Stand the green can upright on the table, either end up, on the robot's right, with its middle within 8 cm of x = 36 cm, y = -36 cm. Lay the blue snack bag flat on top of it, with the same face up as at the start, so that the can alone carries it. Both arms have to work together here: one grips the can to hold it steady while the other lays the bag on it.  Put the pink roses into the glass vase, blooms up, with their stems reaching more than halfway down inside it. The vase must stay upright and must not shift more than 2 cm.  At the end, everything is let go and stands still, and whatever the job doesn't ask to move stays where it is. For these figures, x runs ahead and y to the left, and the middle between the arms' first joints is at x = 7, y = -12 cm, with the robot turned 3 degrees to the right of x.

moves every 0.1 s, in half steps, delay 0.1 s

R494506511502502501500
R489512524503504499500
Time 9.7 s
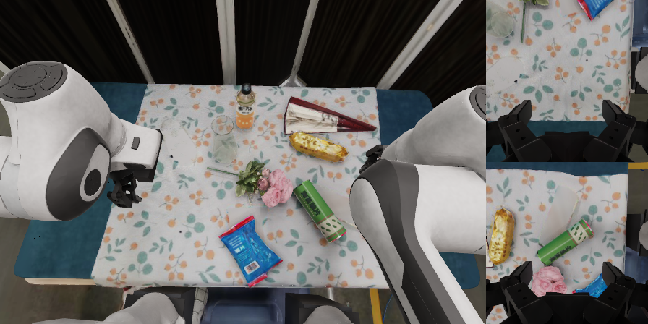C568 R570640287502600501492501400085e560557168 L446642295500600498492498400085e436557178

R471526540504510499490
R451542555504514499490
R444550554504514499491
R433558550502514501492
R426562546504514501492
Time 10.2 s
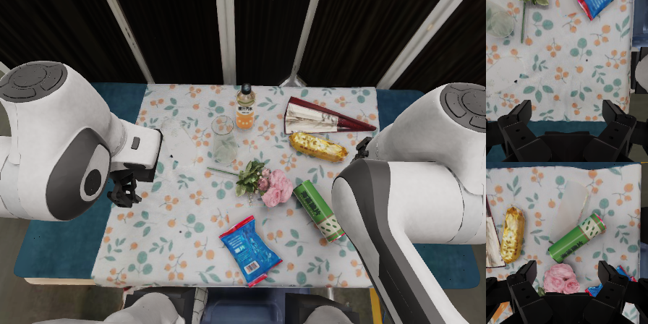C568 R565642294504600506487506401075e560555172 L446642295500600498492498400085e436557178

R421564542504514501493
R441550528503510503500
R440552525503510503491
R436552526505512504491
R424558528506514502492
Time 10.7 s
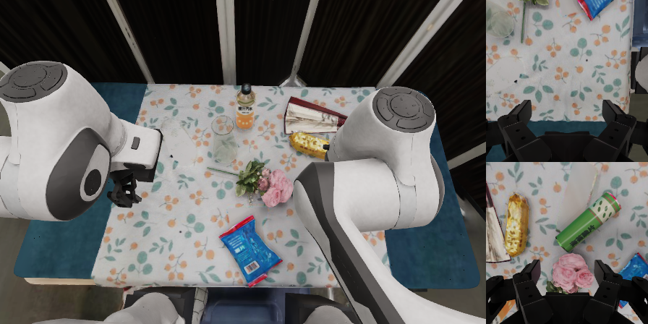C568 R553650301505599509481510402062e559552181 L446642295500600498492498400085e436557178

R440550519503510503500
R436552518503510503490
R434554519503510503490
R422560523506512502491
R437550516504508501500
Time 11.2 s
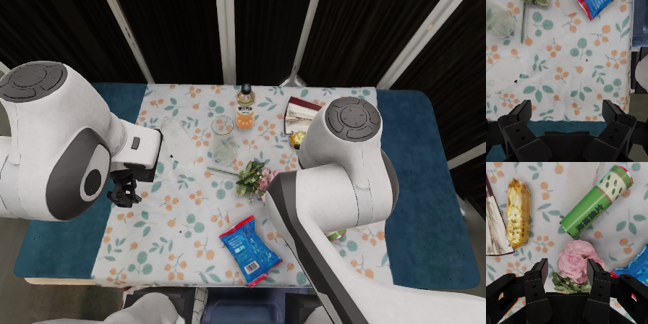C568 R542657305506599514475515404048e557550188 L446642295500600498492498400085e436557178

R434552517504506501491
R434552519504506499491
R425556524506508500491
R446546521503506499500
R443548522503504497494
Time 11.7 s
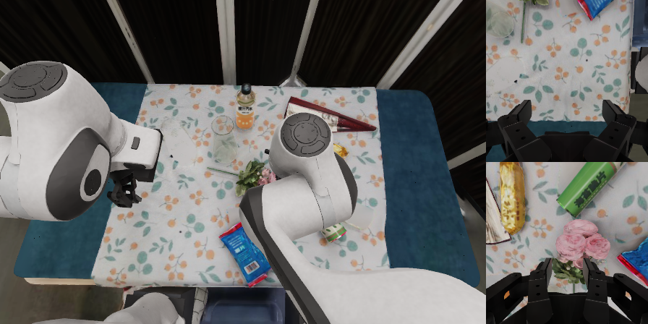C568 R528664307506598518471519406039e555549196 L446642295500600498492498400085e436557178

R441548528506502496495
R429552532508502496495
R444544525
R441546523504500499500
R436548526504500499500
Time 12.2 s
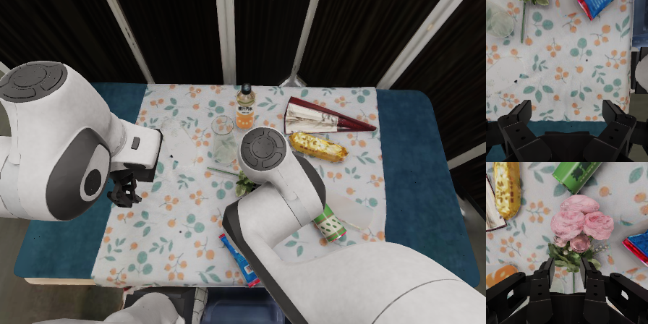C568 R516671310509597523471524407033e553549205 L446642295500600498492498400085e436557178

R427552527507500498500
R439544521
R441544517503498503500
R447540517503496503500
R450536514
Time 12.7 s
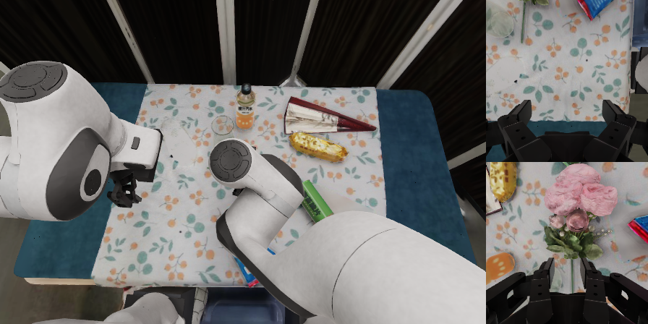C568 R506677312510596527473529408033e552550216 L446642295500600498492498400085e436557178

R454534511503498503500
R458530510501498503500
R465526509501498503500
R469524508
R473522505502496501500
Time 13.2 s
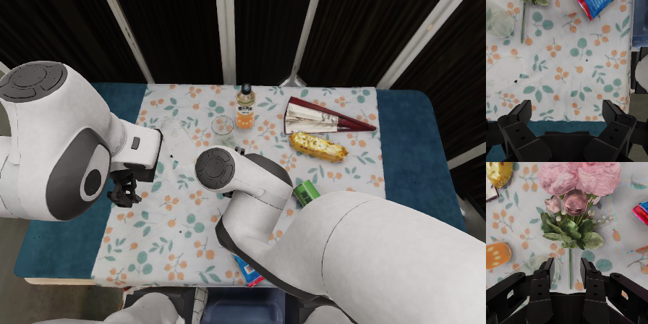C568 R499681313510595530474532409033e552551223 L446642295500600498492498400085e436557178

R471520503
R472520501
R472520501
R480518503
R486516503
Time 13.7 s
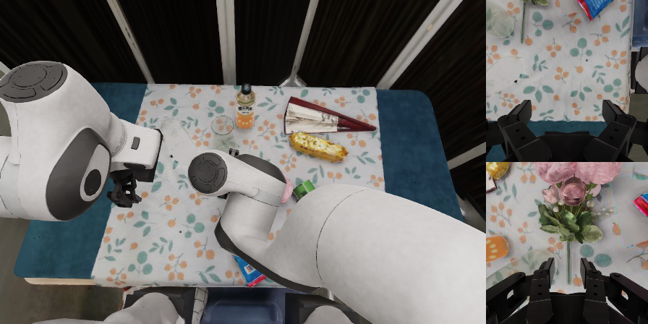C568 R495682313509594532475533409033e552552226 L446642295500600498492498400085e436557178

R490514505
R494514504
R494512504
R495512502
R495512502
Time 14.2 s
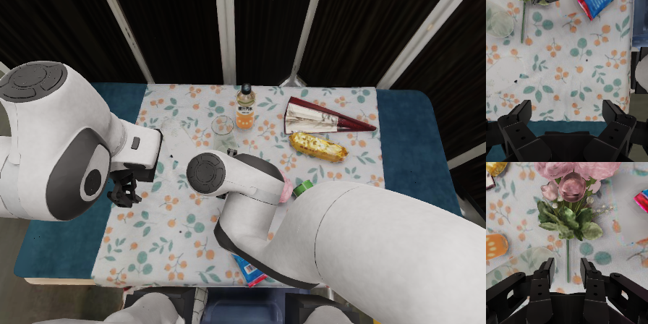C568 R494683313509594532475533409033e552552228 L446642295500600498492498400085e436557178

R497510501
R499506502
hold
hold
R502496501
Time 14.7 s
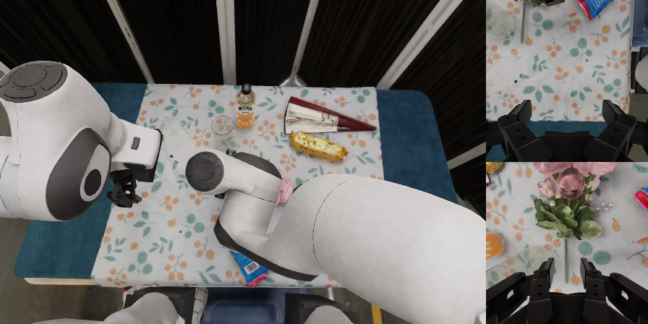C568 R494685313509595530475532408033e552553231 L446642295500600498492498400085e436557178

R503496499
R503496499
R503496499
R503496499
R503496499
R503496499
R502504501502498501500
R503512503
R506530508
R505550515
R504572518
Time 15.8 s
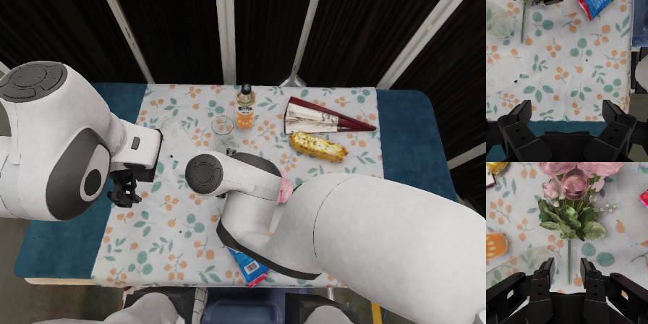C568 R495685314510594533476535409033e553554232 L446642295500600498492498400085e436557178

R498588523496500505500
R491592524494500506500
R485588524493498508500
R484574522493498508500
R482560519495498507500
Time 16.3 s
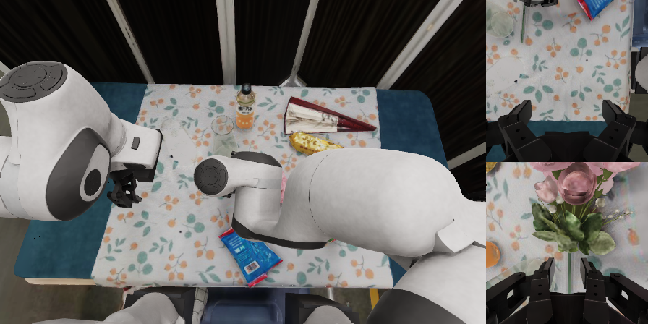C568 R498697318512594533477535409033e553559243 L446642295500600498492498400085e436557178

R486548516497498508500
R485540512497498508500
R486534510497498508500
R488532509498500506500
R487526506498500506500
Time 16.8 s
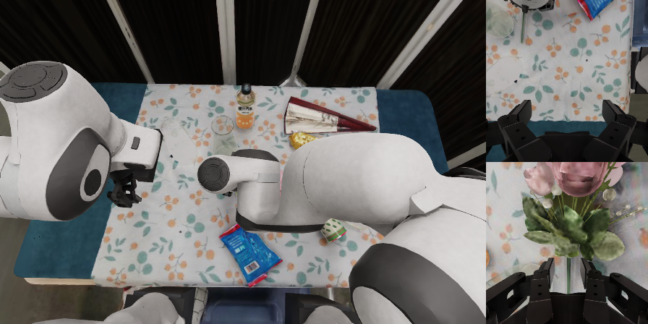C568 R497704320511594532477534409033e553563251 L446642295500600498492498400085e436557178

R487528506498498506500
R487528506498498506500
R489528507498498506500
R490524505498500506500
R489520502497500508500e487512512
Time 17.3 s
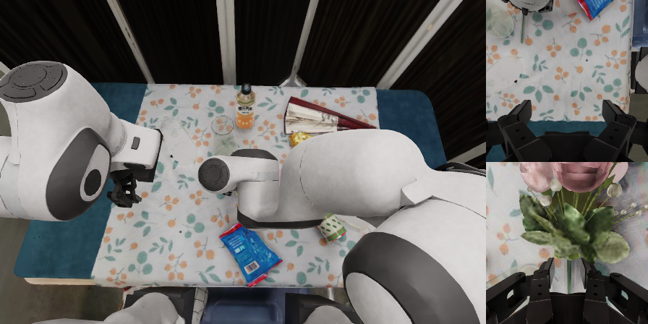C568 R497707321511594532477534409033e552565253 L446642295500600498492498400085e436557178

R489516502497498508500e488508509
R487514500498498506500
R488510498498498506500
R488510498498500506500
R492508499
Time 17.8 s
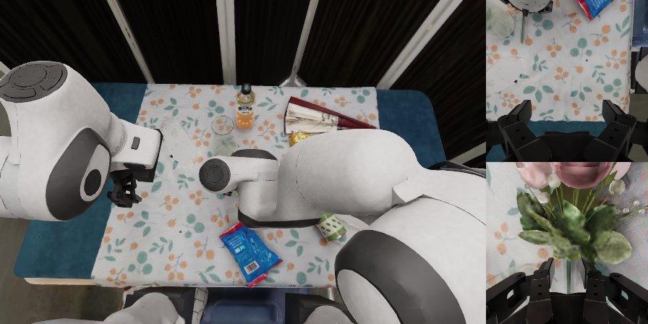C568 R497708321510594533477534409033e551565253 L446642295500600498492498400085e436557178

R496508501
R497506501
R497504501
hold
hold
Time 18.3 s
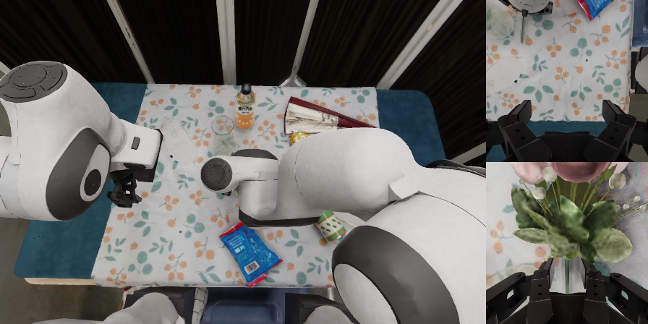C568 R496709322508594532476533409033e551566254 L446642295500600498492498400085e436557178

hold
hold
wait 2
R501498498500500500467
R501498498500500500467
R501498498500500500469
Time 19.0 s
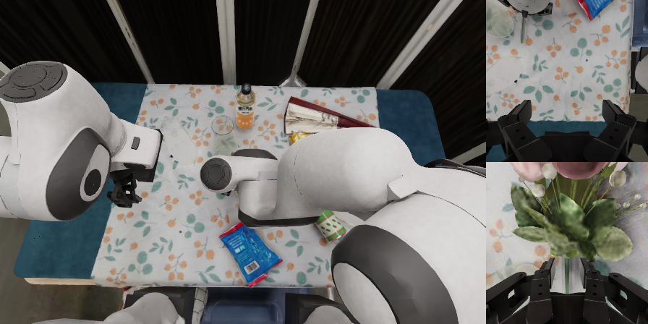C568 R496709322508594532476533409024e551566254 L446642295500600498492498400085e436557178

R501498498500500500484
R501498498500500500494
R501498498500500500494
R501498498500500500494
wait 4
R501490498
R503480499
R503458497
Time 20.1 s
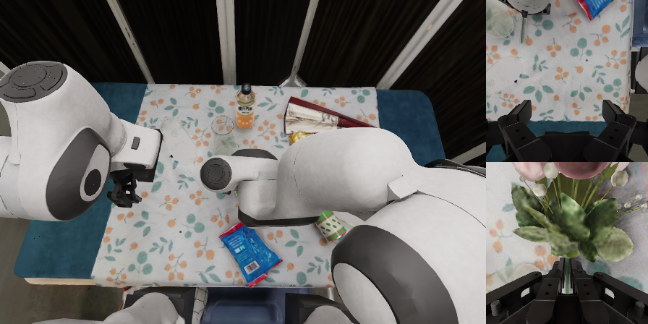C568 R496709322508594532475533409006e551566254 L446642295500600498492498400085e436557178

R503438497501496496494
R508426490504488489494
R517420483509480482494
R528426476513474471494
R532432471515468463494
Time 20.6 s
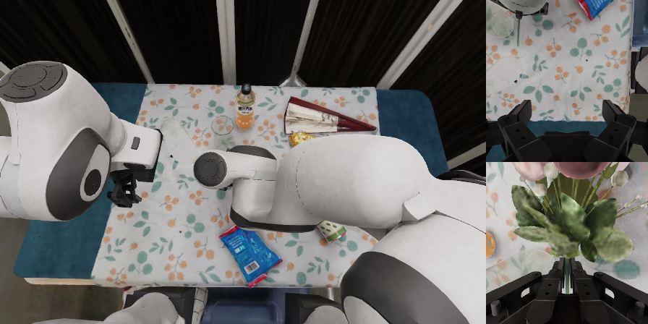C568 R493699322508594534480535409006e550562248 L446642295500600498492498400085e436557178

R533434474519466460494
R530434477522462457494
R527432484524460458494
R526428488524460456494
R525424494524460456494
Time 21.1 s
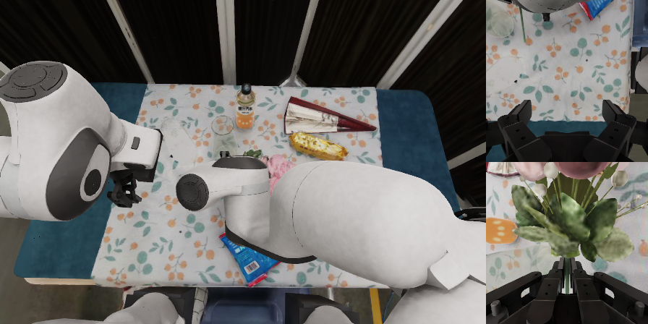C568 R495689318519587546506545411006e549556236 L446642295500600498492498400085e436557178

R525422496527462454494
R523418500527462454494
R521416501527462454494
R519414505527462454494
R518410509527462454494
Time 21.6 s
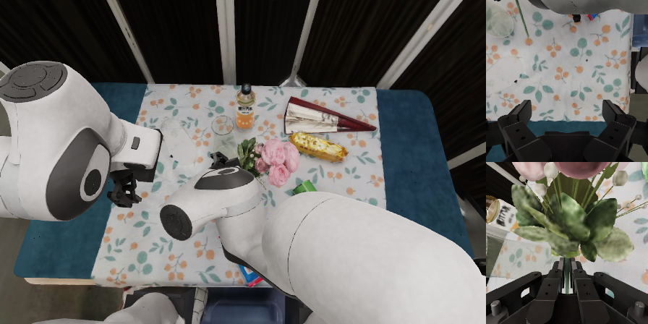C568 R496677317526575561536551422006e549553226 L446642295500600498492498400085e436557178

R515408512528462453494
R514406514528462453494
R512404515528464453494
R511404517528464453494
R510402520528464453494
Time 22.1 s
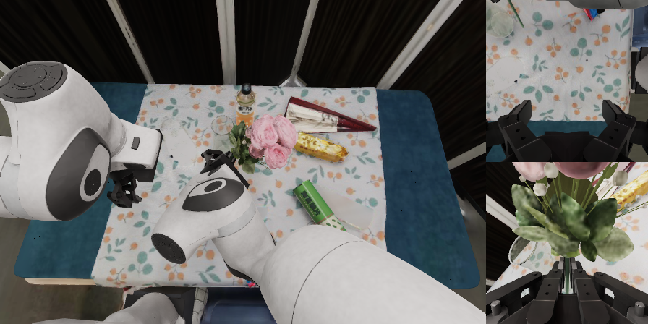C568 R495663320527559576564548439006e549550216 L446642295500600498492498400085e436557178

R506400524528464453494
R505398527528466453494
R503398529528466451494
R499398533526466450494
R497398539526466450494
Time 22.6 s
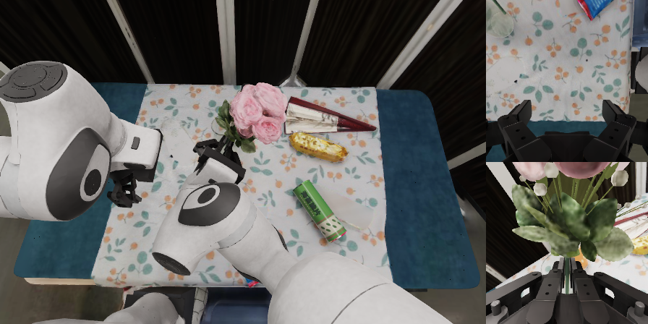C568 R494647324523543588585535461006e551549209 L446642295500600498492498400085e436557178

R494402551526468450494
R492404563526468452494
R490424564521474459494
R489446560517480466494
R487464553512484472494
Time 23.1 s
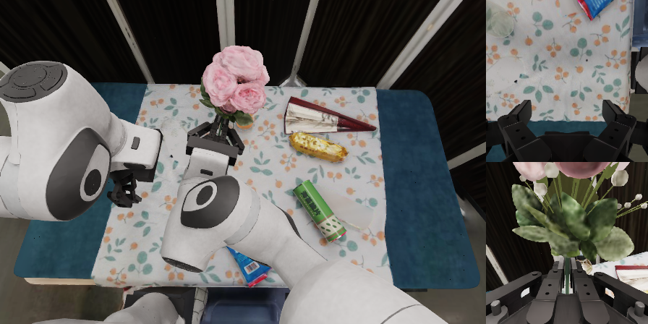C568 R492632332515526595597515481006e552549206 L446642296500600498492498400085e436557178

R485478548510486478494
R484486543507486481494
R486492540506488483494
R488494540505490485494
R488496540505490485494
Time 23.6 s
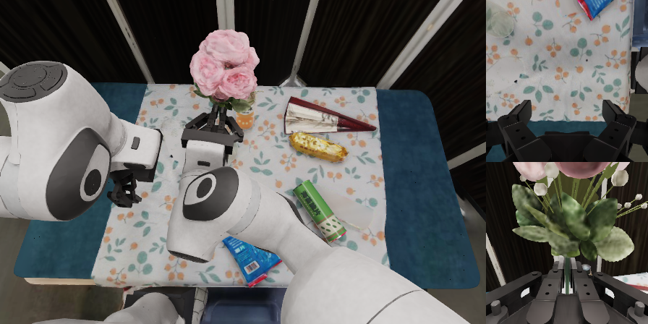C568 R491629336511521597599506487006e552549207 L446642296500600498492498400085e436557178

R487496542507490486494
R488496540507492487494
R490496535506494489494
R492494529505494491494
R493492525505494491494
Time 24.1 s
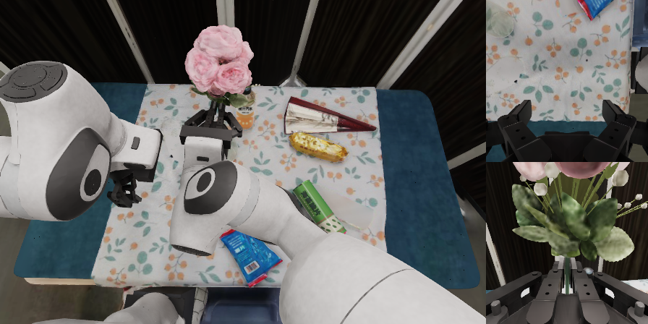C568 R490630339509520598599503490006e551549210 L446642296500600498492498400085e436557178

R494490523505496491494
R494492523505496493494
R494494521504496495494
R495498515
R495500507
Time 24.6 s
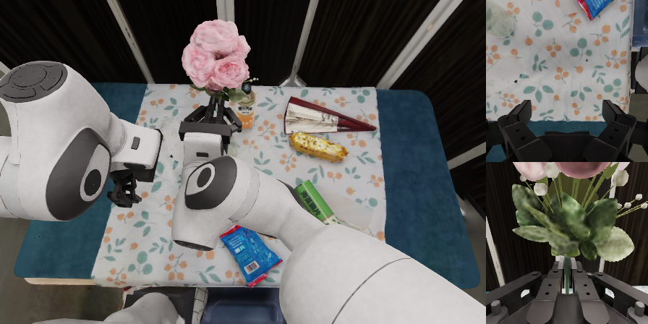C568 R490628342508518598600500492006e551549212 L446642296500600498492498400085e436557178

hold
R497498497
R499496496
R501498496
R503498497
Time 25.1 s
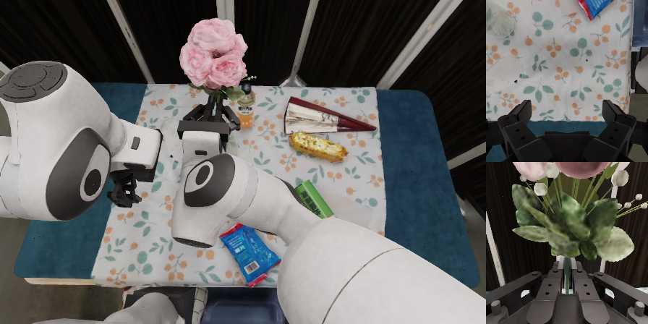C568 R489629342507518598600499493006e551550214 L446642296500600498492498400085e436557178

R505498498
R505498498
R503498497
R503498497
R501498496
R501506496
R501512496
R501532496
R503552497
R503572497
R501586498
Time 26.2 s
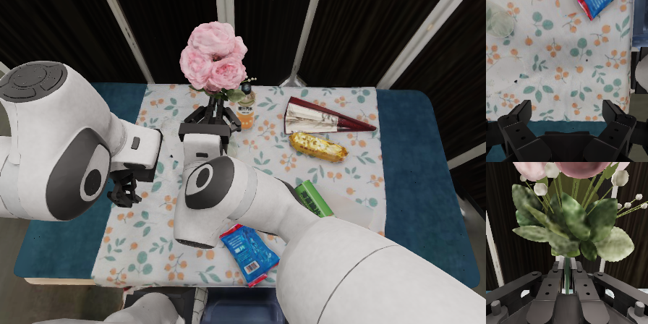C568 R489631342507517598600498493006e551550215 L446642296500600498492498400085e436557178

R498590499
R497590501
R496584501
R496576499
R494562498
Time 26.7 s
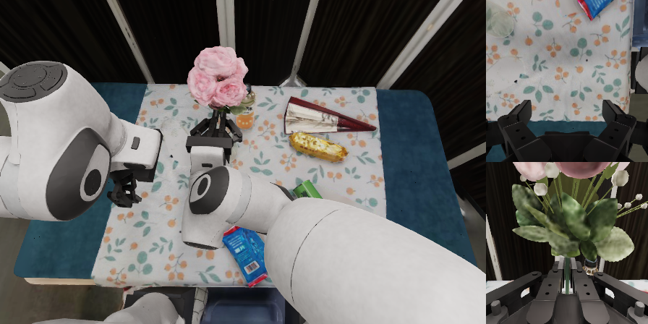C568 R490645342507517598600498493006e549552224 L446642296500600498492498400085e436557178

R495552496
R495544496
R495538496
R495530496
R495526496
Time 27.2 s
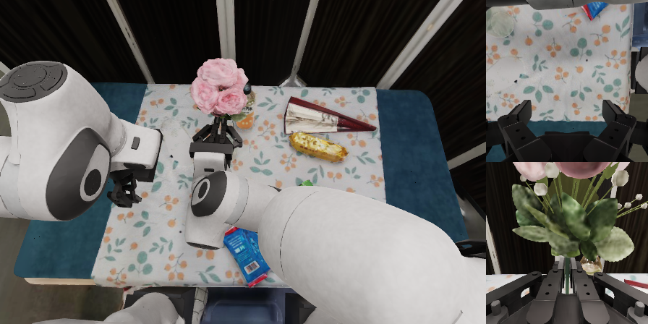C568 R490652343507518598600498493006e548554230 L446642296500600498492498400085e436557178

R495522496
R495520496501502503514
R495520496
R494518498501500503511
R496518499
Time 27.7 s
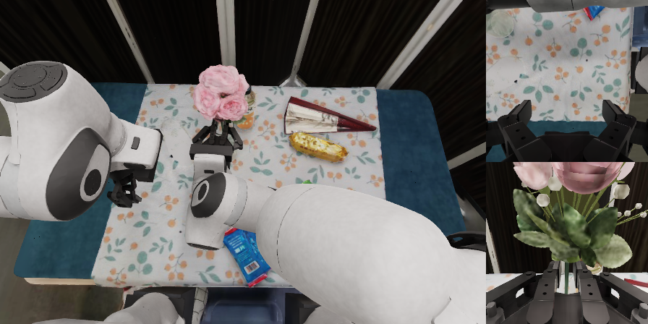C568 R490654342508517598600498493018e547555232 L446642296500600498492498400085e436557178

R496518501499500504510
R497516501499500504513
R497516503499502504525
R497518503499502502514
R499518504499502502524
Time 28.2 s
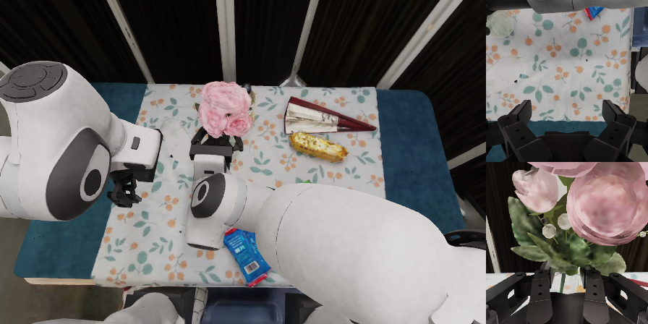C568 R490654342507517598600498493037e547555232 L446642296500600498492498400085e436557178

R498518506499500504513
R496518505499500504525
R497518508499500504514
R497518508499502504523
R499518508499502504512
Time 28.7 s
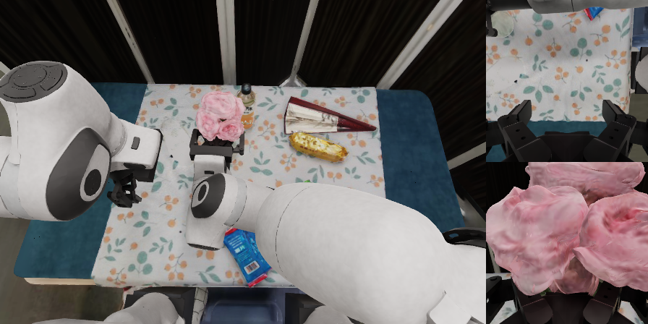C568 R489654342507517598600498493070e547555233 L446642296500600498492498400085e436557178

R499518510499502504515
R499520510499502504505
R499520510
R499520510
R497518509
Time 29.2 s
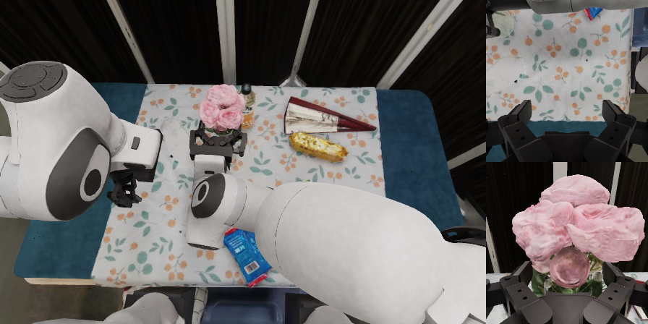C568 R490655343508517598600498493085e547555233 L446642296500600498492498400085e436557178

R497518509
R497516508
R496512505
R496506501
R496500499
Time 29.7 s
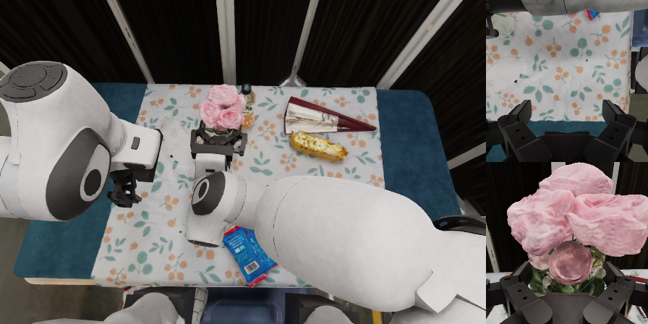C568 R490657344508518598600500492085e547556236 L446642296500600498492498400085e436557178

R499496497
R501494498
R503494499
R503494499
R503496499
R503496497
R503496497
R503496497
R501496485
R501496475
R499496444
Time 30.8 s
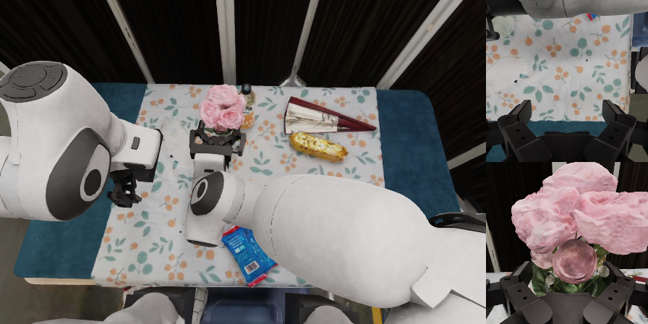C568 R489657344508518598600500492085e546556236 L446642296500600498492498400085e436557178

R500496417
R504496423
R509494410
R512492409
R514494414
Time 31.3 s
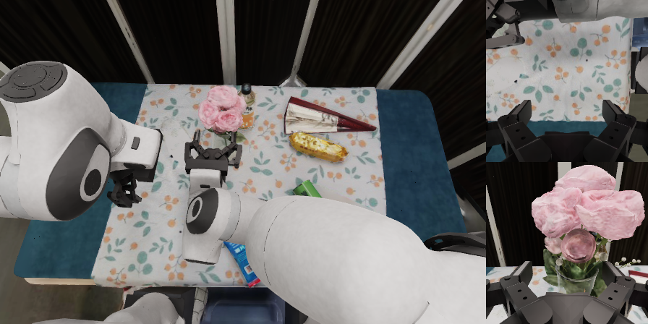C568 R486657334505517598600500495085e546555231 L446642296500600498492498400085e436557178

R516494421
R517494430
R520496439
R519496447
R519498454
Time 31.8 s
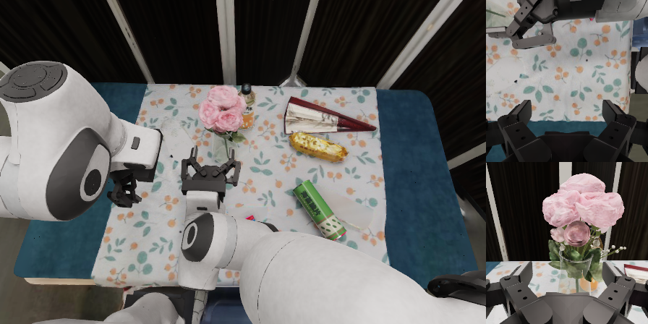C568 R485657323505517598600500495085e545553223 L446642296500600498492498400085e436557178

R519498460
R517498464
R517498464
R517498464
R517498464
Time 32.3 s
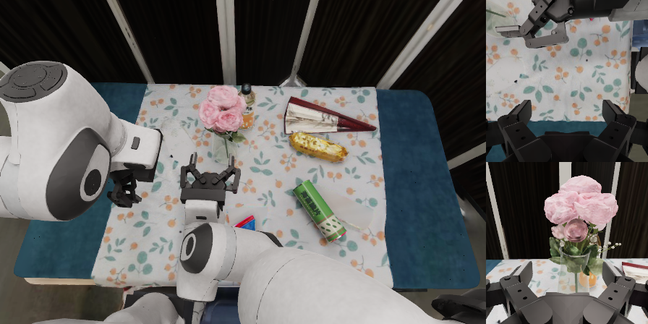C568 R485657319505517598600500495085e545552220 L446642296500600498492498400085e436557178

R517498470
R519498477
R519500481
R519500483498506499500
R519500483498506499500
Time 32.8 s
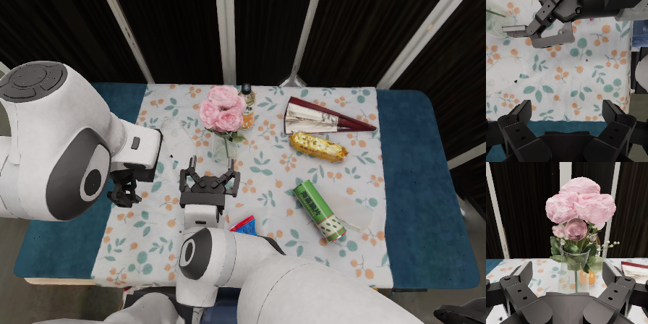C568 R485656317505517598600500495085e546551219 L446642296500600498492498400085e436557178

R519500483498506499500
R516500485
R510498489
R506498496
hold
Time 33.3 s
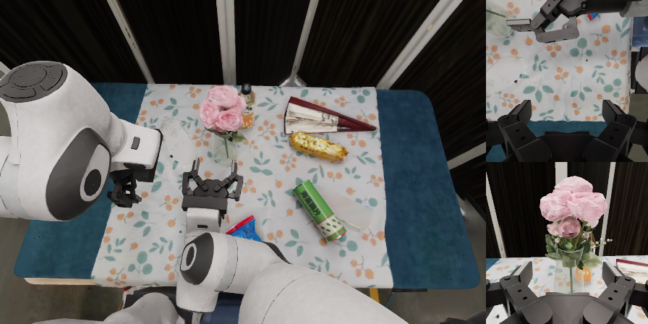C568 R487656314507518598600500493085e546551217 L446642296500600498492498400085e436557178

hold
R499502504
R499504504
R499504504
R499504504
R499504504
R499504504
R497504503
R496504501
R496504501
R496504501
R497504501
R497504503
R504508501496502501500 L506506496496496499500
R509514499491506501500 L510512491493494495500
R524526492478514503486 L523530483483486489494
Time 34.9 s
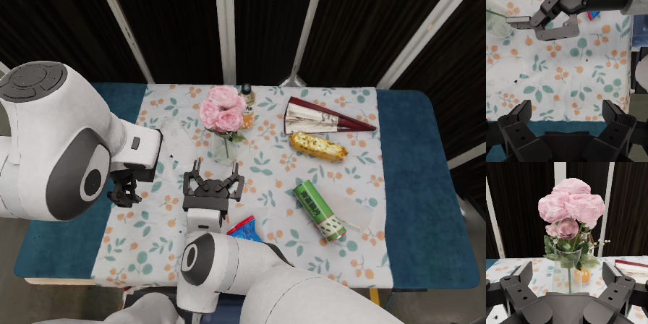C568 R488656314508518598600500492085e546551216 L446642295500600498492498400085e436556179

R535534485468520506486 L534548476473478486494
R543534475461524507477 L543564475464472481491
R549528471459526509489 L547572476461468479500
R552522461459526509479 L548576479458468481492
R553520458461526509489 L549574482458466481495
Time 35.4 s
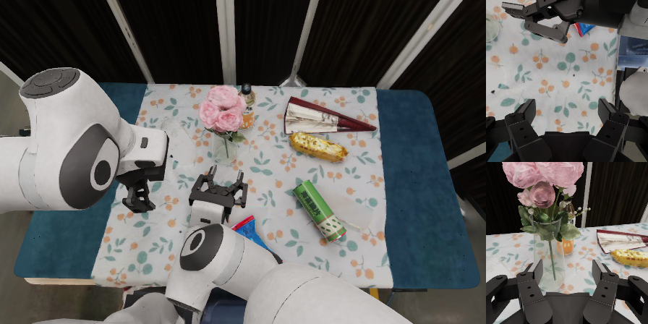C568 R495666309522541588597498476060e547551215 L452650291510598484504484401075e436554186

R557520453461526509478 L550572484458468481491
R561526448461526509488 L550568484458468481495
R566530441459526509478 L552564487457468483490
R567532437459528509488 L551562489457468483495
R568532435461528509478 L552562491459468483491
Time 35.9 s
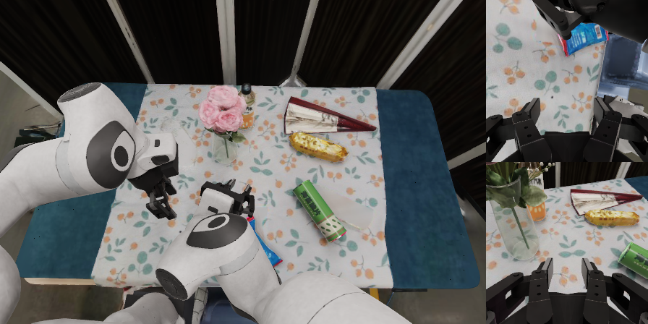C568 R504674300535566566591492459031e550550209 L460664286526590465518460410063e437549202

R565532432461526509488 L551562493459468483500
R564534429461526509478 L551562495459468485492
R563536425461526509489 L549564494460470486495
R545522446474516508490 L536544500469478491500
R543522445476516508500 L535544502471478492500
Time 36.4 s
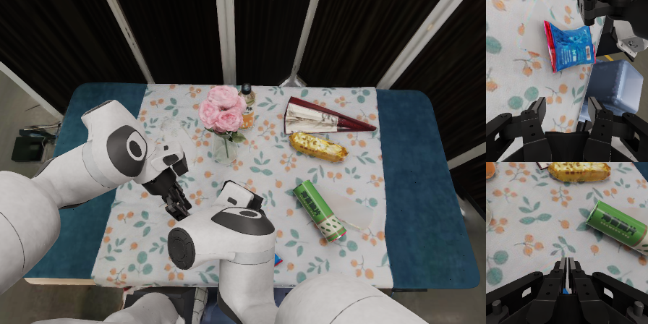C568 R514682288543583536582481446004e552549207 L468676282542577452528438426052e438549221

R546526438472520507500 L539544503471476492500
R539520446478516507500 L535534504475480493500
R544522442476516506490 L536540500473480492500
R549528435473518505496 L540544500471478492500
R542522443475516504497 L535538502475480493500
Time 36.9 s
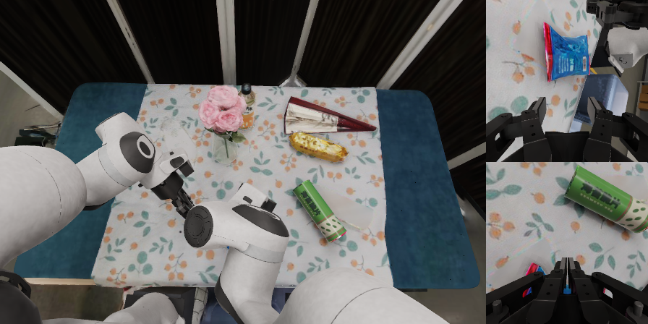C568 R520688278542590514576474441002e553549208 L473684280552567447533427440051e440551234

R546526438474518501500 L536542500473480492500
R543530433471520503500 L536542500473478492500
R538530435474518501500 L533538501475480493500
R534532440474516501499 L532536501476482496500
R528530444477514500499 L530530504480484497500
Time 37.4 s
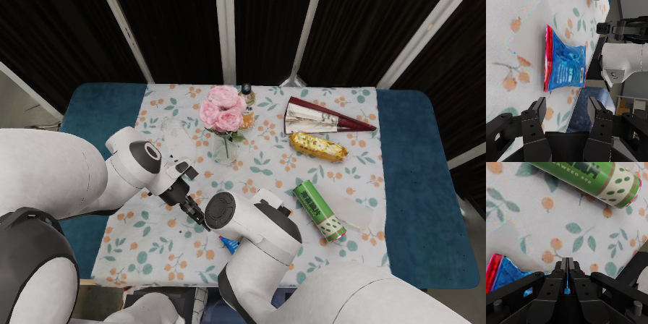C568 R527693268540591494570465438001e554549209 L479691277561557445535418454051e441555245

R522528451478512501499 L528524506482486496500
R518524455480510501499 L528520506484488496500
R516520461485508501499 L523516506486490497500
R515516469487508500499 L521514507488492498500
R515512471490506499499 L521512507490492499500
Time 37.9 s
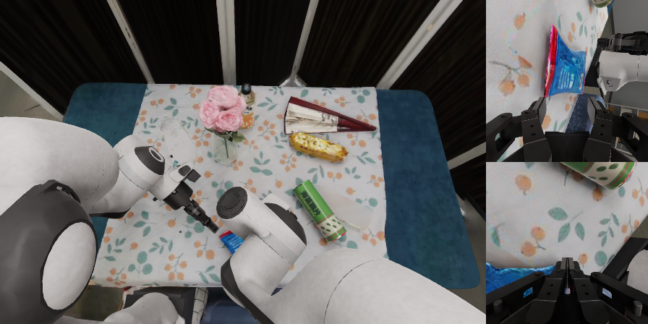C568 R530698261538590480566458438001e553549213 L482696276565552445536414463051e441558252

R512512472490506499499 L521510507490492499500
R512512472489506500499 L521510506490492499500
R512512472489506500499 L521510506490492499500
R511510476492506499499 L521510507490494499500
R511506481494504500499 L518508509492496499500
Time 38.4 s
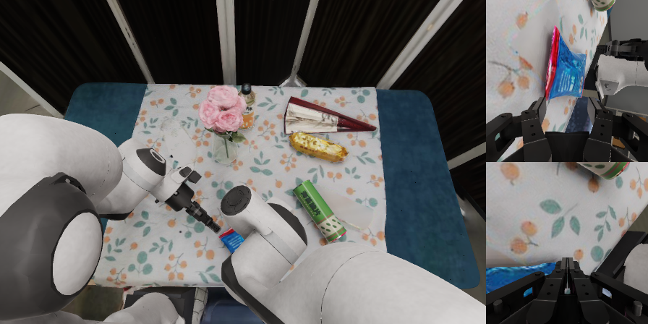C568 R531700258537589475564456438001e553550215 L483697276568550445537413467051e442559254

R510504484 L516506510494496498500
R508502488 L514504509494496498500
R508502488 L514502509494496498500
R508502488 L514502509494496498500
R508500490 L510502508
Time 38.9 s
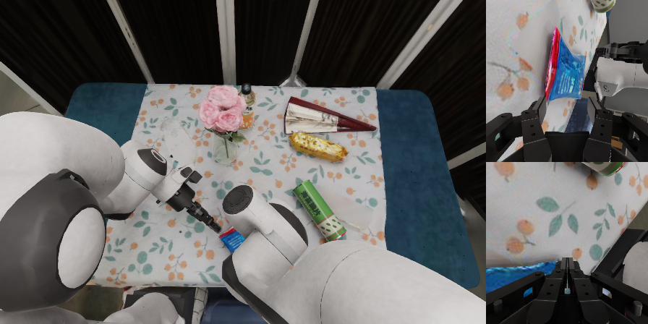C568 R532700257537589473564455438001e552550216 L484698276568548445537412469051e442560256

R505500493 L507504505
R501498496 L504502501
hold
hold
hold
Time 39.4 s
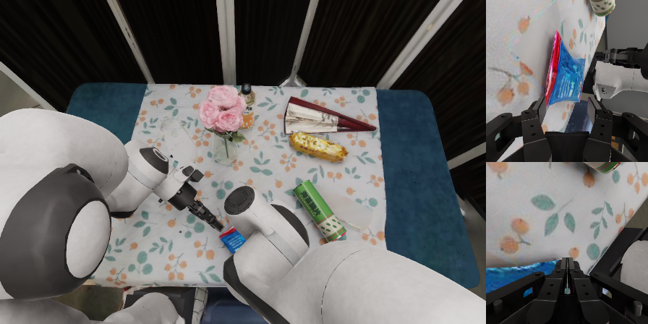C568 R533700256537589472563454438001e553550216 L485698277569547445537412471051e442561258

hold
R500500500 L500498500
R500504500 L501500498
R500510500 L503504499
R498518499 L503508497
R498526499 L504514495502502501500
R497532501 L505518493
R497536503 L505520493
R498538506 L504522495
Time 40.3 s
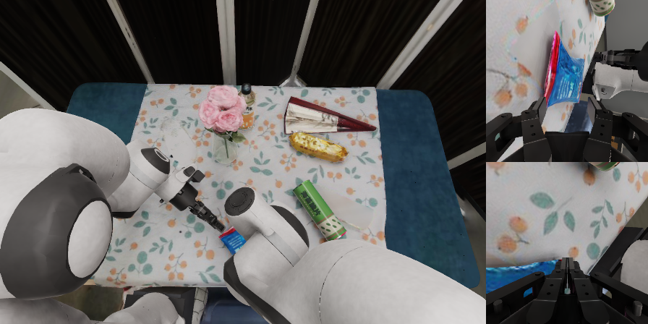C568 R533702255537588471564453439001e552550218 L486698276569546445536411472051e443561258

R500538506 L503522497
R501536509 L503522497
R502534511505500498499 L501520496
R502532513508500496499 L501520496
R501530515508498496499 L501518496
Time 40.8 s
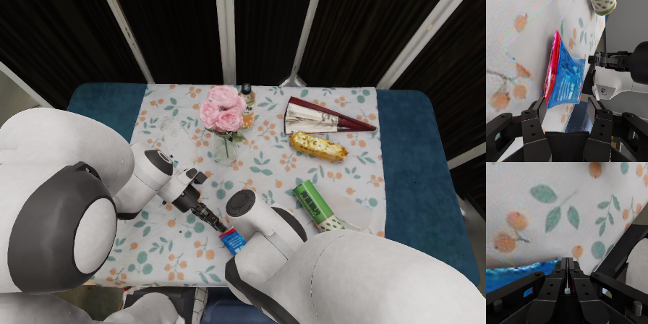C568 R532706254536588470564453439001e551551222 L487700275569546444537411473051e443562259

R501530515507498498499 L501518496
R501526515505498498499 L499518497
R501524515 L499518497506502502500
R501520515 L497516497
R498518516505500498499 L496516499
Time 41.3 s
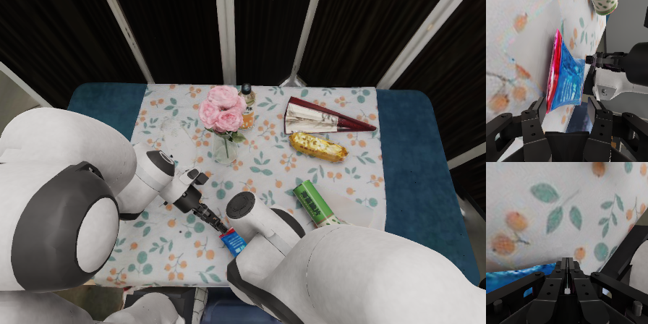C568 R533708253536588470564453439001e550552225 L488700275569546444537411473051e444562260

R498518516507500498499 L496514499
R498516518507500498499 L496514499
R497514514 L497512497
R499510510 L498508495
R499506510 L499504496
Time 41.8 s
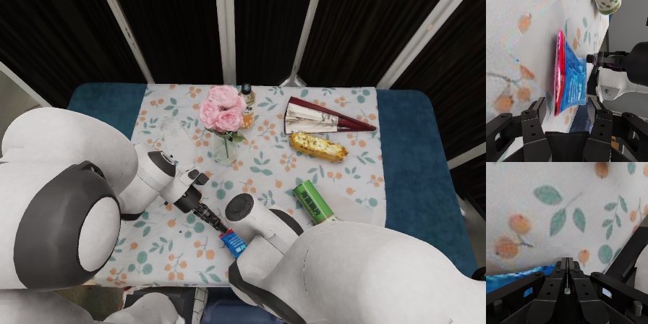C568 R532709254537589472563454438001e549552226 L488702275568547444537412471051e444562260

R499504508 L499502496
R499502504
hold
hold
hold
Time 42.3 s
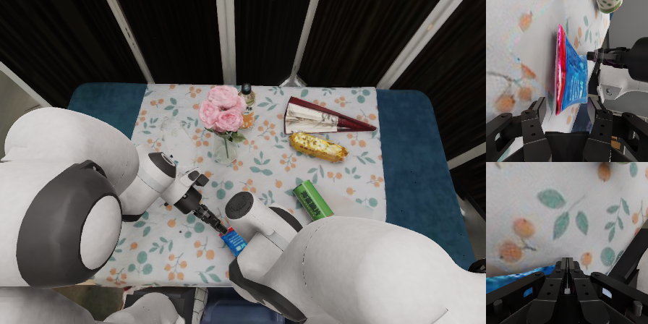C568 R532710256537589472563454437001e549553228 L488703275568547445537412470051e444563260

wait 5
L503498499
L505498498
L511498493
L517500489
L522500485
L523500483
L524500481
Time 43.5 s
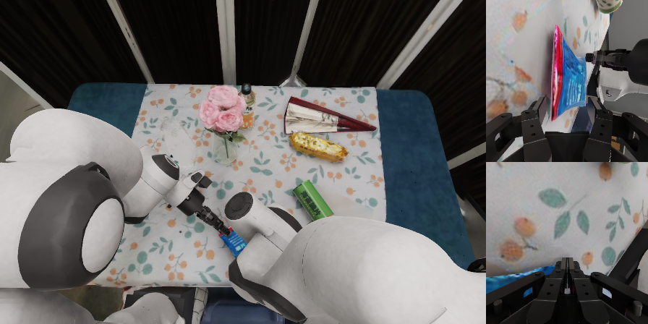C568 R532710256537589473563454437001e549553228 L491703273569547445537412471051e445563260

L524500481
L522500480
L522498480
R501498498 L519498483
R501494498 L518496485
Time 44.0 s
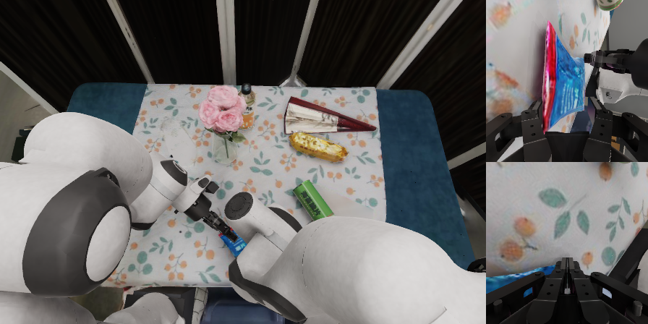C568 R532710256537589473563454437001e549553228 L495704270568548445537412471051e447563260

R501486498 L515494488
R501478498 L512492490
R503468499 L509490493501502498493
R503456499 L506490494499502497493
R504442499 L506488496501500498474
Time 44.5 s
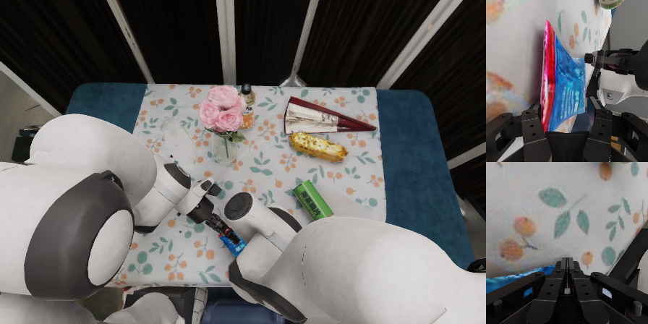C568 R532710255537589473563454438001e549553227 L497705268568548445538412470047e448563260

R509428499 L506488496499500497480
R513418500 L505490498501500498463
R515416499 L503492499501500498479
R517422495 L500494500499500497483
R516432491 L497498501500500500488
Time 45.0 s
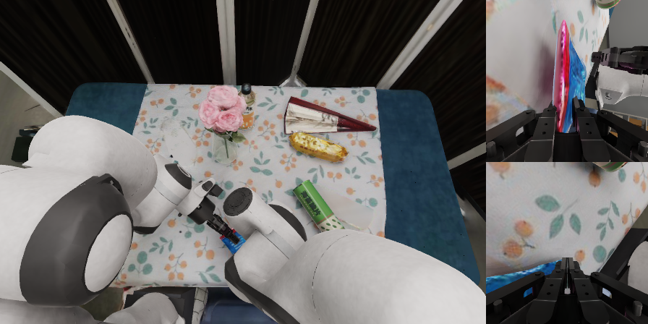C568 R532703257538589473562454437001e551551220 L498704268568547445537412470012e448562259

R514440486 L497502503500500500489
R512446483 L495504502499500502489
R512450483 L495504502
R511454483 L495504502
R511454483 L495504502
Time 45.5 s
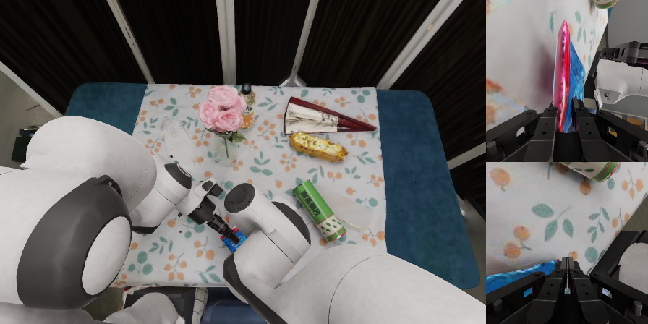C568 R534697258538589473562454436001e554549213 L498703267569547444536412470011e448562258

R509454480 L495504502
R509458480 L495504502
R507462481 L495504502
R507466481 L495504502
R505468481497498503499 L497504503
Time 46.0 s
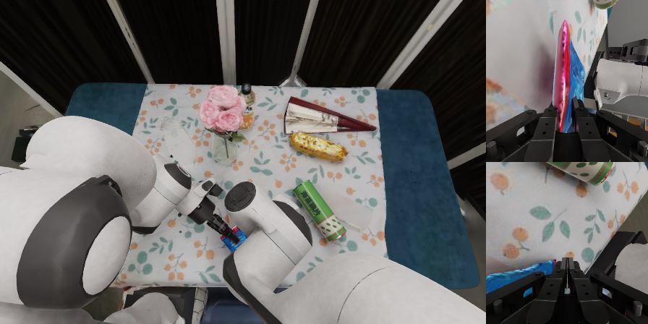C568 R534695258538589474562454436001e555549210 L498703267569547445536412470011e448562258

R506470479494498504499 L497504501
R506470479494498504499 L497504501
R505472487 L497504501
R503476497 L497504501
R501482504 L497504501
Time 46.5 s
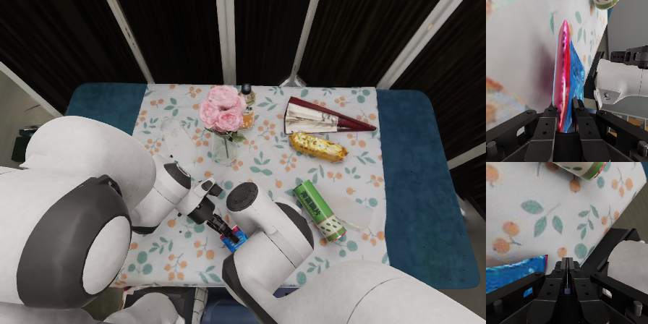C568 R535693255538588471563452439001e556549208 L498703268569547445537412470011e448562258

R498488506 L497504501
R498494506 L497504501
L497504501
R499504502 L497504501
R497506501 L497504501
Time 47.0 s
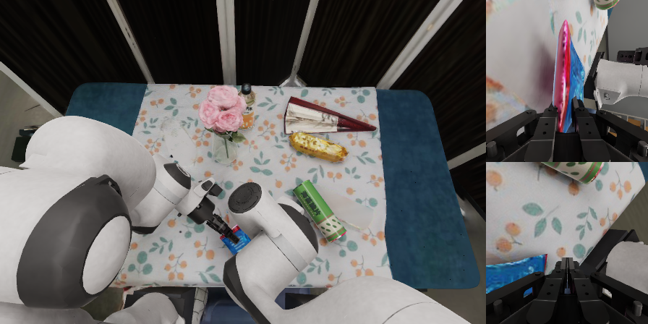C568 R535691255537589473564454438001e557549203 L498703268569547445537412471010e448562258

R497506501 L497504501
R497506501 L497504501
R497506501 L497504501
R497506501 L497504501
R497506501 L500504500
R497504501 L500504500
R497504503 L500504500
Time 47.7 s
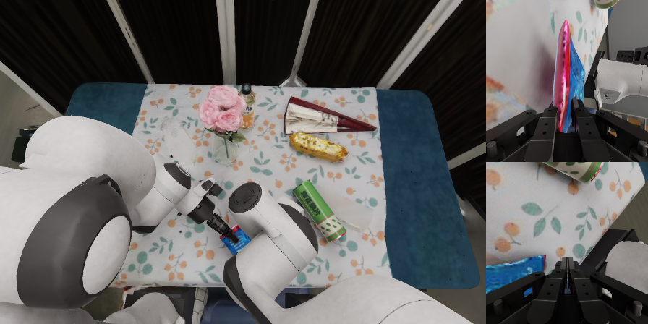C568 R535691255537589472563454438001e557549204 L497703268568547444537412470010e448562258

R496502505 L500504500
R495500507 L500504500
R495498507 L500504500
R495498507
R499500504
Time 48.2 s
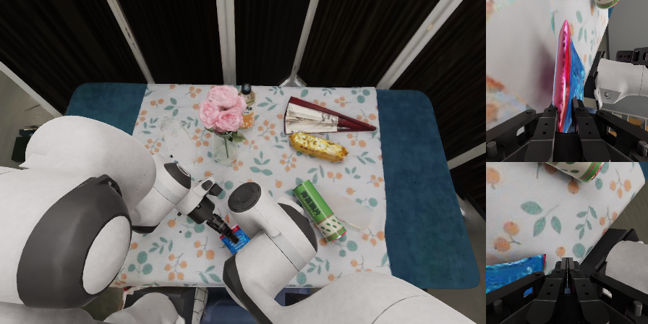C568 R535691255537588472563454438001e557549204 L497703268568547444537412470010e448562258

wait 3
R501488503 L499494502498500495490
R501474503 L499484502494500492490
R502440505 L496462505488500485490
R507406505 L494438506481500476490
R514388507503506499514 L491418507477498470490
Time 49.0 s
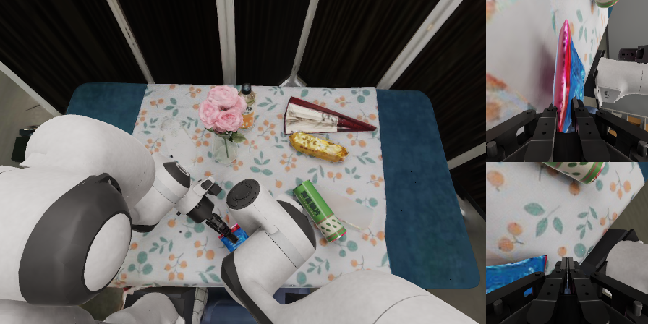C568 R534689256537588471563453438001e558549203 L496703268568546443536411471010e447562259

R521382507504510499500 L493402508474496467491
R535406510506522500511 L495402509479494471493
R547434512507532498500 L499400504482494474493
R557462518508544496508 L504400499485496478493
R561480524506552494510 L508396494488496481493
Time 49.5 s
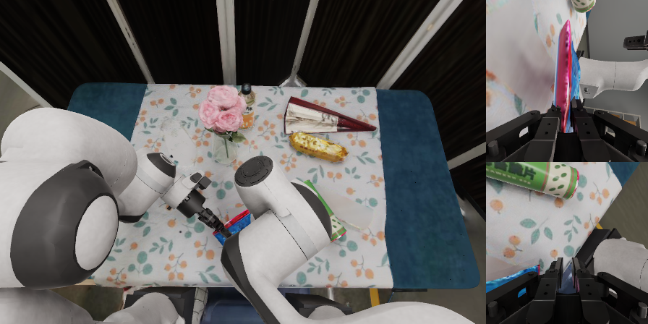C568 R538674261535589470555455430013e562549193 L493694270573533441527406480007e443562260

R559488530505554493520 L513390492490496481493
R557490535505554491511 L514386490492496482493
R553492540506554489520 L515384486492496482493
R550496544504554489511 L515384482492496482493
R550500545504554489521 L516386478490494481493
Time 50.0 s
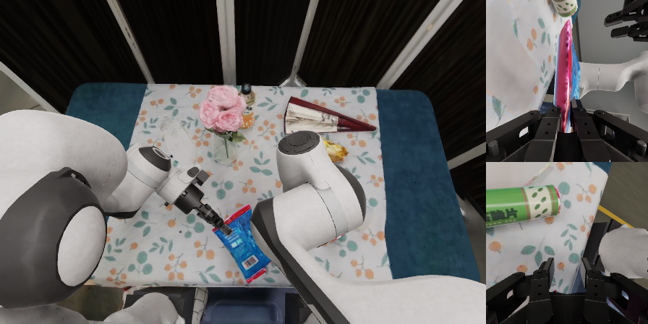C568 R548672267525590464527458413038e562549195 L494685271575528440522404484007e442560256

R549504547504554489512 L517388476490494481493
R548506551504554489520 L519390477490494481493
R545508552506554489511 L521390478492492482493
R543510552506554489521 L525390479492492480493
R539512550506554489511 L527390478490490480493
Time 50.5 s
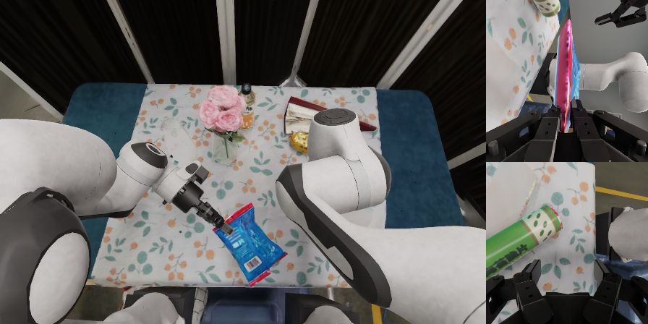C568 R557673276515590460493460409066e562548204 L495675270576523440519403487007e441556249

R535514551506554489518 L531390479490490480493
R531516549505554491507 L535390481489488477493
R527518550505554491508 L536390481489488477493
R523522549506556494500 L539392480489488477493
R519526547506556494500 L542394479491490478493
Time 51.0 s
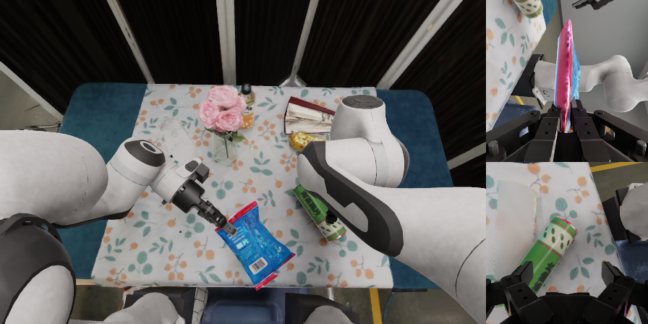C568 R564677286507591460459466415084e563549213 L498665269578517440515402491007e440554243

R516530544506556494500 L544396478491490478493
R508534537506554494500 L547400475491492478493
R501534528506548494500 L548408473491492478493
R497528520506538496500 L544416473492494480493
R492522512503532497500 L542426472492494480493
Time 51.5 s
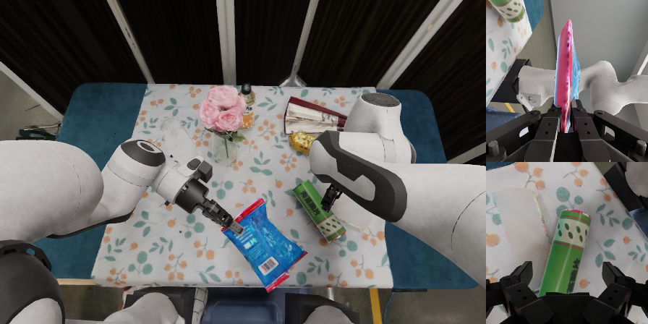C568 R567684293498593463432472432085e564550222 L502657268581512442511401495007e441552238

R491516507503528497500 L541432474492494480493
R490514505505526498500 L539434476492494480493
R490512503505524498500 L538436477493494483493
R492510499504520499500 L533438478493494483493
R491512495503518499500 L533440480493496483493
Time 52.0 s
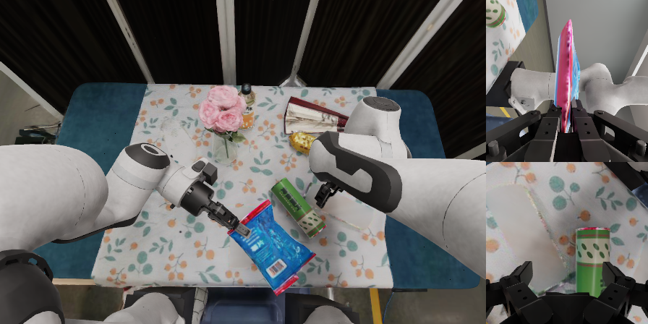C568 R566688295494594466422475443085e565551225 L506656267582508443508400497007e441552237

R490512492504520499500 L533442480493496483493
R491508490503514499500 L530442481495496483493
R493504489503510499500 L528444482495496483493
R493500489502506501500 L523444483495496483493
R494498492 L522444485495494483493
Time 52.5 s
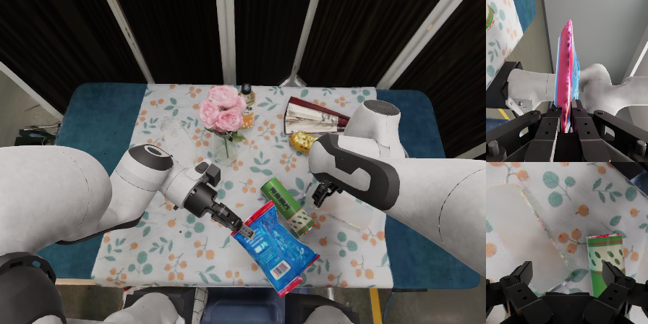C568 R566690296493594467417476449085e565551227 L508655266582507443507400498007e442552237

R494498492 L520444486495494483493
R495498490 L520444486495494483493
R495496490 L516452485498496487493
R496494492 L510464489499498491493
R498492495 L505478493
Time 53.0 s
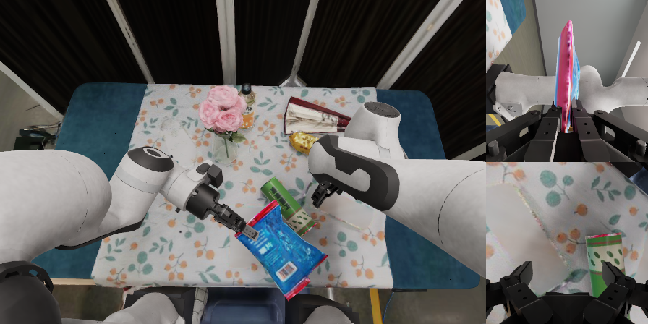C568 R565691295492594467417475451085e565551227 L510650265583501445502400500007e442551235

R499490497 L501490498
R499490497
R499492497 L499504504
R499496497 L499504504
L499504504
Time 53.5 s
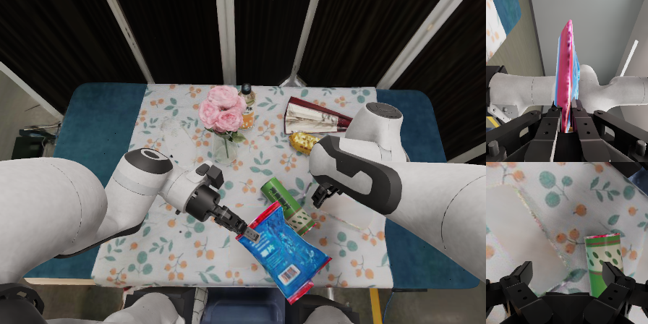C568 R565690295491595469416476451085e565551225 L510648263583500445500400499007e441550232

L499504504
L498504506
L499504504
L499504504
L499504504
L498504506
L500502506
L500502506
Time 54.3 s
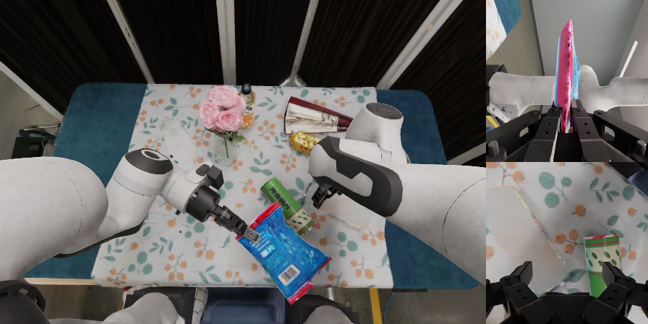C568 R565690294491595469416476451085e565551224 L510648263583500445500400501007e441550233

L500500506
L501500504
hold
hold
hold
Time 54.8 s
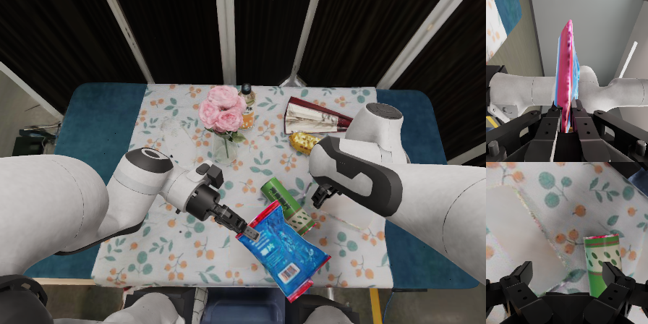C568 R565690294491595469416476451085e564551224 L510648264584500445500400501007e441551233

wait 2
R484498503498498499500 L501498492502502501494
R470492502499496497500 L501496485503504503494
R442488507499494497500 L502492471504508506494
R420482510499490496500 L505488457505512510494
R412480513498490495500 L506486449506514513494
R416484515498490495500 L505488440507516515494
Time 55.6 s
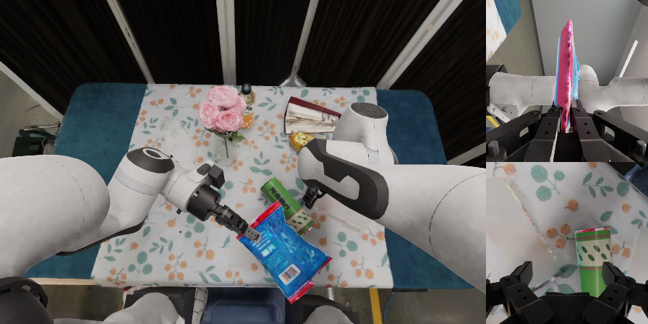C568 R558689294494595468418477448085e563551225 L511648263583500444501400500007e442550233

R428490517497490497500 L500492436507516517494
R441496515497490497500 L496498439507516517494
R454500515496492499500 L494502445507514517494
R463502514496494499500 L494506451507512517494
R470502513496496499500 L492508457507510515494
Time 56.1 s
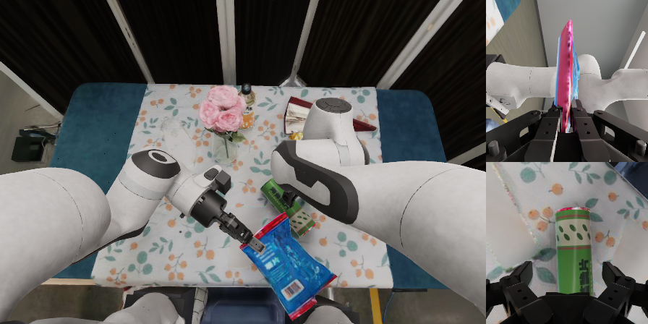C568 R545688296498595468420479443085e560551226 L513646257579504439504400499007e442549227

R474502512497496497500 L493510461507510515494
R477502511497496497500 L492512463507510515494
R480502510497496497500 L492514463507510515494
R481502510497494497500 L494514464507508515494
R481502510497494497500 L494514464507508515494
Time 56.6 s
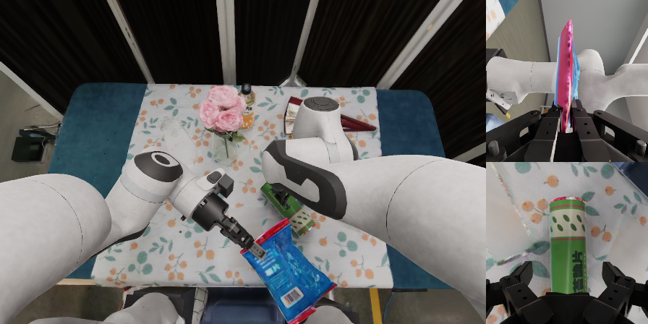C568 R540690297499594467421479442085e559552229 L513646255577506436506400498007e442549225

R488502510497496497500 L493512468505508515494
R493500508 L491510471506506513494
R497498508 L490510473506506513494
R500496506 L490510475506506513494
R500494506 L490510475507506511494
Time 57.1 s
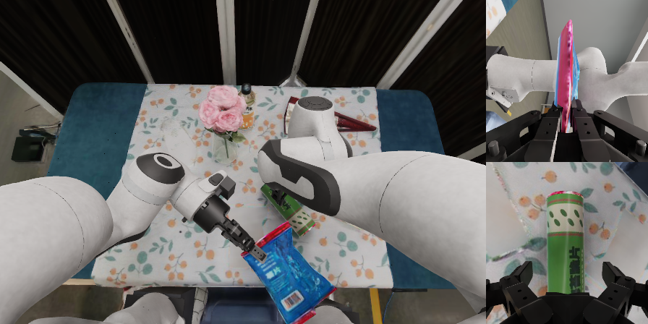C568 R539691298499594466422478441085e559553231 L513647253576507435508400498007e442549224

R500494506 L493506478507504509494
R501494504 L495500485506502506494
R503498503 L496498492
R508500503
R510502501
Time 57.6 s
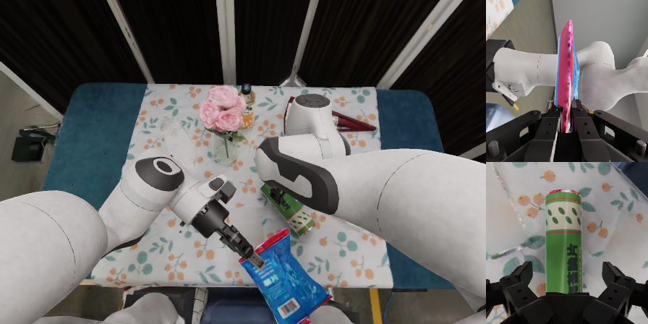C568 R537690298499594465422478441085e558553231 L512648250574513434513401495007e442548219

R508502501 L501502503
R506500500 L501504503
R502500501 L501504503
L501502504
L501502504
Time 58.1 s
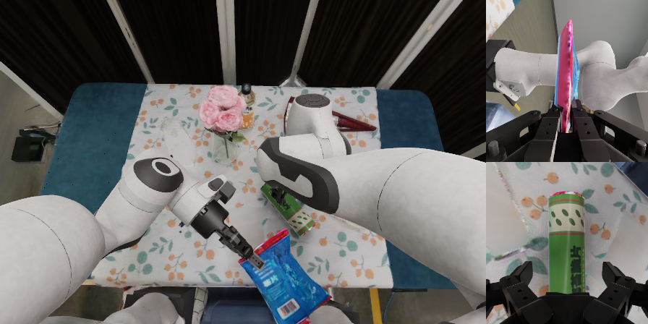C568 R539690298501594465422479441085e559553231 L512648250574514434513401494007e442548218

L501502504
L501502504
L501502504
L502502505
L502500505
L502498505
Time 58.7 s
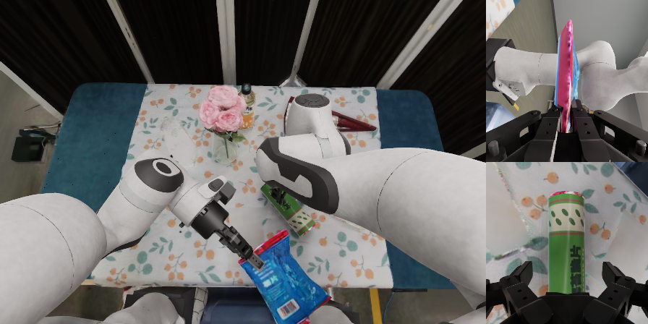C568 R539690298501594465422479441085e558553231 L512648250574513434513401495007e442548219

L502498505
L501498503
hold
hold
hold
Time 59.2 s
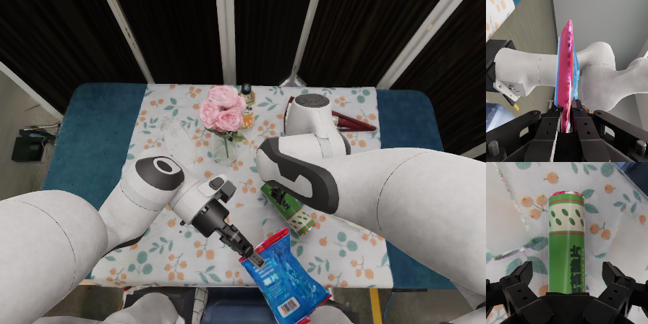C568 R539690298501594465422479441085e558553231 L512648251574513434513401495007e442548219

hold
R501506498
R502512494
R502530488
R504546482
R504562478
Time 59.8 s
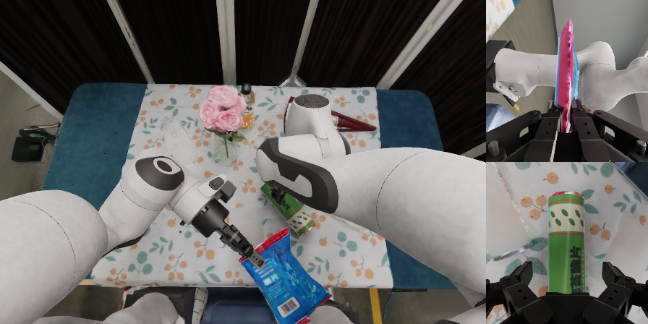C568 R539691298501594465422478441085e558553232 L512648251574513434513401494006e442548219

R504568476
R504562476
R503554480
R502542484
R503534486
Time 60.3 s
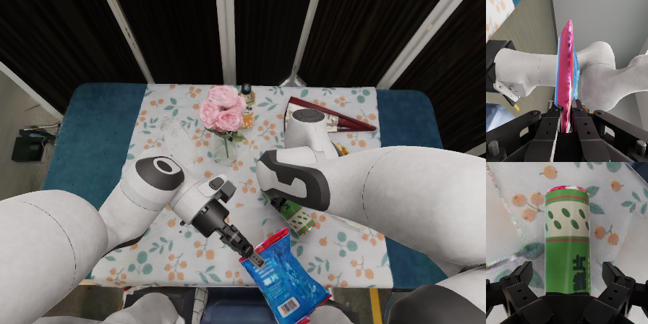C568 R539701295501593464422478441085e558555238 L512648251574513434513401494006e442549219

R502528488
R502526488
R501520490
R501520490
R500522487
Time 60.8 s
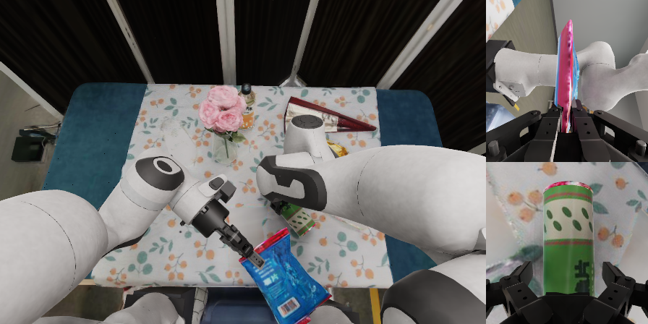C568 R539705293501593464422478441085e558556240 L512648250574513434513401495006e442549219

R500522489
R501518490
R501514492
R500510494
R500508494
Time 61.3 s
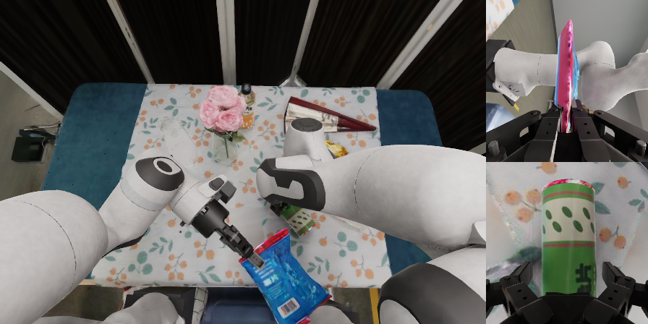C568 R539707293501593464422478441085e558557241 L512648250574513434513401495006e442549219

R500508494
R500506494
R500504494
hold
hold
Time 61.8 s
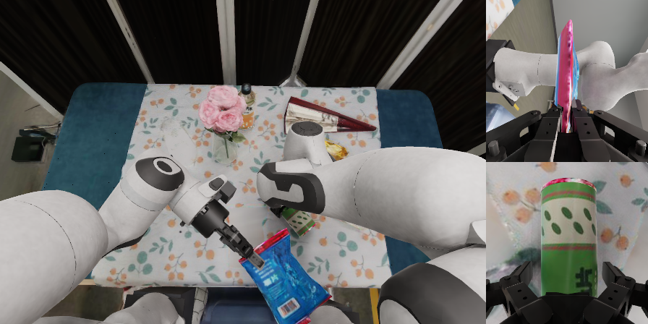C568 R539708292501594465422479441085e558557241 L512648250574513434513401495006e442549219

R500496500
R499496502
R500496500
R502496501
R502496501
R502496501
R502496501
R502496501
R502496501
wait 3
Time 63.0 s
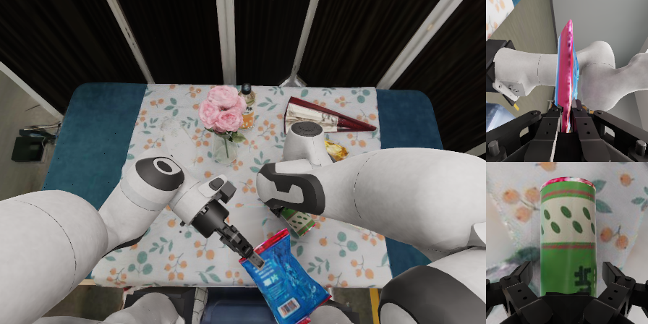C568 R539708292501594466422479441085e558557241 L512648250574513434513401495006e442549219

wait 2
R501500496500500500460
R501500498500500500460
R501500498500500500460
R500498500500500500460
R500500500500500500460
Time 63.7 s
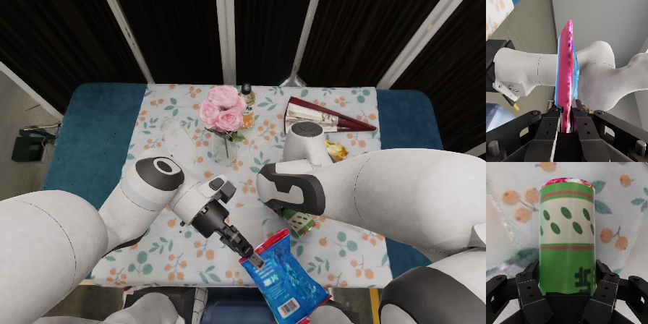C568 R539708292501594466422479441062e558557241 L512648250574513434513401495006e442549219

R500500500500500500460
R500500500500500500460
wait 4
R500490500
R500480500
R500458500501498503490
R500436500
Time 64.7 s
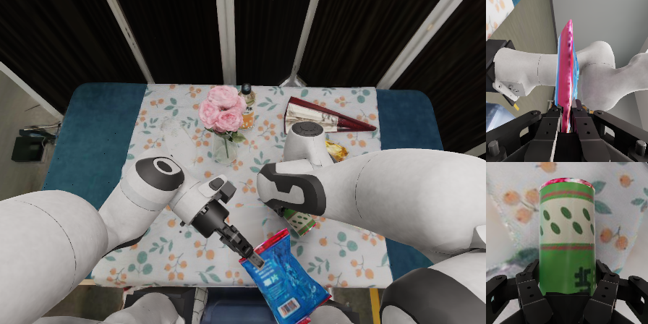C568 R539707292501594466422479441062e558556239 L512648250574513434513401495006e442549219

R503428499509494512490
R503428497513492522490
R503438492522488533490
R504448489525488543490
R506456489532486548490
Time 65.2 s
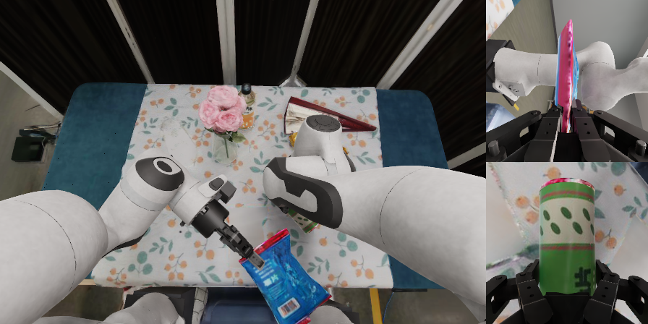C568 R541696293494596472427477436062e559552228 L512648250574513434513401495006e442549219

R509460493534488548490
R513460494536488547490
R512460496537488545490
R514460497539490546490
R512458496539490546490
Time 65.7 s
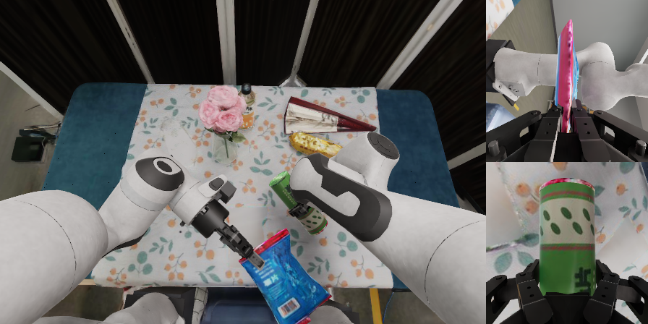C568 R544689291468594488441470425062e562549213 L512648250574513434513401495006e442549219

R513458494539492546490
R511456493538492548490
R510456491539492550490
R510456491541492551490
R513458488542494549490
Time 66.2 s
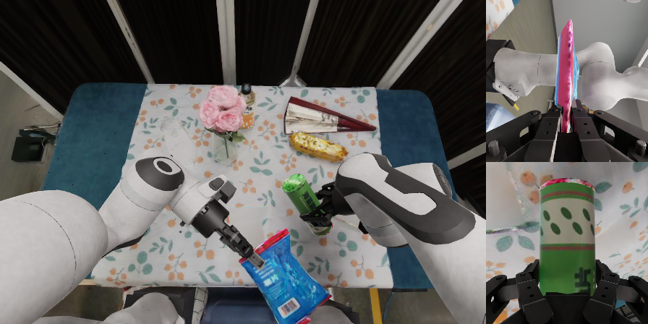C568 R549684287444583504454473415062e566548204 L512648250574513434513401495006e442549219

R517462489542496549490
R517468487544496550490
R519474488544498548490
R519488488545500546490
R520502492540502542490
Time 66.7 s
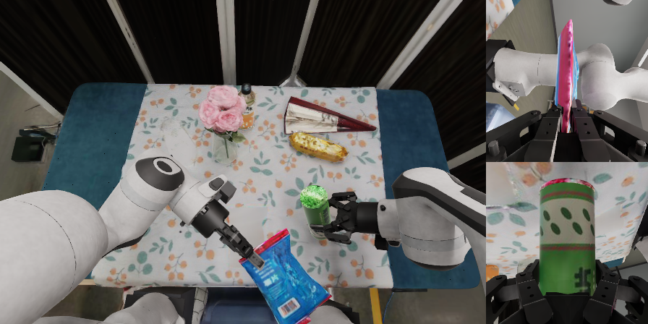C568 R552678281422560517466482408062e571549202 L512648250574513434513401495006e442549219

R516514502531502532490
R514524509527502527490
R513524517522502521490
R515522522523504519490
R518522526521504518490
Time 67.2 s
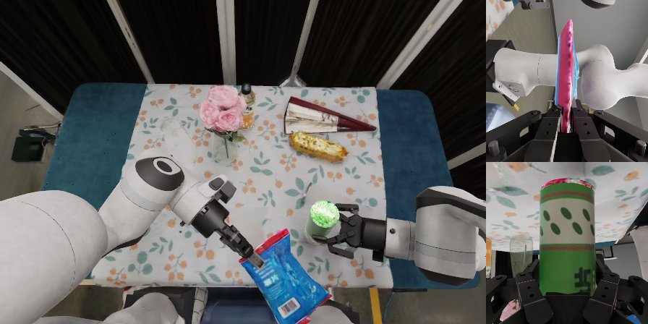C568 R552680275412541524470492405062e575550212 L512648250574513434513401495006e442548219

R520520526519506513490
R521522529519506513490
R520522528519506513490
R521518531516506510490
R523516532513508507490
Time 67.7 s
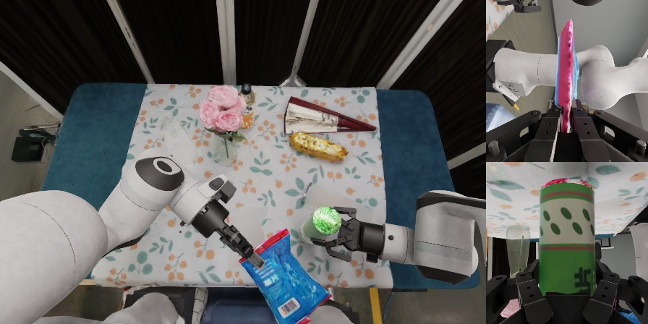C568 R551682274408531525472496404062e577552224 L512648250574513434513401495006e442548219

R522512533510508501490
R522508533510508501490
R519504535508508501490
R519504535508508501490
R518506528506506500490
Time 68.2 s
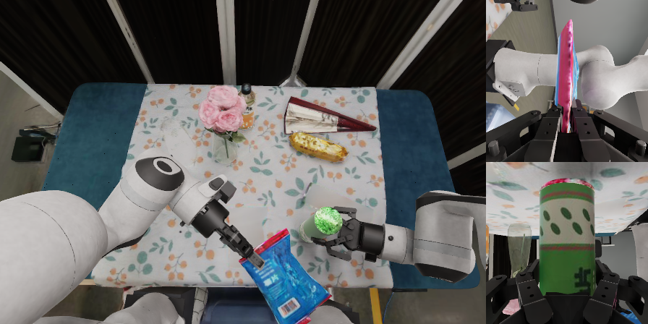C568 R552683275408529527471498404062e578553229 L512648250574513434513401495006e442548219

R512508515
R504508506
R499506502
R496502499
R496498501
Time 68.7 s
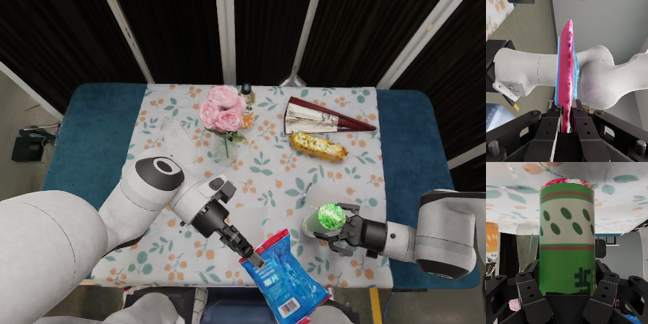C568 R555684278409528530469500405062e579555233 L512648250574513434513401495006e442548219

R496496501
R497494501
R497494501
R500494500
R500494500
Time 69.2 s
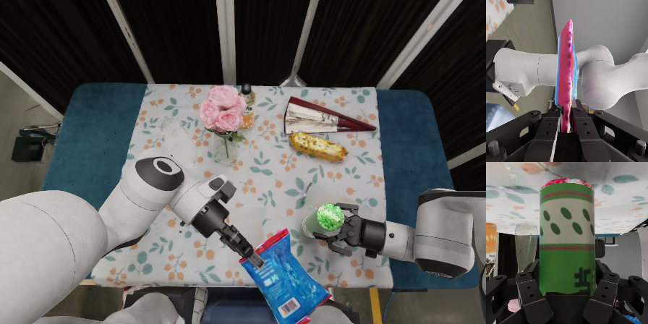C568 R554684278409528529470500405062e578555233 L512648250574513434513401495006e442548219

R500494500
R500494500
R500494500
R498496499
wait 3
R497500497
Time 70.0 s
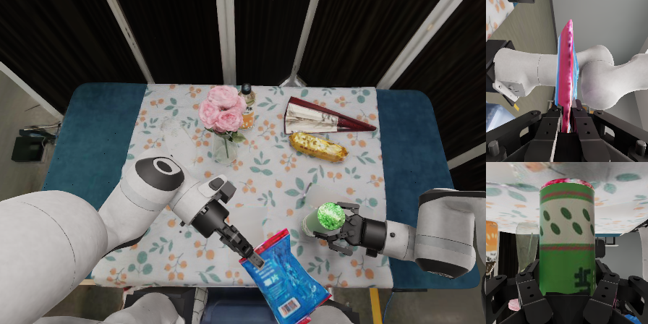C568 R555683278409528530470501405062e578555233 L512648250574513434513401495006e442548219

R498500495
R497502497 L507502509500496500494
R499506497 L515504518498492499494
R499512497 L535508538498480499494
R501516498 L551514552498472499494
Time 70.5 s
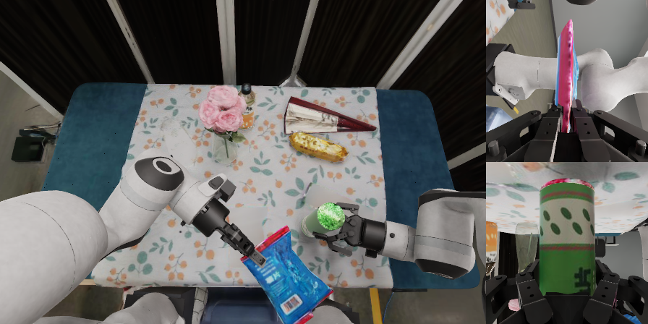C568 R554683278409527530469500405062e578555232 L513648252577513437512401495006e442548219

R500516500 L541514540497480501494
R502522501 L546518542495478502494
R502528501 L554520551493474502494
R502530501 L551522546494478500494
R502534501 L557524548494476500494
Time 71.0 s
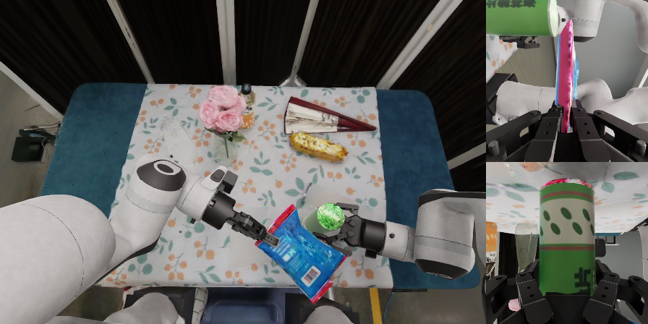C568 R554683278409527530469500405062e578555233 L521649262587513453512401496006e443549219

R502538501 L563526555494474500494
R502538501 L556526546494478500494
R502540501 L558528544494480500494
R503540503 L558530544496480501494
R505536504 L552528540496484499494
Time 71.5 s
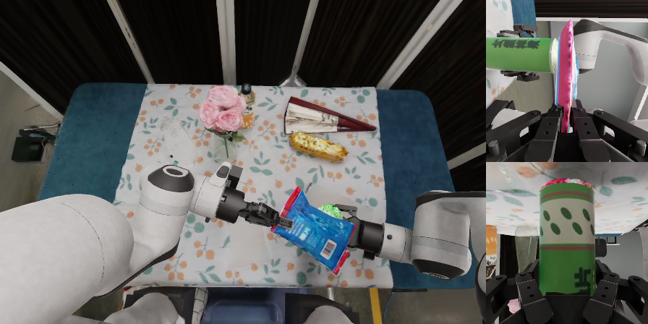C568 R553686277409528530468499405062e579556235 L530652272595512471513401501006e444549222

R506534506 L549532530498490499494
R508532507 L544536524500494500494
R509528510 L536532519
R509526510 L532536511
R508524507 L530536506
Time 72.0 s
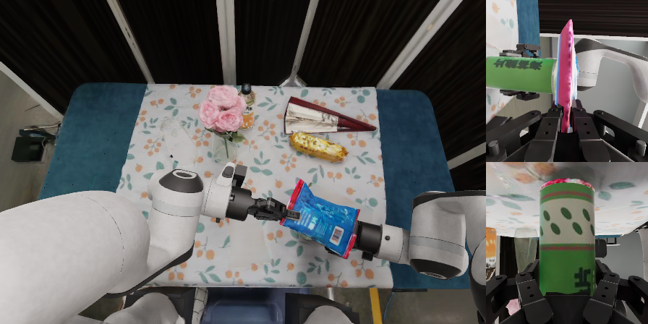C568 R553687277409528530468499405062e579557237 L535655276597512479513401503006e446549226

R508524507 L528536506
R508524507 L526536503
R507524505 L526536503
R506520502 L526534503
R503512499 L526530503
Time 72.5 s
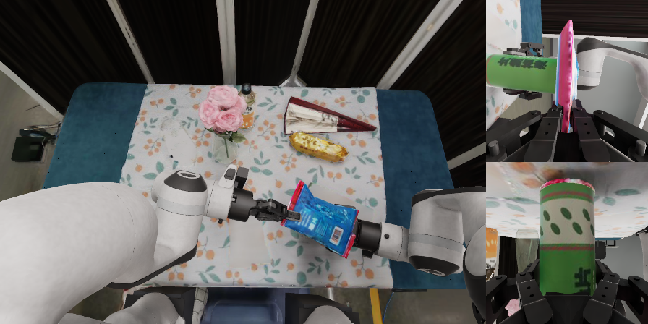C568 R554689278409529530469501405062e579558239 L536659276597512480513401503006e447550230

R501504498 L526528503
L526528503
L524524504
L522522504
L520522503
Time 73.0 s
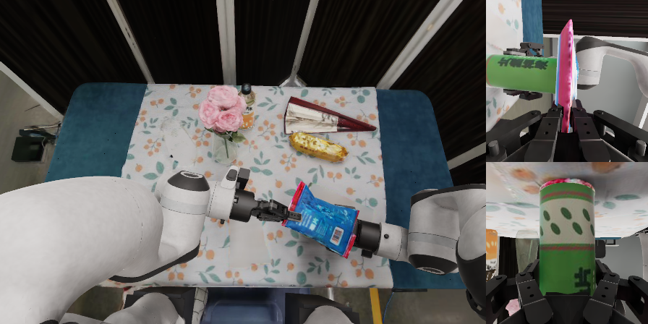C568 R554690278409527530469500405062e580559242 L537661276597512480513401503006e448551233

L520520503
L520520503
L518520502
L512520502
L504518499
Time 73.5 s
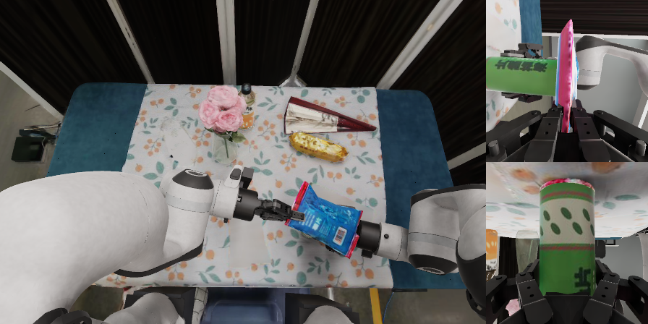C568 R554690278409528530469500405062e580559242 L540661277597511478512401502006e449552235

L498514499
L494512498
L492510497
L491510497
L491510497
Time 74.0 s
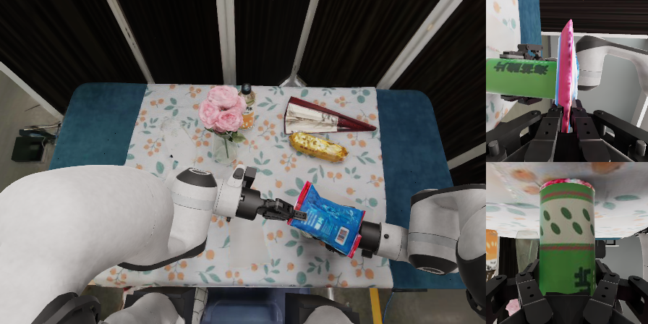C568 R555691278409528530469500405062e580559242 L541662277597510477511401502006e450552237

L492510497
L492510497
L492510497
L492508497
L492508497
L492508497
L492508497
L492508497
L493508495
L493508495
L493508495
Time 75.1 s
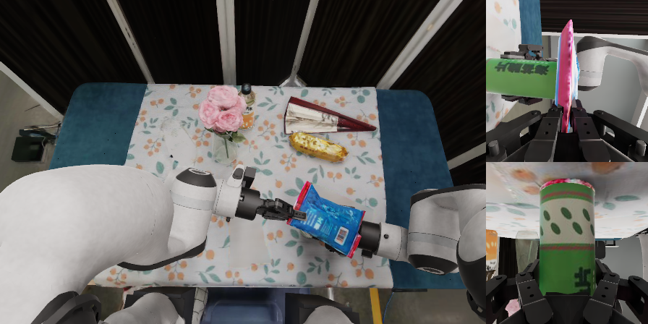C568 R554691278409528530469501405062e580559242 L540662277597510478511401503006e450552237

L493508495
L493508495
L493508495499500502540
L493508495499500502540
L493508495499500502540
L498494495499500497534
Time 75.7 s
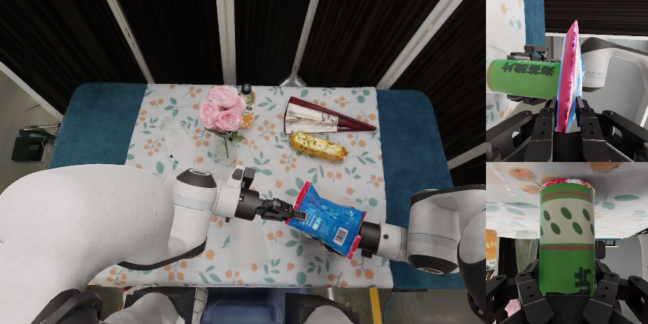C568 R554690278409528529469501405062e580559242 L540665277597513478514401503027e450553238

L499482497501500496521
R505500504 L500476500502500494508
R505500504 L500476500
R507500505 L500476500
R507500505 L499480502
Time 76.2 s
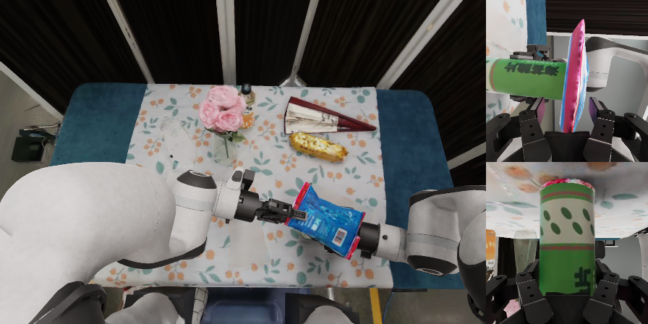C568 R553690278409528529470500405062e579559242 L540665277597512478513401503055e450553239

R507500505 L497486501
R507500505 L498492499
R505500504 L496498499
R505500504 L497500497
R505500504 L491502501
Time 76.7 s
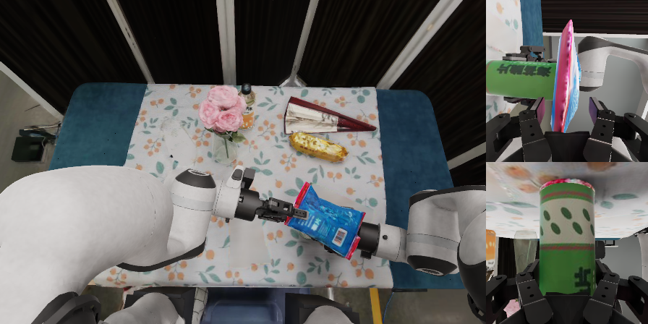C568 R553690278409528529470500405062e579559242 L540663277597511478512401501055e450552237

R505500504 L486502503
R505500504 L469500510
R505500504 L455500514
R506500502 L440500513
R504500501 L430500511
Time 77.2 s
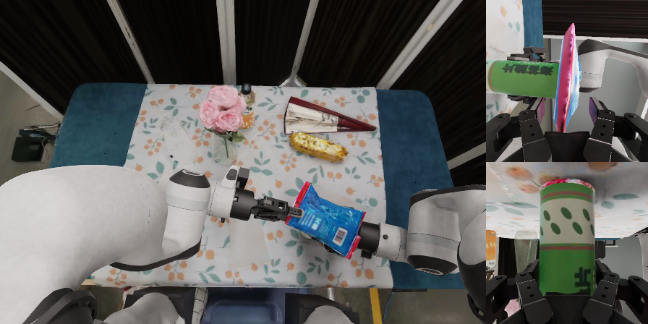C568 R554690278409528530469500405062e579559242 L536663278597510480511401503055e449552237

L429500508
R497500497 L433500508499506502500
R498500495499500502514 L439502504499506502500
R499500496499500502512 L446502504499506502500
R512500490499500502524 L455504501499506502500
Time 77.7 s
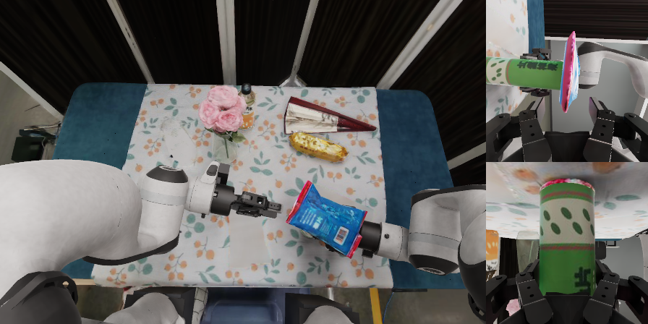C568 R555690278409529530469501405064e580559241 L524663281598510481511401503055e445552237

R526500486499500502518 L464504500501506504500
R545500480499500502512 L475504498501506504500
R556500473 L485502495501506503500
R556500475 L489502494499506502500
R549500477 L490502492499508502500
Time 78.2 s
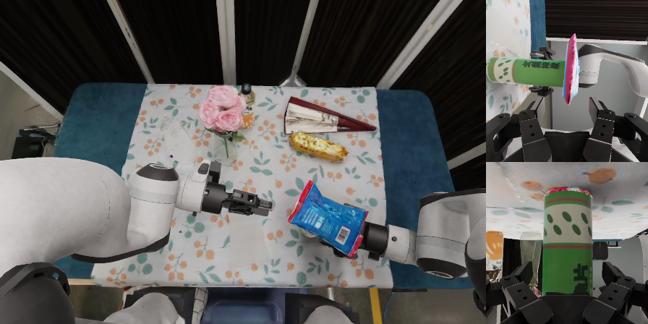C568 R560690277410529532467500406085e582559241 L520663282598510481511401503055e444552237

R540500478501494503500 L489504494499506502500
R531502479501494503500 L489504494501506504500
R524502481501494503500 L492502499
R521502482501494503500 L496500501
R517500483501494503500
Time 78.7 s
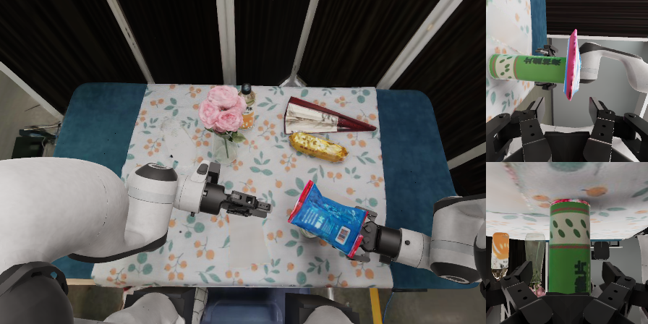C568 R567690275410529532466500406085e585560242 L519663281597511479512401503055e443552237

R517500483501494503500
R518500481502494501500
R518500481502494501500 L501502503
R512498483502494501500 L501504503
R508498484503494503500 L501504503
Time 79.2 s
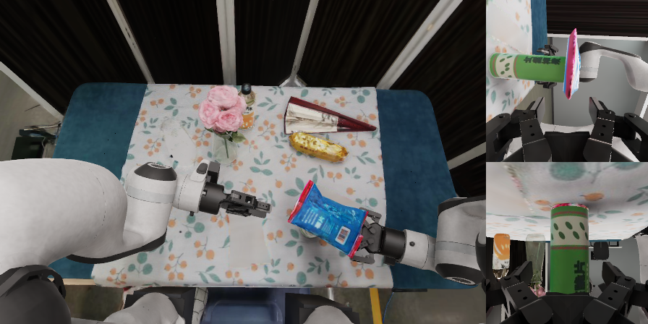C568 R570691274410529532467500406085e586561242 L519663281597511478512401503055e443552237

R505498487503494503500 L501504503
R503500486501494503500 L501504503
R503500486502494501500 L502504501
R503500486502494501500 L502504501
R501500490 L502504501
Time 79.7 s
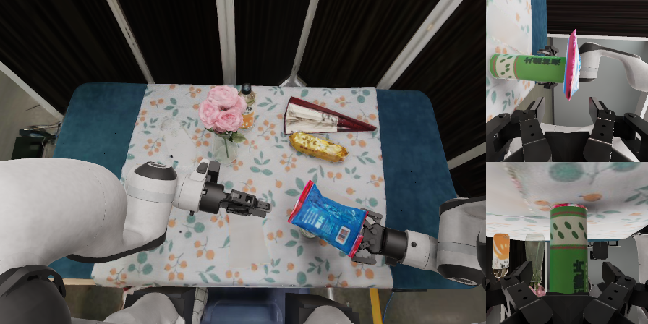C568 R570690274409529531467499405085e586561242 L519663281597511478512401503055e443552237

R503500492
R501502496
hold
hold
hold
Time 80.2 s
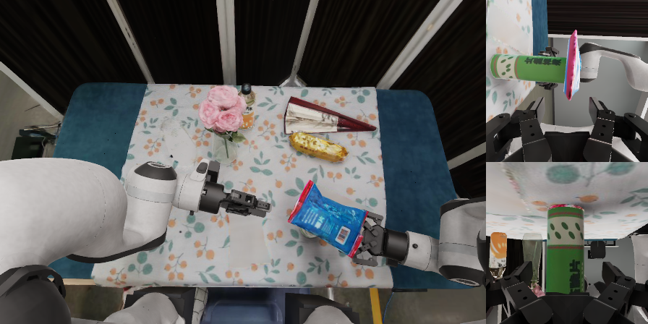C568 R571690272409528530469500405085e587562243 L518663282597512478513401502055e443552237

hold
hold
hold
hold
hold
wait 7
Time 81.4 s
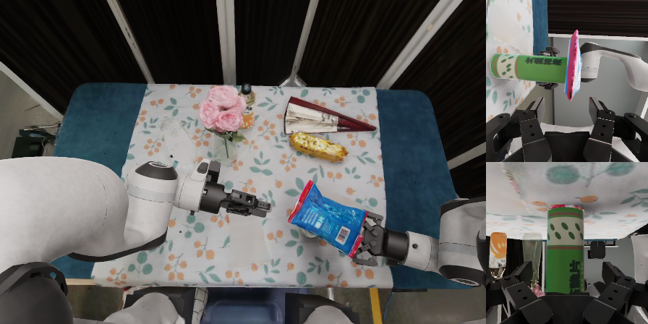C568 R571691272409528530469500405085e587562243 L519663282597512478513401503055e443552237

done
